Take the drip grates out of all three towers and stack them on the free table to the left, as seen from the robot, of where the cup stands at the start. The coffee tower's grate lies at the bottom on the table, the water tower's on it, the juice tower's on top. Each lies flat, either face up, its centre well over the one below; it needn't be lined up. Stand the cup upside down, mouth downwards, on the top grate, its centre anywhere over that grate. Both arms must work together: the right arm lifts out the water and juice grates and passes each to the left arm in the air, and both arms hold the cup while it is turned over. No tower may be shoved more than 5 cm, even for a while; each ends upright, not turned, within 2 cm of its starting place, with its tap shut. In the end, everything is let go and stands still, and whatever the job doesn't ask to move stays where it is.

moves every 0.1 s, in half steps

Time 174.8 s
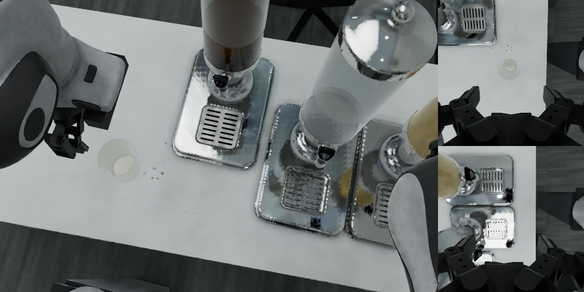C572 R574658275499600498477498403085e546572162 L449656305500600502479502402085e424572189

R484518502498494492460 L510518506501508504460
R468536504496490484460 L519538510504514509460
R454556507495486479460 L530556515505518511460
R459558508495484479460 L531556517505520511460
R467548508496486483466 L527544518504518509466
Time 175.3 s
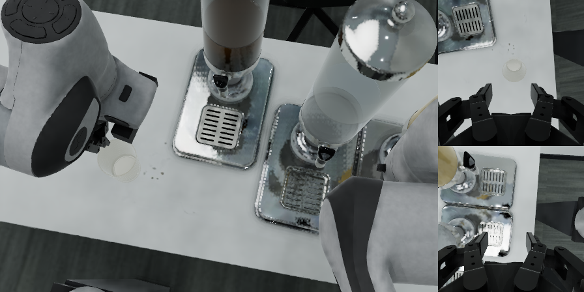C572 R565668276514599495488496401048e545571165 L455666308493600505464502407048e425570195

R467548510498486482476 L529544518506518509475
R466552510497482480485 L531550519507522511485
R469548510498484482495 L529546516504518509495
R470550511498484482500 L531546517504518507500
R473550515497478480500 L534546521506522509500
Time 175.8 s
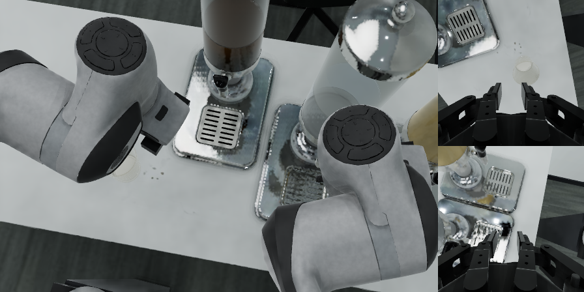C572 R557681278531595496504494400028e544568173 L463678312486598512447503415028e429566205

R474546512499484486500 L529540516506518507500
R479546513499482488500 L529544518504518507500
R483546516498476484500 L530542523506524509500
R480544511499482486500 L531538517506518507500
R485548514500482490500 L531542519505516505500
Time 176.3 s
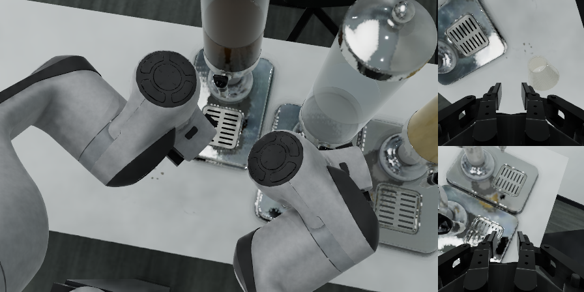C572 R551693280543591500520491402028e542565186 L471688315483597518434502425028e435564217

R493544520501474485500 L531540525506524507500
R487542514502480489500 L527536518503518505500
R487544514500480492500 L529540518505518505500
R495540522502472489500 L531538525508526506500
R491538515502480493500 L529536518505518505500
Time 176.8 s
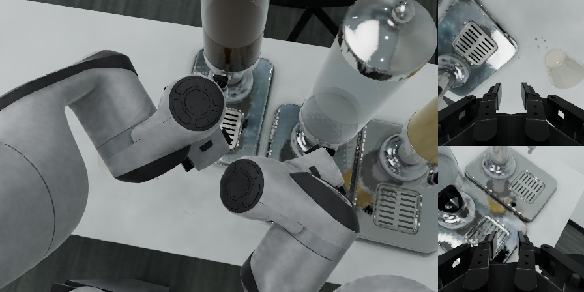C572 R548704284551585511541487410028e543565200 L479699320482595527419501442028e440564231

R495542514501480496500 L528542520503516503500
R499538523502470491500 L531536527510526506500
R493538514503480495500 L528534514507518502500
R497542513503480497500 L527540516504516501500
R500534525505468495500 L527536528507526504500
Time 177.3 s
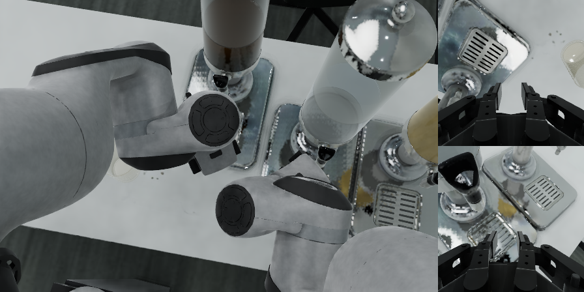C572 R548711287552583522557486419028e546566212 L484707324484593533410500456028e442567244

R500554518505464497500 L540554527509532504500
R506558517504466499500 L539562525507530502500
R507546527508464500500 L534550531511530502500
R505546519509464502500 L532550529511530502500
R508548517507464504500 L530554523510530500500
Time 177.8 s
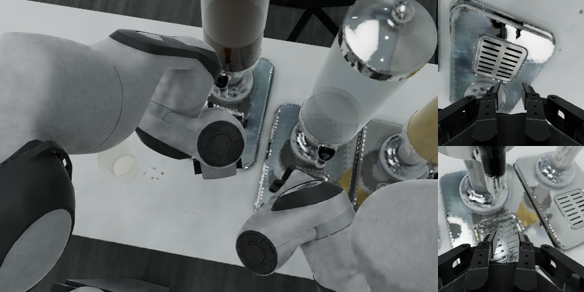C572 R549725292541580545583488445028e555571230 L494722331493589545401499487028e447575264

R511546518507464504500 L528554524508530500500
R505528513505480503500 L514530517506518499500
R502522510505484505500 L514528513506514499500
R498520511507478504500 L512526514506520499500
R506528507506478507500 L514536513506518499500
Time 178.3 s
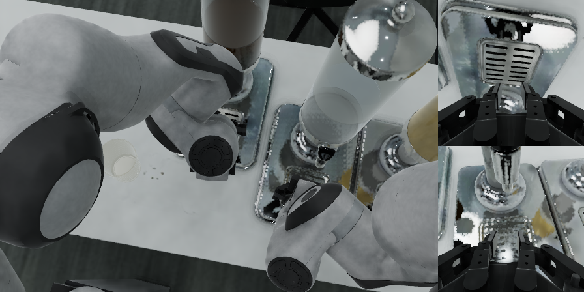C572 R550733295527578556593494465028e562575238 L498731334503586550400499506028e449582273

R511522502501490504500 L508526508501510498500
R502510508503490503500 L506514507504508499500
R496508507505488503500 L506512507504510499500
R500514502503490503500 L504518507503508497500
R506516501502492501500 L504520507501508498500
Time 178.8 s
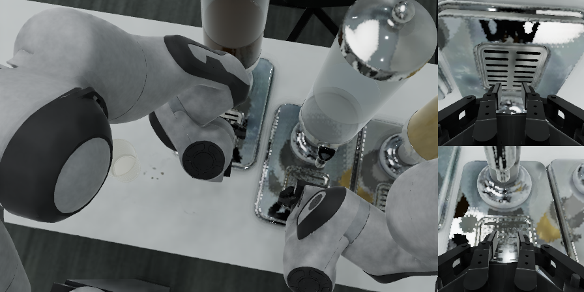C572 R551736295520577560596496473028e566578241 L499735336507585552401500514028e450586278

R501512506503492503500 L504514507504508499500
R501512504503492503500 L505514505504508499500
R503512503501492504500 L505516505503508497500
R503508503500494502500 L501512504
R500504502 L499504504
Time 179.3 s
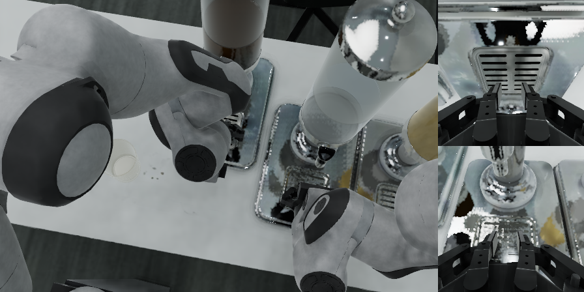C572 R552738296514577563598499480028e569580243 L499738337512584554402500520028e449589281

hold
L504498499
hold
hold
R499510502500504502500 L500506502
R497516505 L499512504
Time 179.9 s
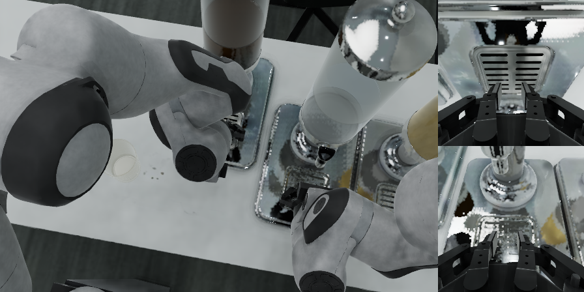C572 R551739296514577563598499479028e569581244 L500739337512584554402501520028e449589282

R497518505 L499518504
R498516500 L501518504
R500510502 L500514502
R500510500 L502510501
R502508500 L502508500
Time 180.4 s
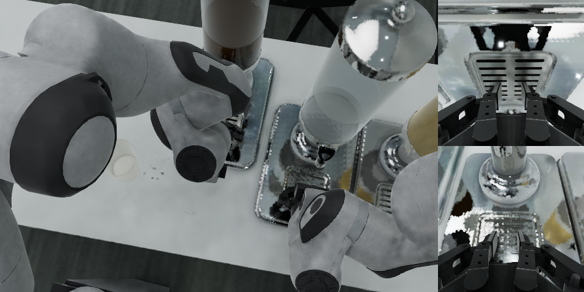C572 R551742297514577562598500478028e571584247 L499742338511584554402500520028e449591284

R501506498 L501506498
L501504498
R499502496 L501506496
R499502494 L501504494
R499502494 L499504496
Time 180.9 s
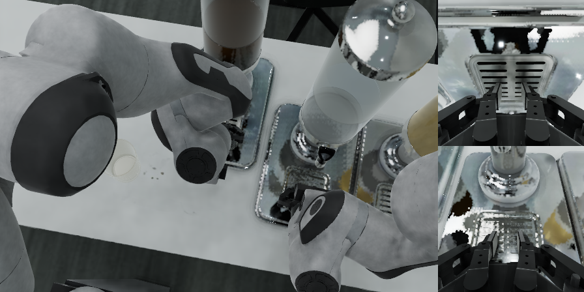C572 R551743297515577563598499478028e571584248 L500742337512584554402500520028e449591284

R499502496500502500472 L500504498500500500472
R499502496500502500472 L500504498500500500472
R499502496500500498476 L498504499498500500475
R500502498500500500485 L496504501498500500485
R501502498498500500490e512504499 L498504500498500500490
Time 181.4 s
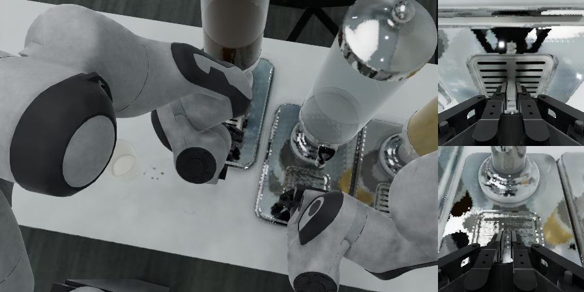C572 R551743296515576563598499478010e571584248 L500742337512584554402501521010e449591284

R502502500498500500490e514504499 L499504502500500502490
R502500500498500500490 L499502502500500502490
R502496500 L499500502
R502484500 L499488502
R502474500 L499476502
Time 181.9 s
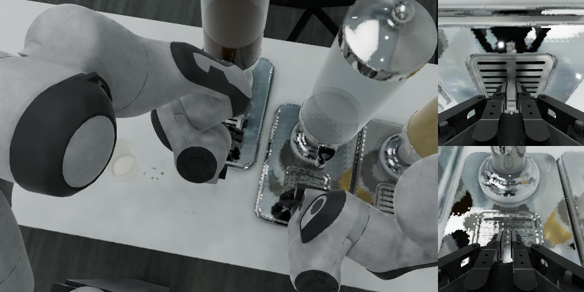C572 R551742296515577562598499478010e572584247 L500742337511584553402500521010e449591284

R500460500 L500462502
R500456502 L504454499
R501470506 L501472498
R501488506 L501490498
R503498505
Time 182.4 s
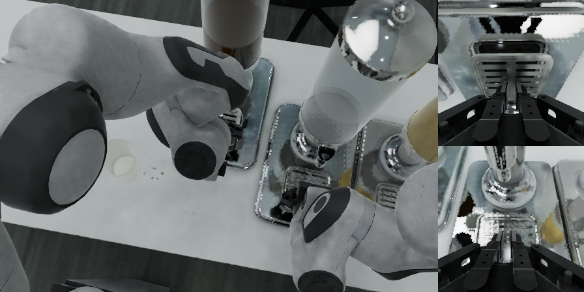C572 R551736296515577562598499478010e569578241 L499736337511584553402500520010e448587279

R502496508 L504498501
R502494508 L505496503
R502494508 L505496503
R501496504 L504496501
R500498502
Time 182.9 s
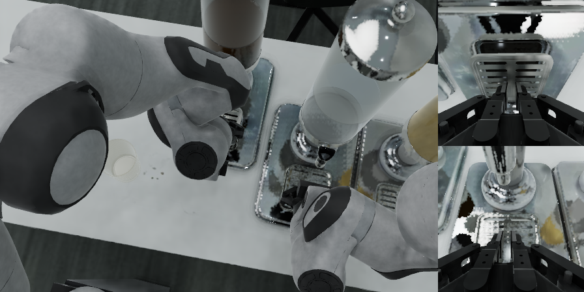C572 R551736296515577562598499478010e568578240 L500735337511584554402500521010e448586279

hold
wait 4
R488484495496510501490 L481482498500496498490
R479468489492518502490 L462466497500492498490
R459446485489526505490 L433444494501486498490
R453440485488532509490 L422438492501482498490
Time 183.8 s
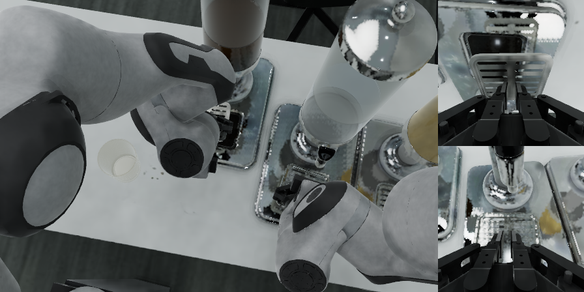C572 R546728294521581555593501463010e562573234 L490727337508583555401501513010e445581273

R456450488488530509490 L427448489500484498490
R463462493490526509490 L438458490499486496490
R469472493490524509490 L449468492499488496490
R466472494492522510490 L444468491500490498490
R462470497493522512490 L440466490500488498490
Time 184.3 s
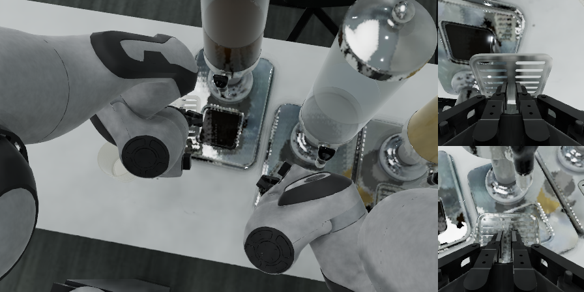C572 R537720292525586544583505444010e553568223 L476717335504583555400504502010e439573261

R464472496493520512490 L440468490500488498490
R465474498493522512490 L439474488500488498490
R463474501495522514490 L439474488500486498490
R461476499495520514490 L439476488498486499490
R463478501496520515490 L437478487498486499490
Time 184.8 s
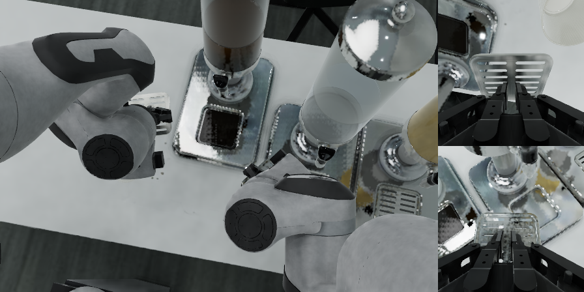C572 R528713292522591535569511428010e548566215 L460710332499584555401505489010e435568250

R462478503494520518490 L435482485498486499490
R462480505496518515490 L435486485498486499490
R462480505496518515490 L437486485498486499490
R460482504496520517490 L434490483498486499490
R462482505496518517490 L434494481498486499490
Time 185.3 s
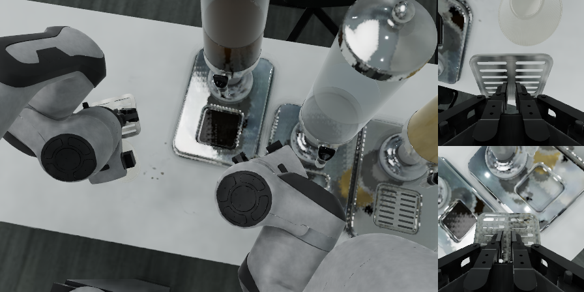C572 R517708293513595527550517415010e545565210 L442706328492585552404507474010e432566243

R465482507496516519490 L434498481498486499490
R463482509495518522490 L434502483498484499490
R463482509496516519490 L436504481496486501490
R463484509496516517490 L435510479496486501490
R463484509496516519490 L437514478498484500490
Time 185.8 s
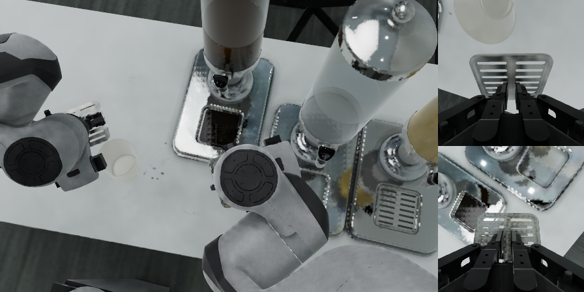C572 R509705295502597523534521408010e544565208 L426706324486586548408507462010e429565240

R467486510495516522490 L439518478498484500490
R466486510497514521490 L441528479499484502490
R464488511497514521490 L441536479497482503490
R464488513497514521490 L445538478497484503490
R466488512496514524490 L454544480499486502490
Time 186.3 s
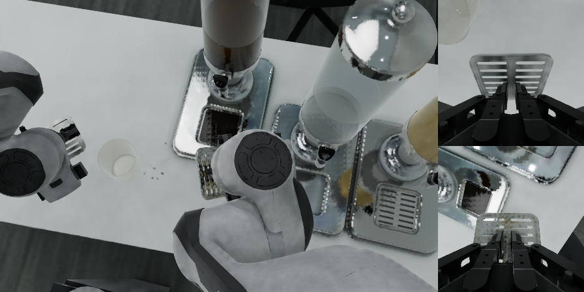C572 R501701297487597520517522404010e543565208 L411714317477587543415504447010e426566244

R466488512496514524490 L456550482501484504490
R466490510496514524490 L463556482499486504490
R467490510496512524490 L473560484499486506490
R470488511496512524490 L478560487503486505490
R470488511496512524490 L486564485503488505490
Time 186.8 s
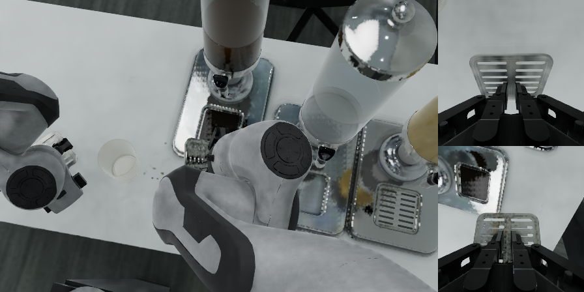C572 R493698299469593518498519402010e543565210 L402729312467586540424501435010e422571258

R464486513495514528490 L495564487503492505490
R464486513493516531490 L496556493503492505490
R476490512497508521490 L502536500503496503490
R476490510495508522490 L502528501
R471488507493514529490 L501524506
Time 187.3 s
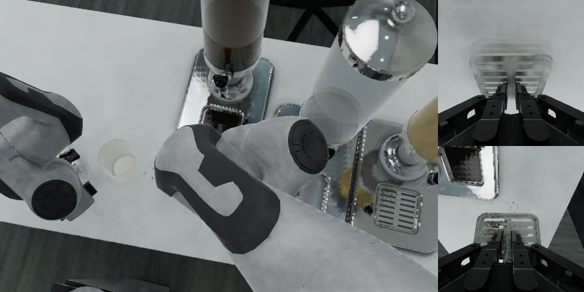C572 R485695301450585517483510402010e543566212 L402739310462584540427499432010e421578269

R476488512497508521490 L500522502
R494496510499502506490 L500522502
L499516504
R497498503 L499516504
L500516502
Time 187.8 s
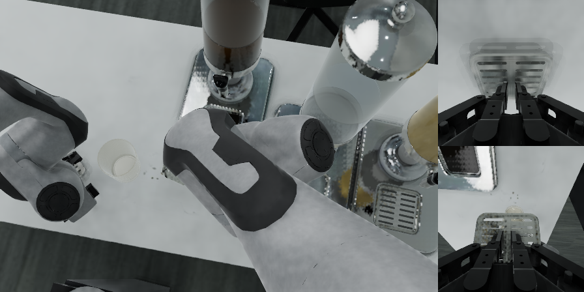C572 R484694302446582517481508402010e543566213 L402744310462584539427499432010e420581273

L501508504e484506504
L500506502e484504500
L498504500502500500518
L500504500500500500518
L505500503502500500518
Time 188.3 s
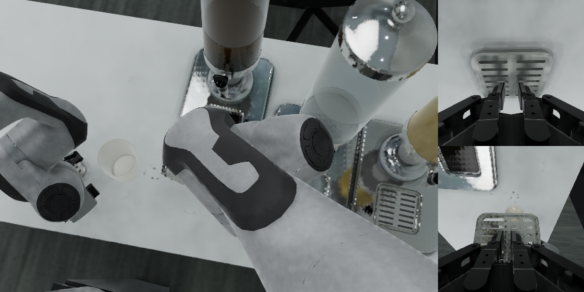C572 R483694302446582517481508402010e543566213 L402744310462584540427500432019e418581273

L502500501500500500509
L500494500
L500488500
L500484500
L500484500
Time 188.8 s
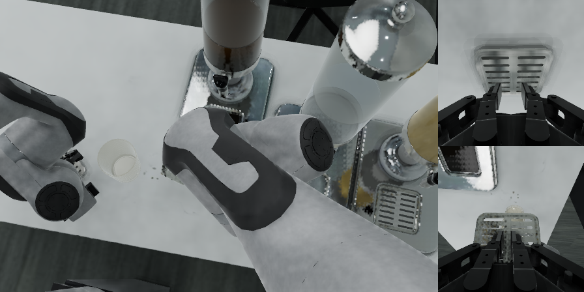C572 R483694302446582517481508402010e543566213 L402742310463584540427500432028e418580272

L500488498
L500494498
hold
hold
hold
L500498500491496498500
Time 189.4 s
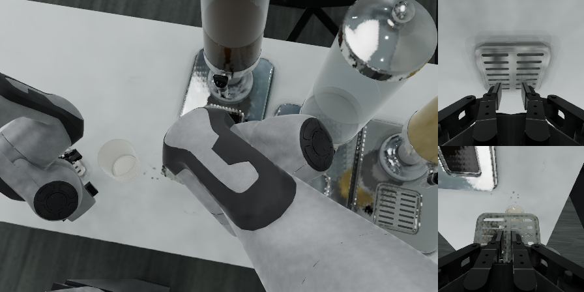C572 R483694302446582517481508402010e543566213 L402741310462584539427499431028e419579270

L502492500482492494500
L503484505475488490500
L506476507470486487500
L511476503469484483500
L516476506470484478500
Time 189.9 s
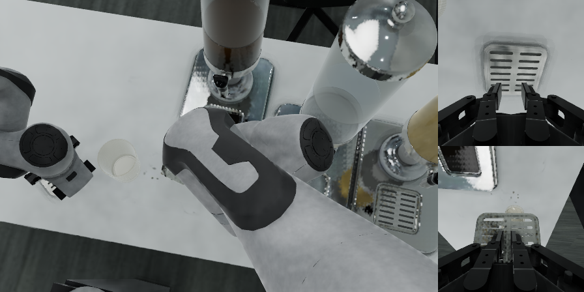C572 R483694302446582517481508402010e543566213 L404737311470594515435491424028e420577267

L519474504472484476500
L523472501470482470500
L531464507471482464500e488472443
L532460506467480457500e484472442
L540456503464478447500e487476446
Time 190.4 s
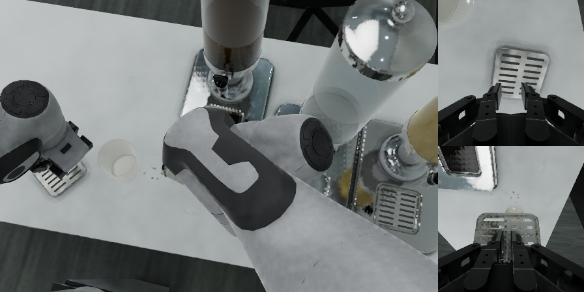C572 R483694302446582517481508402010e543566213 L407733313481598498442487420028e419574262

L554452501464478439500e489480453
L568448502467478432500e491484461
L581446505469478425500e487490470
L591444511475480422500e483494481
L594444516479482423500e477500491
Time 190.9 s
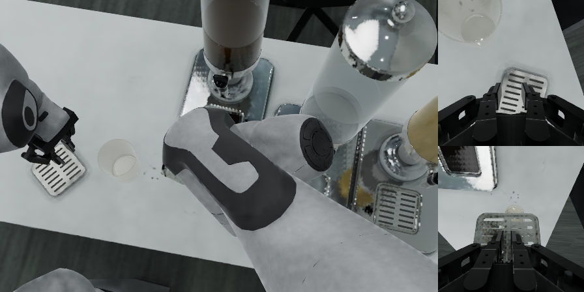C572 R483694302446582517481508402010e543566213 L416725313517596478449489414028e417572258

L585446520485486432500
L562458520489490447500
L540476511489492464500
L543478508489492462500
L542472512489492462500
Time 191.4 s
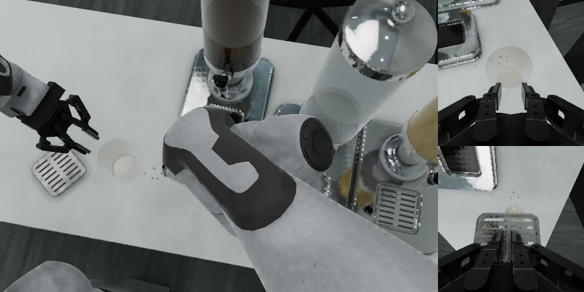C572 R483694302446582517481508402010e543566213 L431716316558576472456500410028e409575260

L542472510489494464500
L544474510491494463500
L546474509491494463500
L543476506491494461500
L543476506489494464500
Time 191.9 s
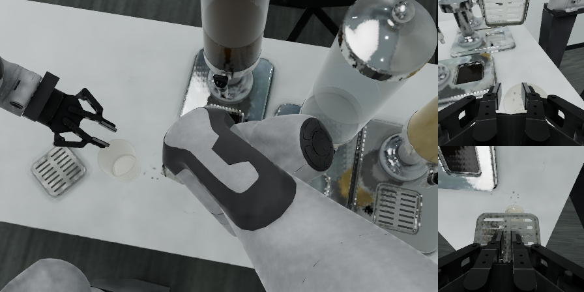C572 R483694302446582517481508402010e543566213 L443709318582549470462506408028e400582265

L547476507489494464500
L547474507491496463500
L548474505491496461500
L546476503491494463500
L548478501491494463500e471544524
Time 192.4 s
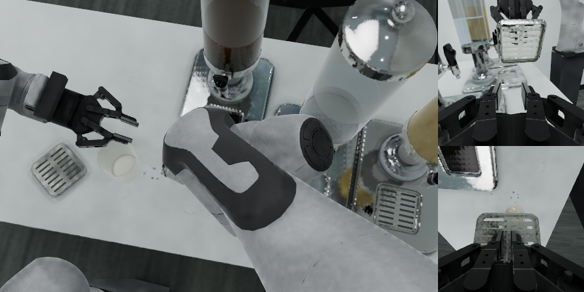C572 R483694302446582517481508402010e543566213 L456703318594515471469509405028e390593271

L549476500489494464500
L548480501490496466500
L541486500493496471500
L531486499494496477500
L524486498496496483500
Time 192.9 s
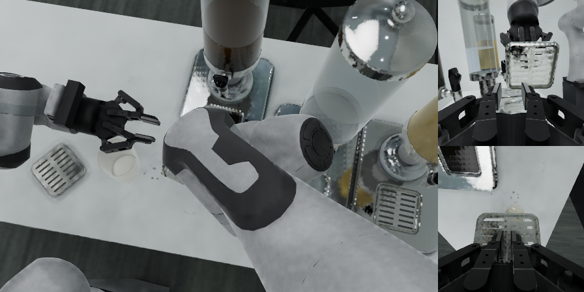C572 R483694302446582517481508402010e543566213 L467698318596488475476508403028e384604277

L518488500497498486500
L516492498497498488500
L514494499498498490500
L512494499498498490500
L512492499498498492500
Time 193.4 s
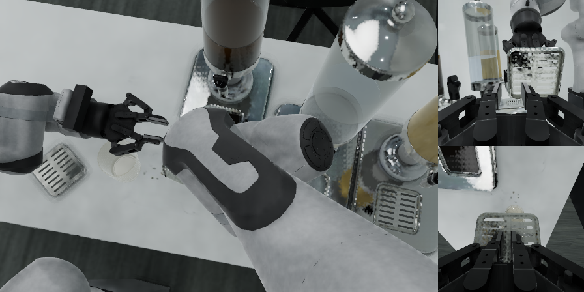C572 R483694302446582517481508402010e543566213 L471697317595478477478508403028e383608278

L512492499498498492500
L508494500498498492500
L504496499
hold
L497498503
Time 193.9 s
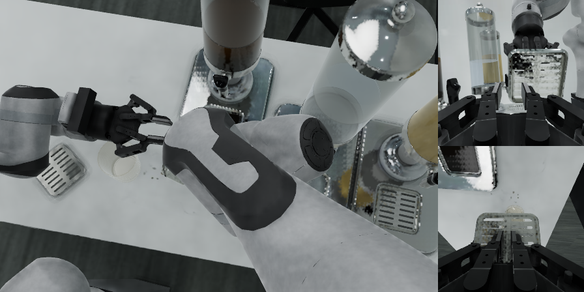C572 R483694302446582517481508402010e543566213 L473696317594474478480507402028e382610279

L498498500
L498496500
hold
hold
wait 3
L516494496
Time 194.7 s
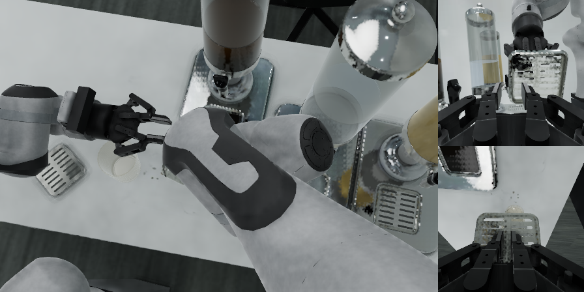C572 R483694302446582517481508402010e543566213 L472696317594474478479508402028e382610279

L534486494
L540486494
L532492496
L518498498
L512498499
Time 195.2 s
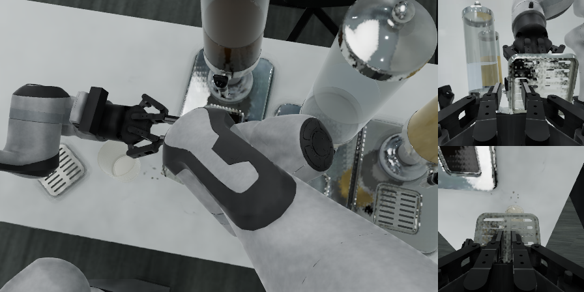C572 R483694302446582517481508402010e543566213 L479693315594474478479507403028e384608279

L508500500
L506500501
L504500501502500501472
L504500501502500501472
L504502501500500502475
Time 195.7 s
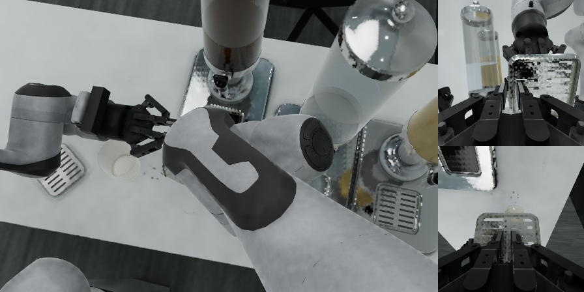C572 R483694302446582517481508402010e543566213 L480693315594474477479508403011e384607279

L504502499500498500485
L502502500500498500494
L502502500500500500494
R500500500500500502518 L500502500500500500494
R500498500500500502518
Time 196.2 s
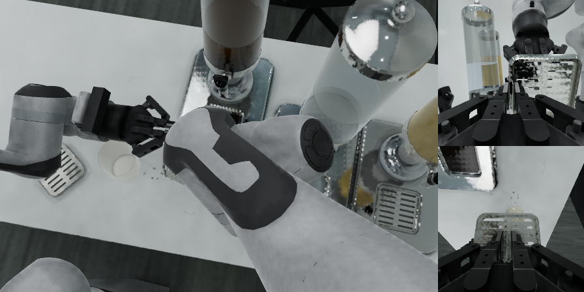C572 R484694302445582518480508402015e543566213 L481693315594474478479508402006e384607279

R502498500500500500517
R506498499500500500508
R519494495 L490504502
R533490492 L481506505
R550504477500510500500 L467506508503500512494
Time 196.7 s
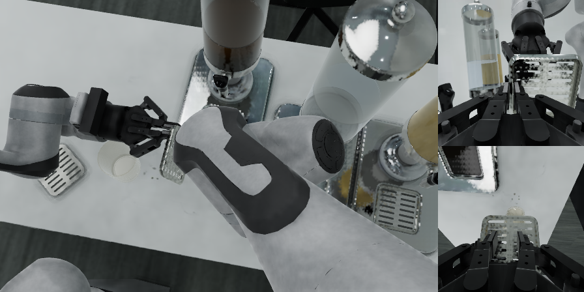C572 R488693302445582519478508403028e544565210 L478695316595476478479508403006e385607279

R558522467498522500500 L461504509503502522494
R540524470498516500500 L473498507501502520494
R539520476498516500500 L474498502500500518494
R551518481498524500500 L466508502501500522494
R561526473498524500500 L456506507504500526494
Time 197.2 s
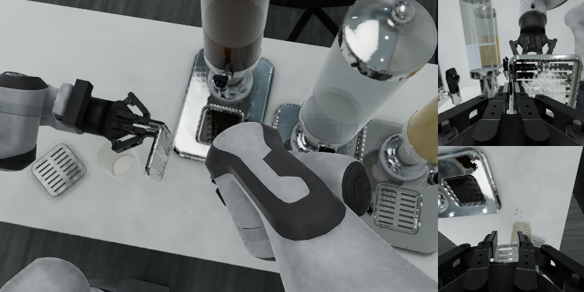C572 R499698296449582526462506408028e545565206 L471697317597494477477506403006e388598275

R557524472498522500500 L456498507504502524494
R559522479499524502500 L459508502502502526494
R559524479498522500500 L457510502502500524494
R559522479499522502500 L453504503502500524494
R560520483499524502500 L453506501504502526494
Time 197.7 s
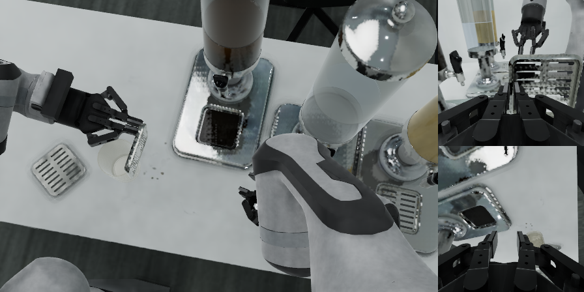C572 R515704291455582535441502420028e546564205 L458699319595520475474504404006e395587268

R561522481498522500500 L455508503504502526494
R562524483496522501500 L455506503504500524494
R563522487496524501500 L453512501504500526494
R561524487496522501500 L453512501504500524494
R561524487496520501500 L455510501504500526494
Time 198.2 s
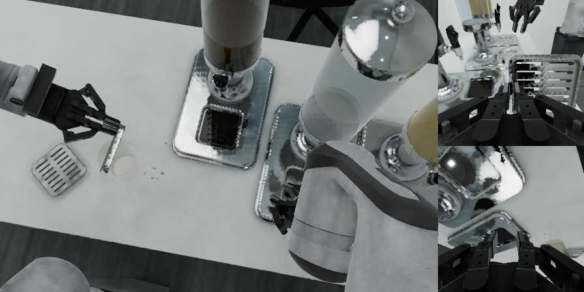C572 R531710288462583542425499434028e548565207 L446702320587542476472503404006e401580263

R561524489496522501500 L453514501505500528494
R561522489498522500500 L455514501504500526494
R561524489498522500500 L457512500504500524494
R562524491496522501500 L453518501504500526494
R560522492496520501500 L456516498504500526494
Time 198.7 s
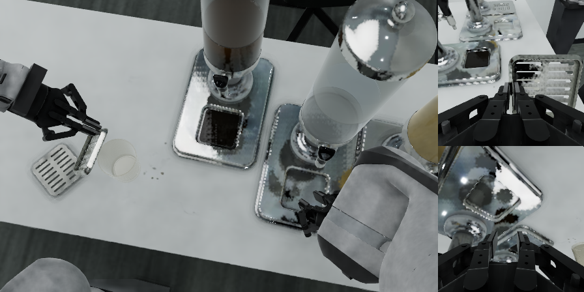C572 R547715286471584546413496452028e552565212 L434706320575563478471501404006e407576259

R561522495496520501500 L460516497504500524494
R563522495496522501500 L457522500506500525494
R562524493496522501500 L459520500506500525494
R563524495498522500500 L461520499504500526494
R562522499498522500500 L463524499505500528494
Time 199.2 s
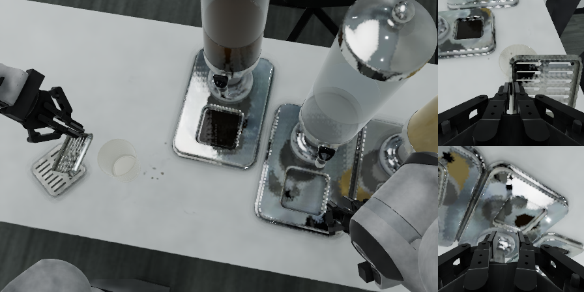C572 R562720285478585548405493469028e556567218 L425711321560578481470500405006e410573256

R559522498496520499500 L465524500506500525494
R559524498496520499500 L466526496506500523494
R562524499496522499500 L464528496506500525494
R562522499498520499500 L467528500506498525494
R562524499498520499500 L473530498508498525494
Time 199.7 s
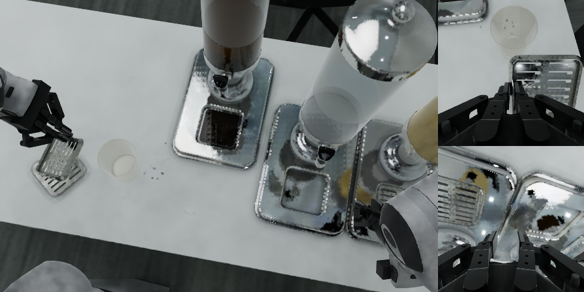C572 R580726286489586549401493491028e564570227 L415719321539591487469500405006e413572256

R562524499498522499500 L471532499509500527494
R558524500498520499500 L474530496506500525494
R558526502499518496500 L479534497506498523494
R550524502501518496500 L480534501508498523494
R548522503503516495500 L483534498507498521494
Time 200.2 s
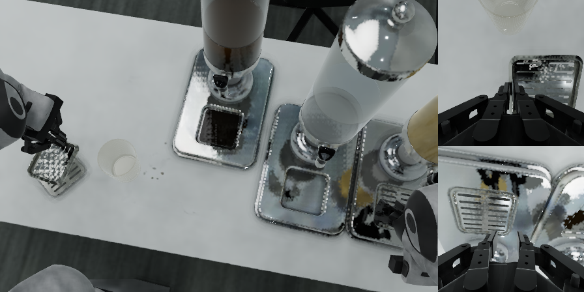C572 R594731287499587550400495508028e570574233 L410727321520598493469500405006e414573258

R535518500501512498500 L487524497504498516494
R525516500503510497500 L488520501503498514494
R518516500505508495500 L490520500503498514494
R516516498507508494500e496510519 L496522499505498511494
R512514497505506497500e494510518 L496518499504498509494
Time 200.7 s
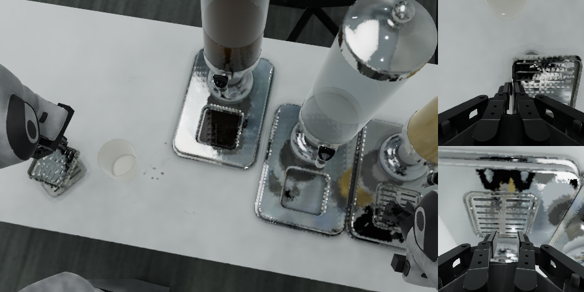C572 R602735287508584553402498517028e572578238 L408733321507600498469500405006e415575263

R508510500503504497500 L492512500502498510494e514506517
R510510498503506497500 L494512499502498510494
R514510497503506497500 L498512500502498508494
R510512498503504497500 L493514498504498507494
R504508499 L491510498
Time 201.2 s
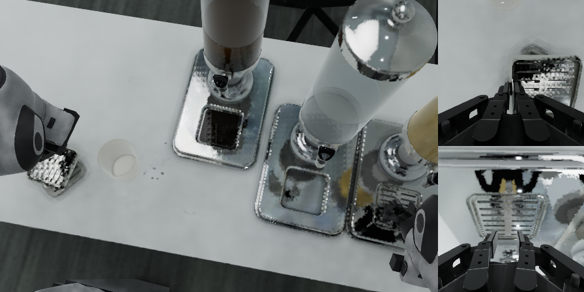C572 R604737288512582556402499521028e572579241 L407736321500600500469500405006e417577267

R501504498 L498504500
R499502496
hold
hold
hold
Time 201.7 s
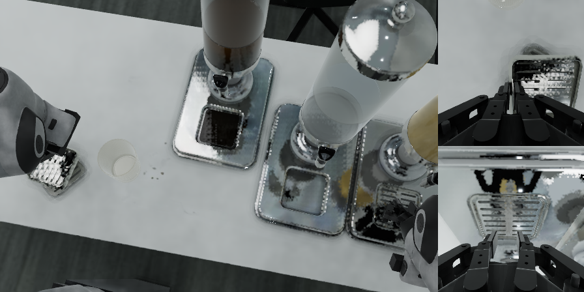C572 R604738288512582556402500521028e572580241 L407736321500600500469500405005e418577268

hold
hold
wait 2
R499508502 L503510497499500504494
R497516503 L507522494498498511494
R497520505 L510530498500498508494
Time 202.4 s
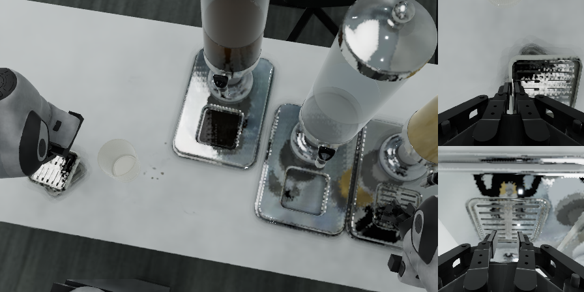C572 R604740287512582556402500521028e573581242 L408739320496600499470498405005e420578270

R497518503 L506528501
R499512502 L492518502
R500510502 L492512502
R500506502e489506513 L502510501
R500504500e486504512 L502508501
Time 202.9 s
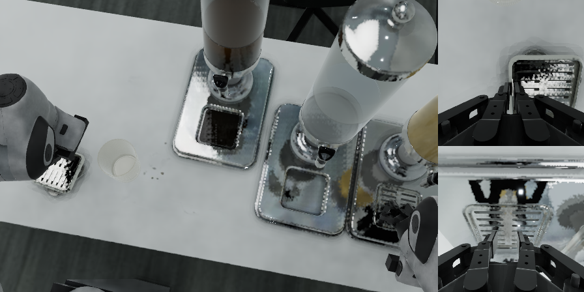C572 R604742288512582556402500522028e573583245 L408743320495600499471498404005e421582275

R495504497 L500504500
R495504495 L499502502
R499504494 L498502500500500500516
R499504494 L500502500500500500516
R499504494500500500472 L500502500500500500515
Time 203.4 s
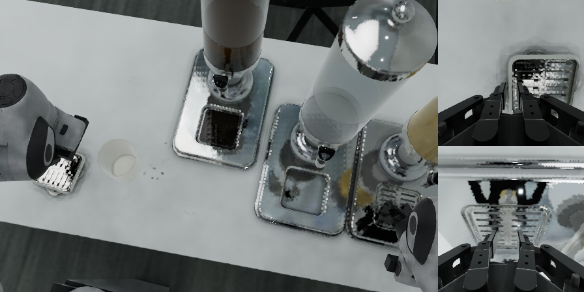C572 R604742288512582556402500522026e571583246 L408743320495600500471498404018e421582275

R499504494500500500472 L500500500500500500506
R495504497500500500476 L500486500
R496504499498500500485e486504510 L500472500
R498504499498500500490e484504510 L500476498
R498504499498500500490 L501490496
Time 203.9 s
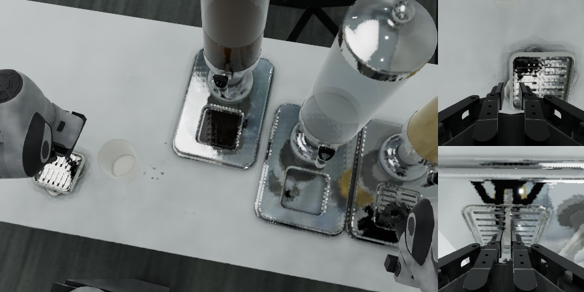C572 R604742287513582556402500522010e570583246 L407739320495600500471498404022e421579271

R498502500499500502490 L501504498
R500500500
R500488500
R498480500
R500476500
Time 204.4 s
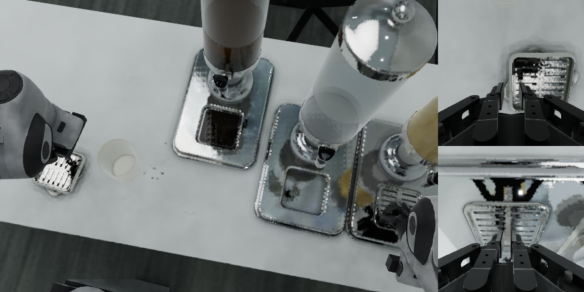C572 R604740287512583555402500522010e569582245 L407740320495600500471498404022e421579272

R500478502
R500482502e485490489
R501482504e483488490
R497478505
R499478504
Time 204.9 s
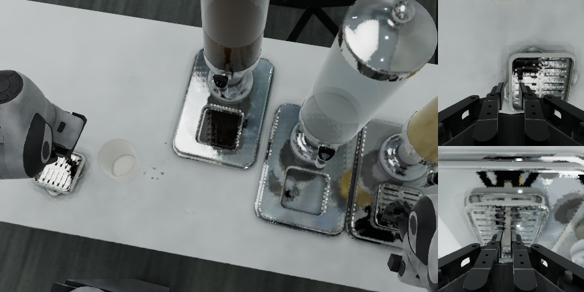C572 R603737287512583555402500522010e567579243 L407740320495600500471498404022e421579272

R504484501
R502492501
hold
R501496504
R501496504
hold
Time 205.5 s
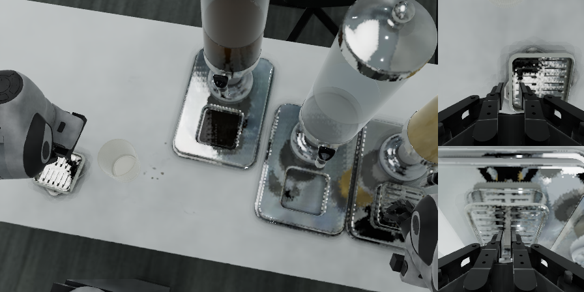C572 R604735288512582555402500522010e567578240 L407740320495600500471498404022e420579271

hold
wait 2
R487482489496500501490 L502494500498504492506
R472464480493500504490 L504488499498506482506
R453450476492502508490 L502480501496508474505
R447452478490506511490 L506480501497510472500
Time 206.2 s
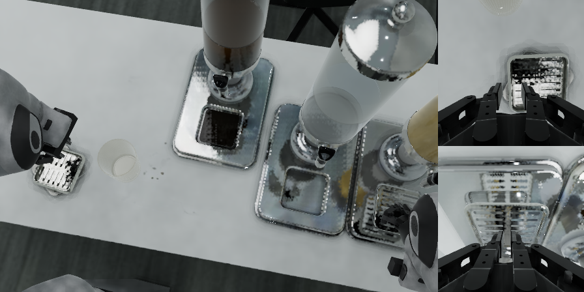C572 R599729284510585552403498523010e565573233 L408737320506600498467500406028e413578267

R452464479490506509490 L515482504498508474500
R449468484492506508490 L517480504498506474500
R443468485494508510490 L519478502497506472500
R443472485494508510490 L517480504500506473500
R438474490495508512490 L519480504502506475500
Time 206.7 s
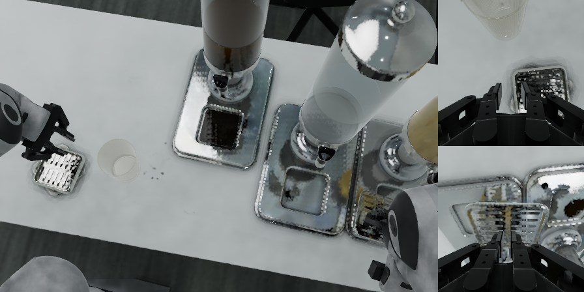C572 R584720279506589545405490531010e560567219 L412731320531595494461507408028e403577259

R436478493495510514490 L525478502500506473500
R436480493495508514490 L523476503500506473500
R437480495495510514490 L521476503502506473500
R436482497496512515490 L525476502502504473500
R434486498497510513490 L527478502502504475500
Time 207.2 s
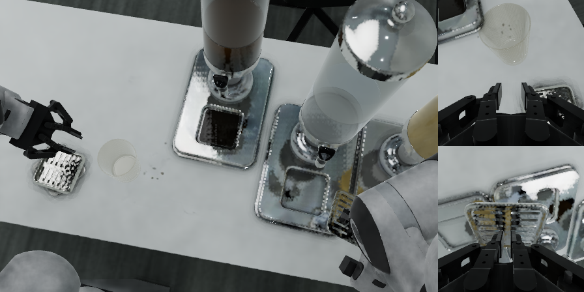C572 R570715278499591542410481540010e556565213 L418725319551586493459517410028e398577255

R432486498497510513490 L526474504502504475500
R435486502497514515490 L532474503501504471500
R437488503499512515490 L527476502502504473500
R433490504499510515490 L528474504504504474500
R435490505500512516490 L533472500504504474500
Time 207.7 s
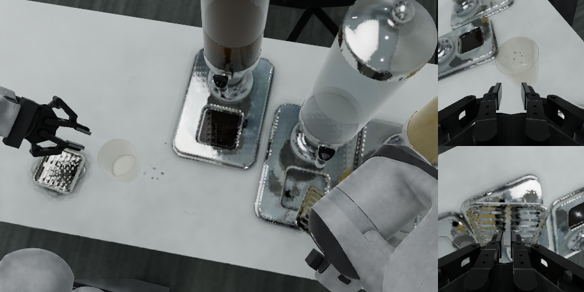C572 R552712279491590542420468550010e553564208 L426717319571570492460530413028e392580253

R435490505498512517490 L531474501502504475500
R434490508498512517490 L529476501504504474500
R437490511500512518490 L535474502504504472500
R437490513500512518490 L533474500504504474500
R437490511500512518490 L533474500504504476500
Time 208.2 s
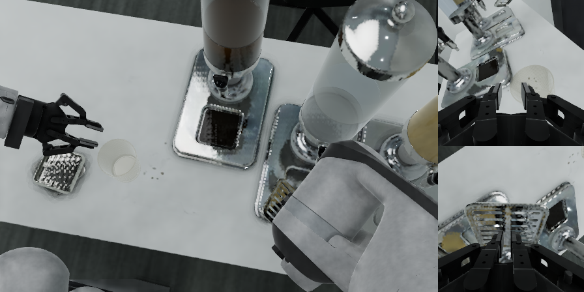C572 R535709281480588543432456559010e552564207 L435710318585552490465542416028e386583251

R434490516500512518490 L535472500504504474500
R438490517500512518490 L534476498502504475500
R438492515498512519490 L533478500504504476500
R434492518499512523490 L537476499504504474500e475524508
R439492519501510520490 L536476497502504475500
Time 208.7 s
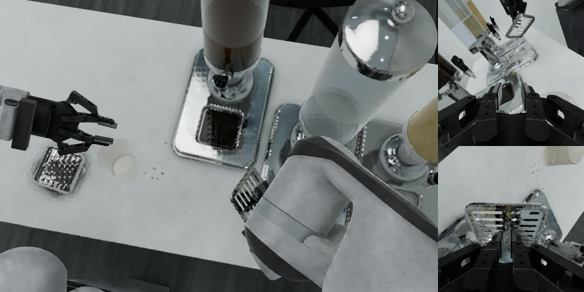C572 R518706286469583546449444565010e550564207 L445703317594531488473552419028e380589251

R441492521500510518490 L537478499504504474500
R438488525501512522490 L539478499506504474500
R440490523499510521490 L536482497503504477500
R444490522499510521490 L536482497503504477500
R441486527500510525490 L538478497504506472500
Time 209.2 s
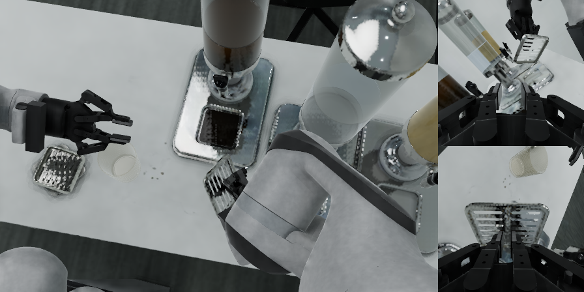C572 R504702292458575550468436570010e548565209 L455696316599509485483561423028e373597253

R446486525501508520490 L536482497502504475500
R452486524498508519490 L536486497503504477500
R451484526499510521490 L534486496504504476500
R453484526499508521490 L534488496503506477500
R474496512498504511490 L520498499501504487500
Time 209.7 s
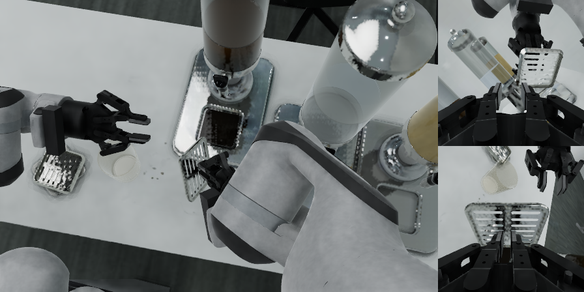C572 R492698298449567554485432572010e545565211 L464691315598488482494566425028e367608257

R481494513500502510490 L512500497500504492500
R479492513499504513490 L513496495500504490500
R477492516498502511490 L517498496499502488500
R482496513499502506490 L516504500500502490500
R484496510499502506490 L510504500501502494500
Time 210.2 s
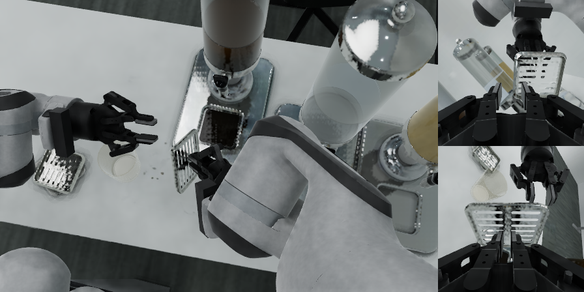C572 R488695302445563555493431572010e545566212 L467689314596479480499567426028e365614259

R485496508499502506490 L510502498501502494500
R485496508499502506490 L510502498501502494500
R485496508499502506490 L510502498499502494500
R487498505499502506490 L508504498499502496500
R491500504 L506506499e491520498
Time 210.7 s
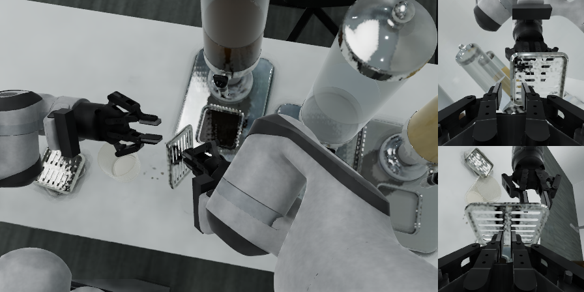C572 R485694303442560556498431572010e544566212 L470688314594475479502568427028e364617260

R495502503 L502506500e491518496
R496502501 L500506500
R498502500 L500504498
L503504497
L502504500
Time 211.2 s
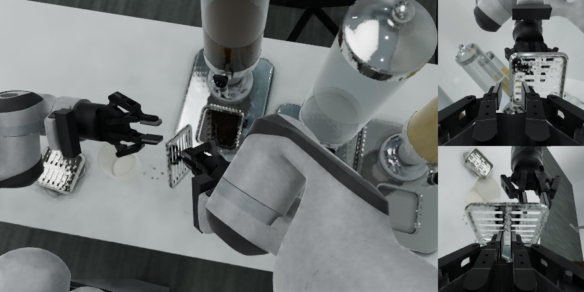C572 R485694303442560556498431572010e544566212 L470688314594474478502568427028e363618259

hold
hold
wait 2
L518496498
L538490495
L544490493
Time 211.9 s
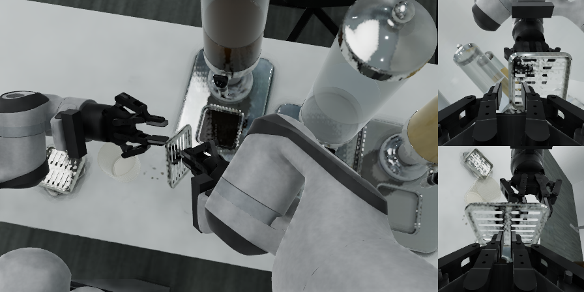C572 R485694303442560556498431572010e544566213 L474688313594475478501568426028e363619260

L534492496
L516494498
L512494497e492510494
L510496498e492512492
L506498499
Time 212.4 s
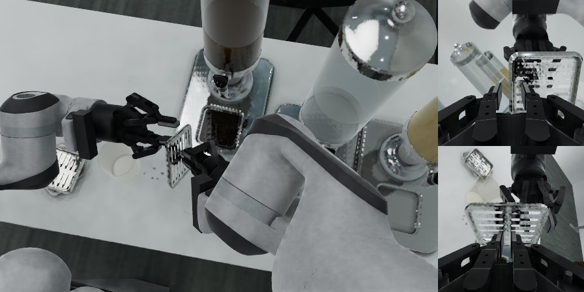C572 R485694303442560556498431572010e544566213 L478687312594475478501568426028e363619260

L501498498500500500472
L501498498500500500472
L501498498500500500476
L502498500500500500485
L502500500500500500493
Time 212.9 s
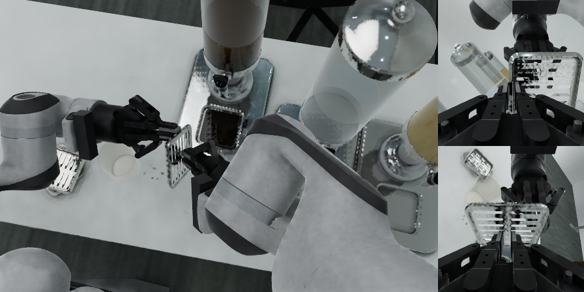C572 R485694303442560556498431572010e544566213 L479687312594474478501568426007e363620260

L500500500500500500493e492510494
R500500500500500500518 L500500500500500500493e492512492
R500500500500500500518
R502498500500500500517
R506498499500500500508
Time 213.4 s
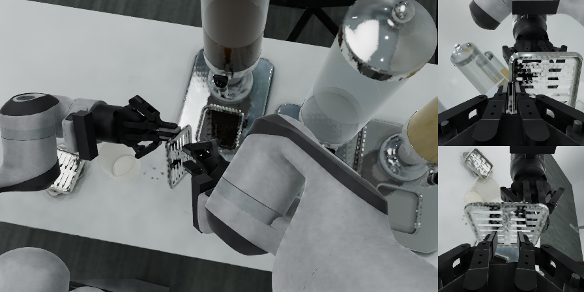C572 R485694303442560556498431572028e544566212 L479686312594474478502568426007e362621259

R519494495 L490502502
R533490492 L481504505
R527492493509492494500 L470504505498502511493
R513496495518484487500 L468502504499502521493
R503502495521480485500 L468500504503504530493
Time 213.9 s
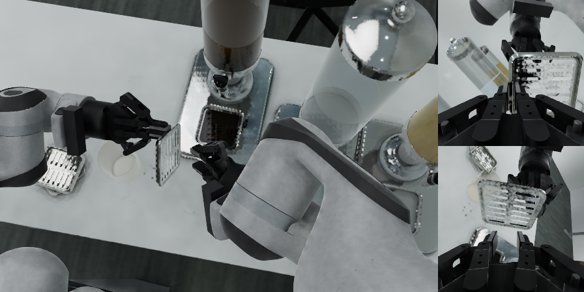C572 R489693302442559556488425565028e547565210 L473688313596484477493568427007e364615257

R507502496523480484500 L468498504501504531493
R505502497525478484540 L464504503501504531493
R505504495525478484540 L459504502501502531493
R501508494525478484540 L459506502501502531493
R499510494525478484540 L459506502503504530493
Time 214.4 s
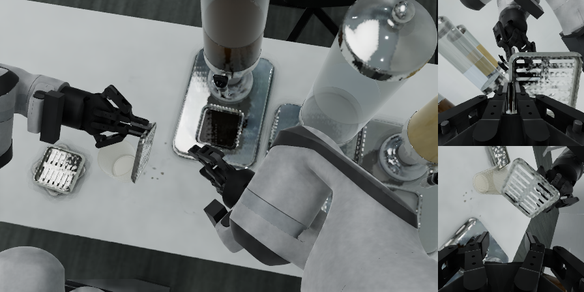C572 R490694301439555557463417541054e547565210 L463689315596513474472564428007e373596252

R495514497525478484535 L457508502503504530493
R493516498525478484526 L455508503504504532493
R491516498525476484517 L453510503504504532493
R491518496525476484508 L455512501503504530493
R489520497523476484500 L453516501505504530493
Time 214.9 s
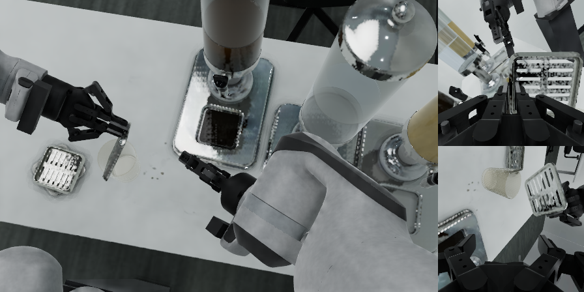C572 R487697300435552555444418511085e545566214 L452692316587541471452555432007e385583249

R486522495523478484500 L449516500505504530493
R483524498525476486500 L449520500505504530493
R481524498525476486500 L451522500505504530493
R482528500525478486500 L451526500508502531493
R479528499523478484500 L450528498508504531493
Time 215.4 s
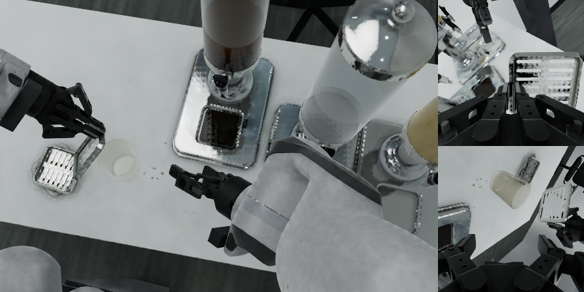C572 R483703299430549552434428479085e540569221 L438698316571565472435543437007e396575247

R475528500525476486500 L450532496508504531493
R471530499525476486500 L450534498509504529493
R472532503525478486500 L451538500511502528493
R471534501525478484500 L454542497511502528493
R466534504525478486500 L458546496511502530493
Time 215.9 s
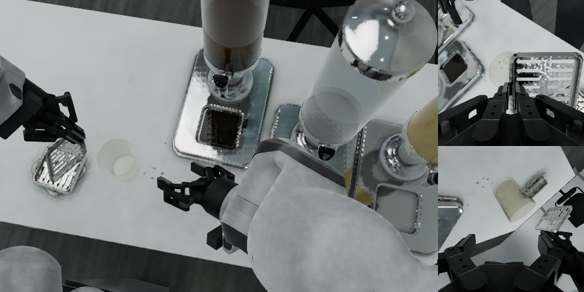C572 R475711299426547548433447448085e533574229 L426708316550584477424529442007e406571247

R466536504525478486500 L460548495511502530493e529492507
R465538507525478486500 L462548497511502530493
R463536507525478486500 L465548498513502530493
R459536510528478487500 L471552499513500528493
R460538512528480487500 L472554496513500528493
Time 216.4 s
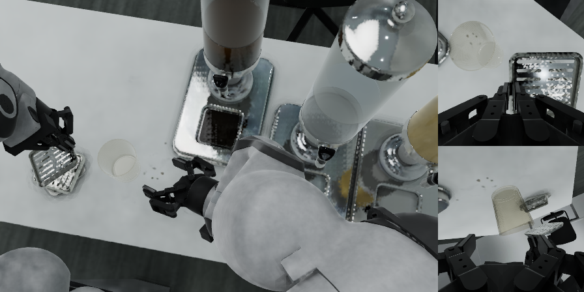C572 R466719300422546543440469426085e525580236 L417719316527595486417516446007e410570248

R462536513525482486500 L481550498512500526493
R466530512521484487500 L486542501512500522493
R472522511516488490500 L490534500511500518493
R480520509513492493500 L490528500508500515493
R485516508511494493500e491516515 L494524499505498511493
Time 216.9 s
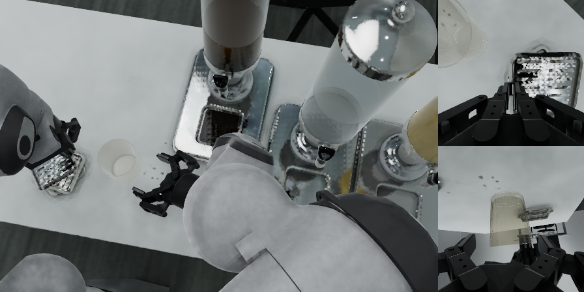C572 R457727303421546541450491414085e517588241 L414729315508600496415505447007e409573255

R485512508509496496500e495512512 L496518499504498509493
R489510507507496496500 L496514501504500507493
R489512505507496496500 L496514499504500507493
R486510503505496497500 L496514501503500505493
R487510505505496497500 L498516500503500505493
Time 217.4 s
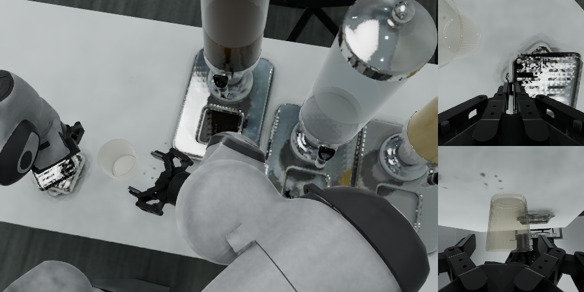C572 R454729304421545541453498412085e515590243 L413732315502600499415501447007e410574258

R491508504505498497500 L498512499503498505493
R497506503 L498508500
hold
hold
hold
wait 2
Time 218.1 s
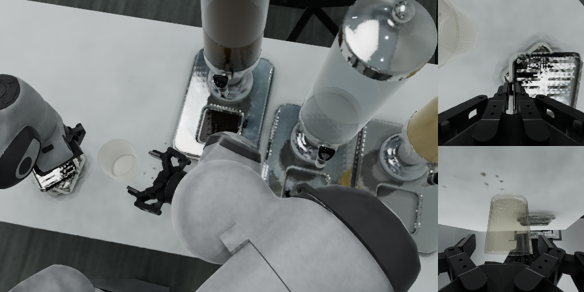C572 R453730305421546542453501412085e514592243 L413733315499600501416500446007e411575261

hold
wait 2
R480512509 L498512500497500503493
R457524519 L498526500495498505493
R445534526 L500532502
R450532524 L501526504
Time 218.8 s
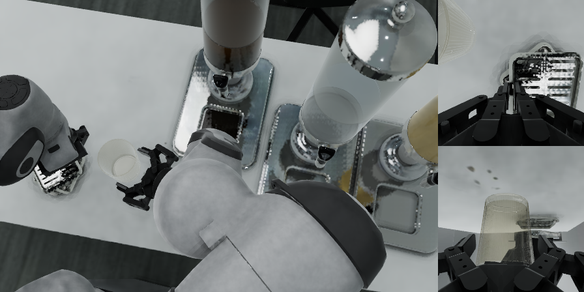C572 R446734307421546542454501411085e510596245 L413738315497600498416497446007e410578265

R466522523 L498516500
R475516516 L498512500
R483512508 L502508501
R489508505e505508513 L500504502
R495502503500500500460e509504512 L500502500
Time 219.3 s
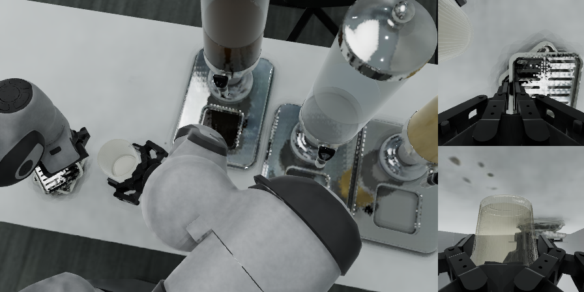C572 R440738311421546542453500412083e507601247 L413741315497600498416497446007e410580268

R497502505500500500460
R500502500500498500460 L502500501500500500514
R498502499500498500460 L500498502500500500514
R498502499500500500460 L500498502500500500514
L502498500500500500505
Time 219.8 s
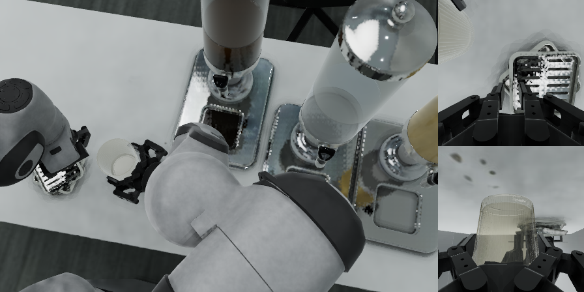C572 R440738312421546542454501411080e508601248 L413741316497600499416497446021e410580269

L500484498
R500500500 L500472498
R502488500e515490504 L499470496492498492500
R502474500e521480501 L501480496482494484500
R498446499499498502490 L500484498476492477500
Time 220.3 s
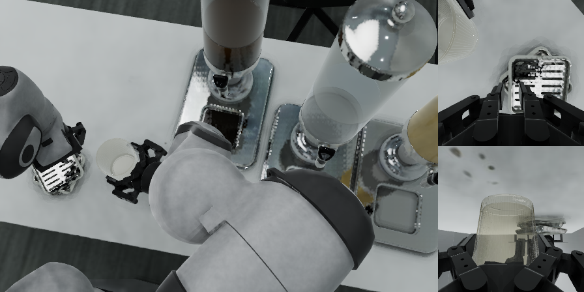C572 R440735312421546542453500411080e510600248 L412736315504599490418498443021e407577262

R495424495499496504490 L499480504477492475500
R494442491499496504490 L505486503485496481500
R494446491499496504490 L500488500486496485540
R490442492498496507490 L501488498484494485540
R486426493498496509490 L500482502483494481540
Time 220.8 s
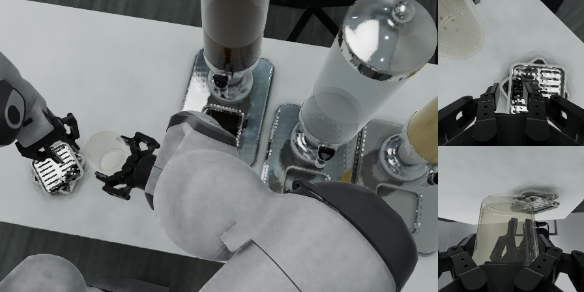C572 R437719310418543538457497410080e515591243 L412732314521595476421502438038e400579259

R484426492500496508490 L495480503483492481540
R477436489500496508490 L498482499483492480540
R475438490500496510490 L496482501483494481534
R469436489503498512490 L496480501483494481524
R464440486505498511490 L498480500483492481515
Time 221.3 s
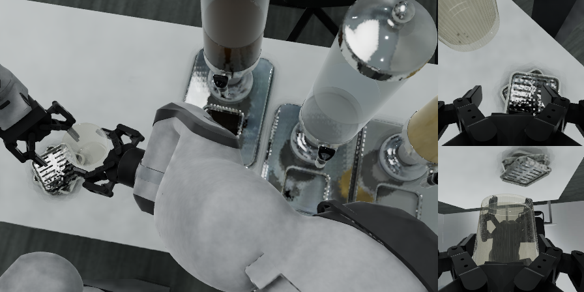C572 R430703308414535536460495408080e519583237 L411727314538585464426504432082e393583260

R460446487505498511490 L497480503486492483506
R464442488503500512490 L492480500486494483500
R467436492503502512490 L494480499483494481500
R469438489505500511490 L494480501483492481500
R484464492501500506490 L492478500482490478500
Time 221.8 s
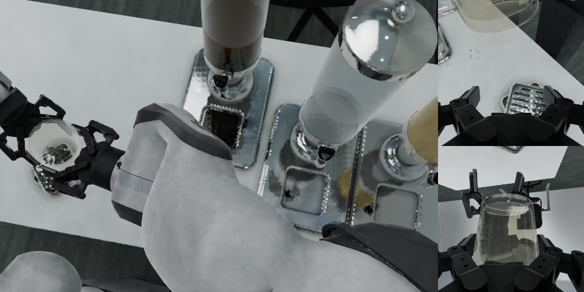C572 R421690305411527536461495408080e521580232 L410722314552573456431505427085e387587261

R500490498 L491472498477490475500
R507500502 L487468499476488471500
R500494500 L488470501477488473500
R498494500 L491472498477488473500e471542515
R500496500 L491470498477490473500
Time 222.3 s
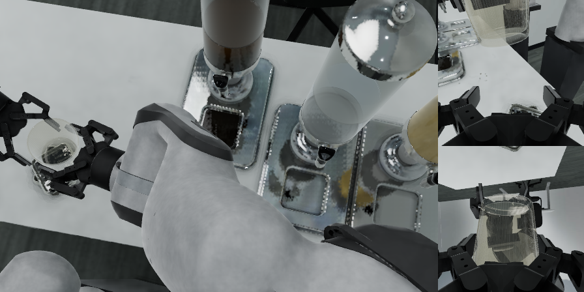C572 R421689305411526536461494408080e521580232 L408713312574545450442505419085e377599263

L492472502477490473500
L494474499477490473500
L495476497477490473500
L495476497477490473500
L496478501477490473500
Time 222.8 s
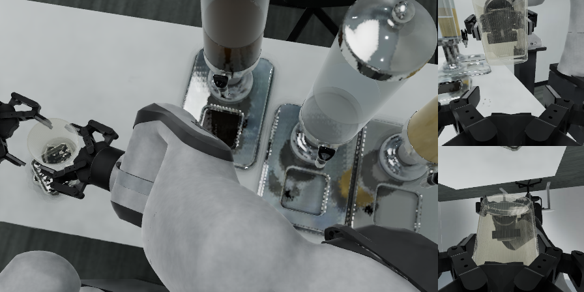C572 R421689305411526537461494408080e521579232 L407707311586517451450502413085e370610265

L500480500479490472500
L500490500487494482500
L500490498488494484500
L502484500483494481500
L501490498486494483500
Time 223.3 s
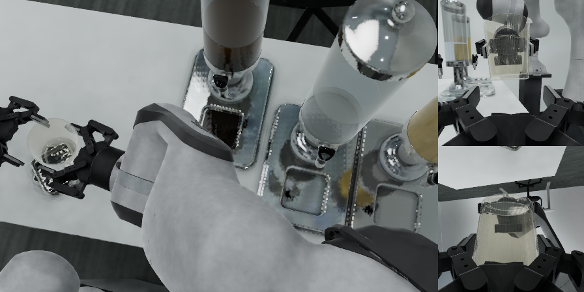C572 R421689305411526537461494408080e521579232 L407702310590490457457497410085e366620265

L504500499485494481500
L508490498482492478500
L506492499485494481500
L502504500495498495500
L497496503
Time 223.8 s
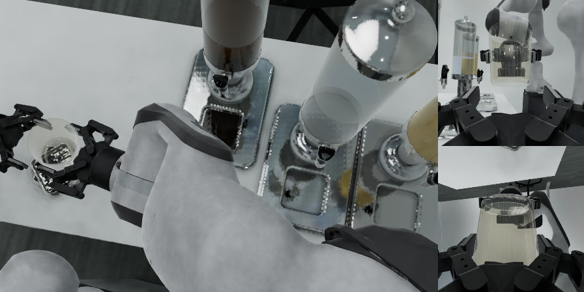C572 R421689305411526537461494408080e521579232 L409701310589475463460494408085e363628264

L499496502
hold
L501504498
hold
hold
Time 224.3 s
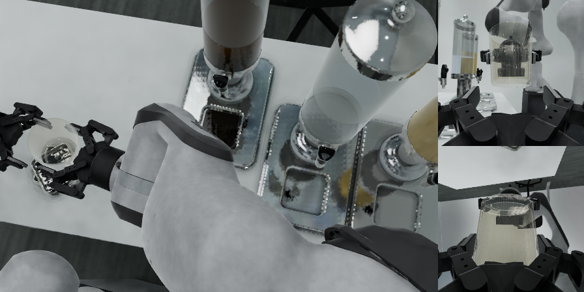C572 R421689305411526537461494408080e521579232 L409701310589475462460493409085e363626265

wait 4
L522492490
L547486480
L562482475
L556484478
L539488484
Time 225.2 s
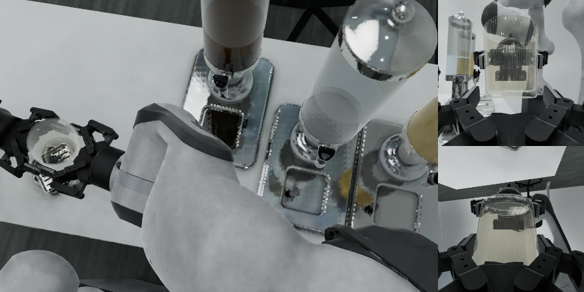C572 R421689305411526537461494408080e521579232 L420698305589476462459493409085e365619264

L530490487
L518494491
L511494495
L506496499500498498460
L504498499500498498460
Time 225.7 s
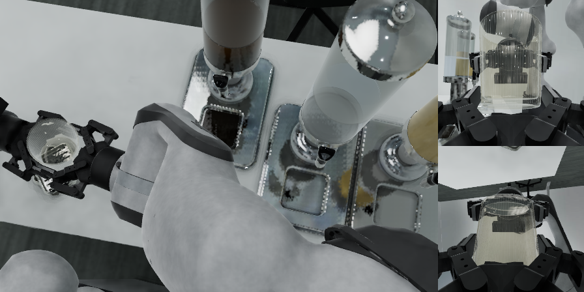C572 R421689305411526537461494408080e521579232 L424697304589475462459493409077e366617263

L502498500500498500460
L502498500500500500460
L502498500500500500460
L502500500500500500460
R500500502493502506490 L501500498493502504490
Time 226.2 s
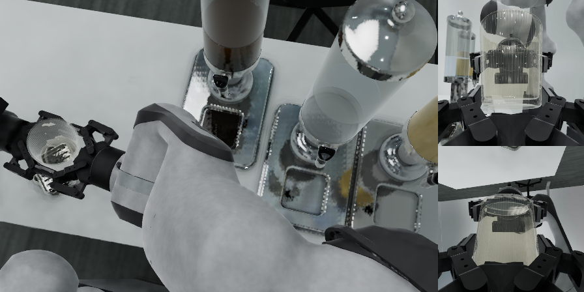C572 R421689305411526537461493408080e521579232 L424697304589475462459492409073e366616263

R501500504484504510490 L501500496484504510490
R501500506477506516490 L499498496475506516490
R501500506472508519490 L497498497470508520490
R504502507470508522490 L499500496468508520490
R503504505470508520490 L499500496468508520490
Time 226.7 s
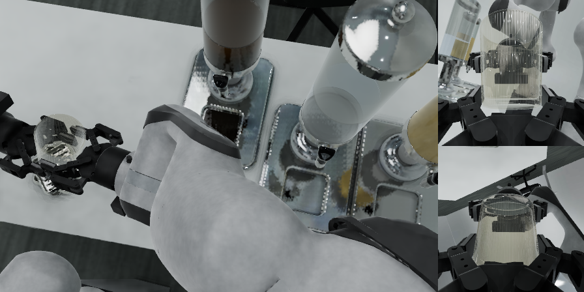C572 R422689306409520537458464417080e522580234 L423697303590480462457463418073e370611265

R501502506470508520490 L497498495468506520490
R501500506470506520490 L497496497468506520490
R501502506468506520490 L497498497468506520490e529472516
R504504507468506520490 L500500498468506520490e529476518
R501504506470506522490 L500498498468506522490
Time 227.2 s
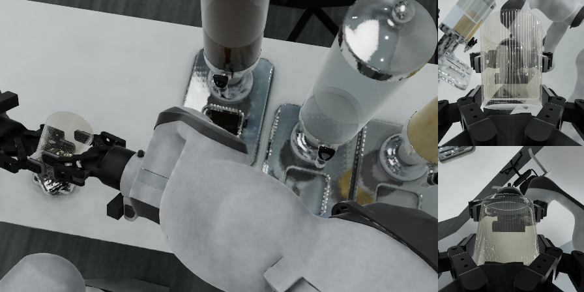C572 R423690308408515538463434435080e523582237 L423696302591485461462433436073e375606268

R501502506470506522490 L497496497468504522490
R499504504470504522490e512512526 L497496497468504522490
R501504504468504520490e514510525 L500496498468504520490
R502504508468504520490 L500498500468502520490
R501504504470502520490 L500496498468502520490
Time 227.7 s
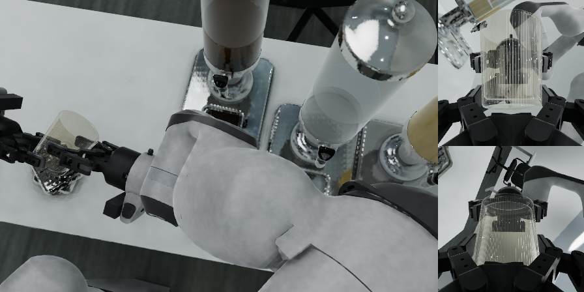C572 R424691309408508538475412459080e525584242 L422695301592491461475411461073e380600269

R499504502468502520490 L497496497468502522490
R499504504468502522490 L500496500468502522490
R501504506470502520490 L500496502470502522490
R499506504470502520490 L500498500468502520490
R499504502468500520490 L500496498468500520490
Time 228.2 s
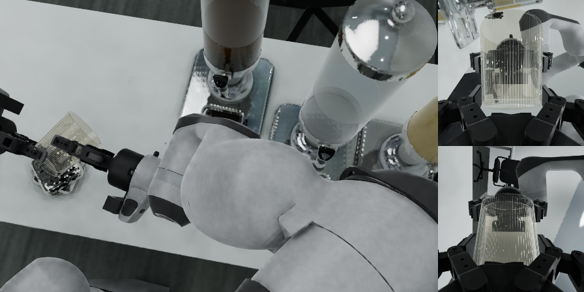C572 R424692309408503538491401485080e526587246 L422694301592496461490401487073e384596269

R499504502468500522490 L500496500468500522490
R499502502468500522490 L500494502468500522490
R499504504468500520490e519518528 L500496502468500522490
R497504503468498520490e519518528 L500498502468500520490
R497504503470498520490 L500498502468498522490
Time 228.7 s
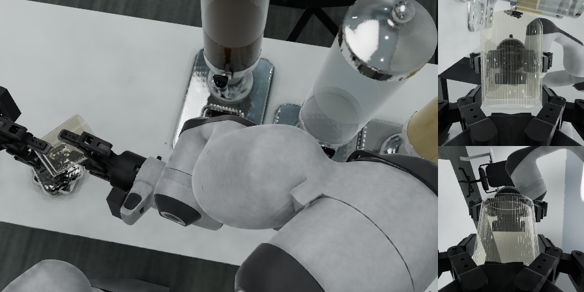C572 R424694309408496538512403519080e529592252 L422692301592502461511403521073e389591269

R496502501470498522490 L500496502470500522490
R496502499468498522490 L502496500468498522490
R498502500468496522490 L502496501468498522490
R498502500468496520490 L502498501468498522490
R496500501470496520490 L502496501468498522490
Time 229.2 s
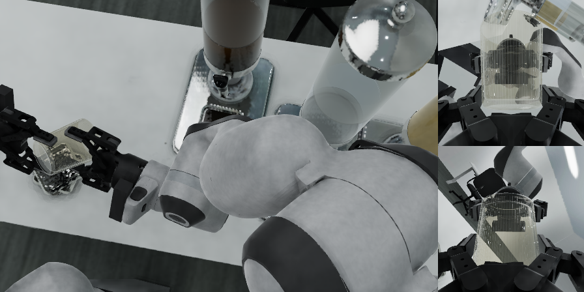C572 R424696309408490539529417547080e530596257 L422691301592509462528417549073e394587268

R496502499468496520490 L500498502468496522490
R496502499468496522490 L502500501468496522490
R496502501470496522490 L502500501470496522490e526488504
R496500501470494522490 L503498503468496522490
R496498501468494522490 L503496503468496520490
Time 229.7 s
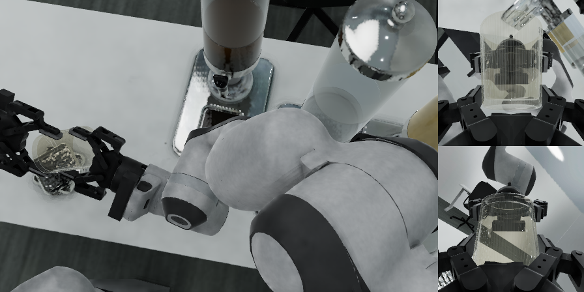C572 R423697308409484539540441570080e533601262 L423690302591515462539442572073e399584268

R496498501470494520490 L503498503468494520490
R495498497470492522490 L502498501468494520490
R496496499470492522490e522528523 L503498503468494522490
R496496501470492522490 L503498503468494522490
R498496499470492522490 L503498503468494520490
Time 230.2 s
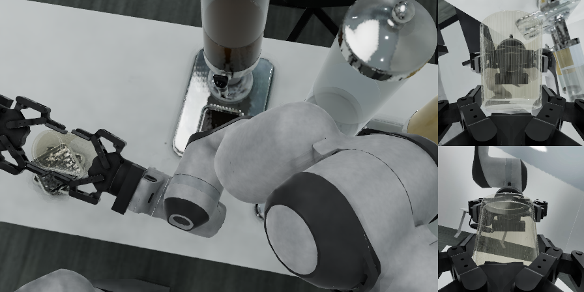C572 R422698307410479538543470585080e536606266 L424689303591520463542471586073e403582267

R496496499470492522490 L502500501470492520490
R496496499476494518490 L502500500475494516490
R498494500481494515490 L502498501479494513490
R501494504490496509514 L502498501489498507490
R501494506499500502505 L500498500
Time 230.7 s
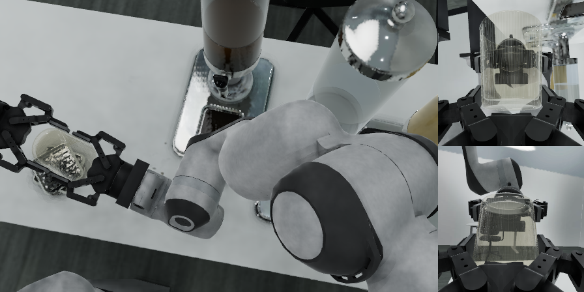C572 R421698306411475538540493591080e538610268 L424689304590524463539494592073e405580266

R502496501500500502505
R506498499 L497500497
R521504493 L485496506
R534508488 L474492511
R536506487499500494500 L453498520504500509490
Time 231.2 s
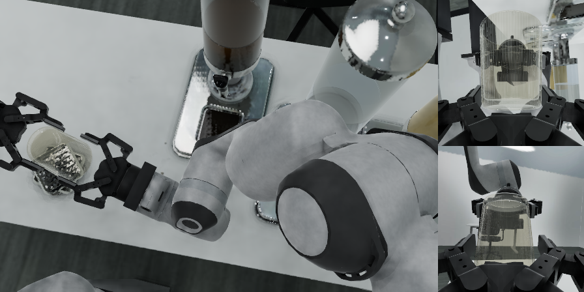C572 R426700304411475538541494591085e540609268 L421689305589526463540494592073e405580266

R526500489497500488500 L440508525509498518490
R514488490496498484500 L444530522510498524490
R510482491494498485500 L454546513508500523490
R511488493496500491500 L473544509504502516490
R507480496498500490500 L484548504501502514490
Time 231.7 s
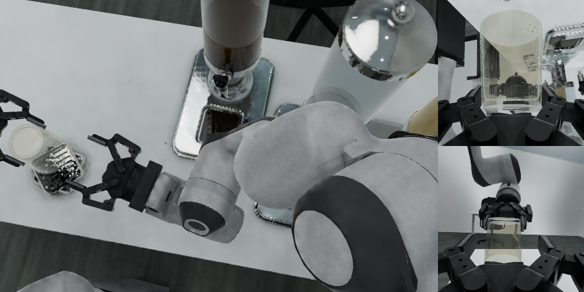C572 R430697303408487538539491592085e542599263 L409698309583544465540496591073e404581266

R503478495497500488500 L488550503499502515490
R501470496497500488500 L490552500499502515490
R499480496499500494500 L496528499499502506490
R503496497497502497500 L496520501499500506490
R508500498497502495500 L496520501499500506490
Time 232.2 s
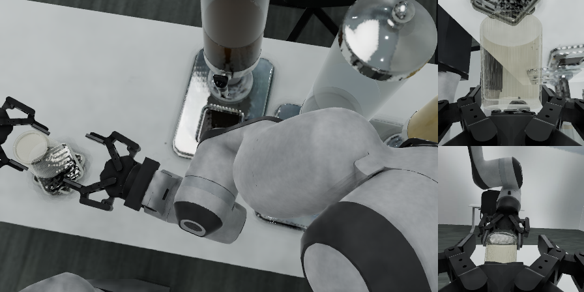C572 R430693302408493538539490592085e542592257 L407707308579550464542500591073e403583269

R505492497499500494500 L498528500500500508490
R503488495 L500524500499500506490
R501494498499500496500 L500516500499500506490
R503500497 L500512500
R503494497499500496500 L500514502499500504490
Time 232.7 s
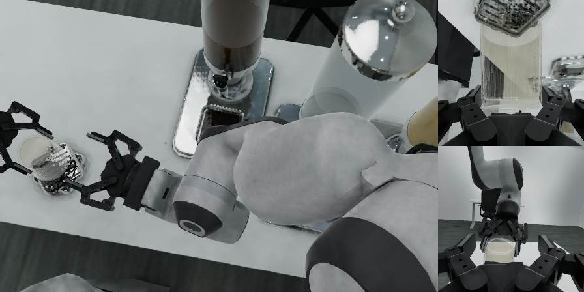C572 R431692302408497538538489592085e542589254 L407712308575555464542502591073e404584270

R503494497 L499516502499500504490
R504496499499500496500 L499514502
L500506500
hold
hold
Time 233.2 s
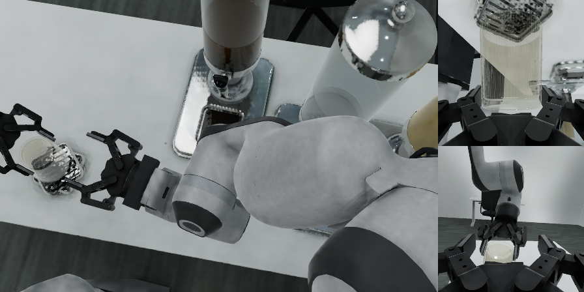C572 R431691302408499538538489592085e542587253 L407715308575556464542503591073e404584271

hold
hold
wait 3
L497512503498500499490
L495524503497500497490
L495530503
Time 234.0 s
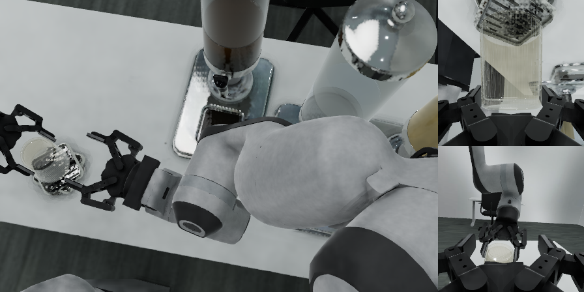C572 R431691302408499538538489592085e543587253 L406718308575555463542504591073e403586273

L499526502
L499514502
L500512502
L502512501
L504510501
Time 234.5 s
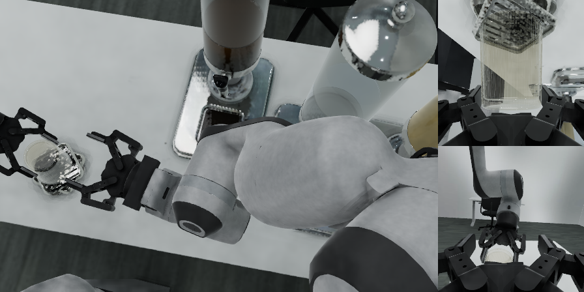C572 R431691302408499538538489592085e543587253 L406721308575555463542504591073e401589275

L508504500
L510502500
L510502498
L508502498
L500502500499500494490
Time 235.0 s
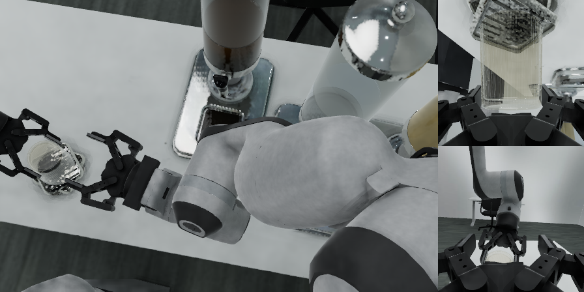C572 R431691302408499538538489592085e543587253 L408722308575554463542504591073e401590276

L494504501497500488490
L487506505496500483490
L483508506496498483490
L489504507497500486490
L493502504498500490490
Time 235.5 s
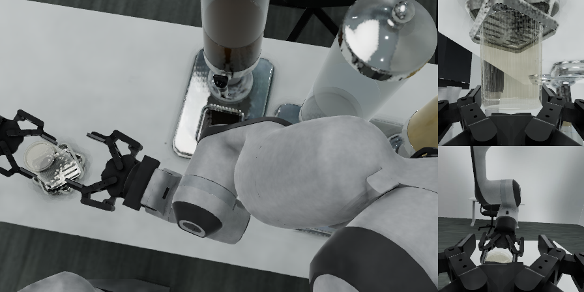C572 R431691302408499538538489592085e543587253 L405723308581543461542501591073e396596279

L497500503
hold
L500502500500500500514
L500502500500500500512
L500500500500500500512
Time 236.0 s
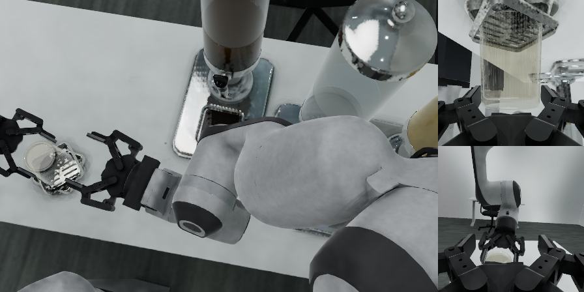C572 R431691302408499538538489592085e543587253 L405723309582542461542501591082e395597280

L498500500500500500506
L496494501
L493488504
L485470508
L478456510
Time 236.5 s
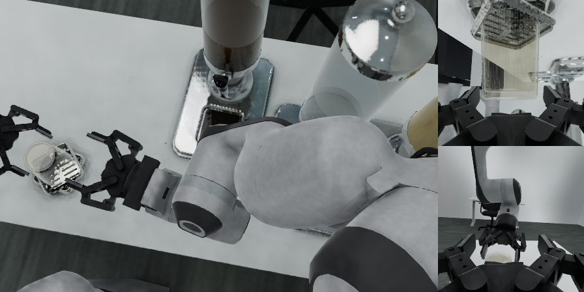C572 R431691302408499538538489592085e543587253 L403719310582542461542501591085e395596278

L468438514
L463430515
L461424518
L461426518
L480458509
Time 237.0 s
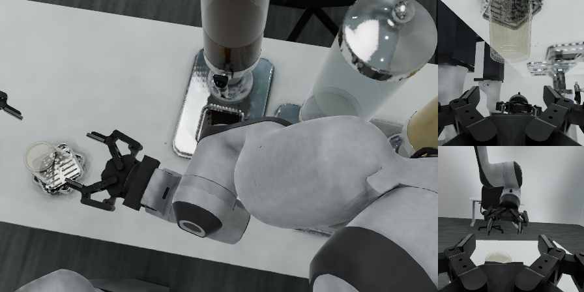C572 R431691302408499538538489592085e543587253 L393702314582543462542501591085e395592274

L494488501
L505508497
L502504500
hold
hold
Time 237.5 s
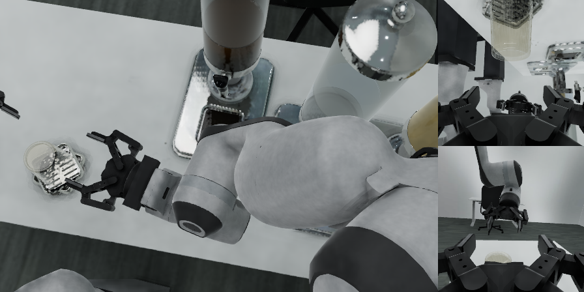C572 R431691302408499538538489592085e543587253 L393702314582542461542501591085e395592274

hold
hold
hold
hold
hold
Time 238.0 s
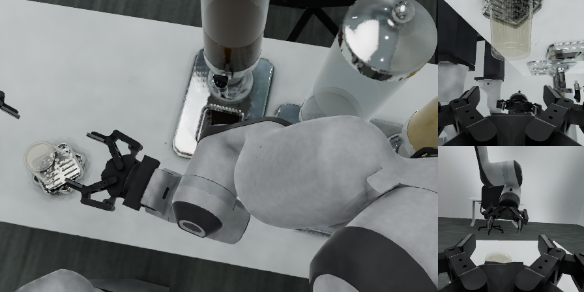C572 R431691302408499538538489592085e543587253 L393702314582542461542501591085e395591274

hold
hold
hold
hold
hold
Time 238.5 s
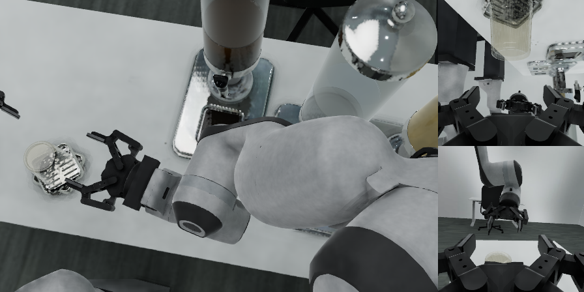C572 R431691302408499538538489592085e543587253 L393702314582542461542501591085e395591274

done
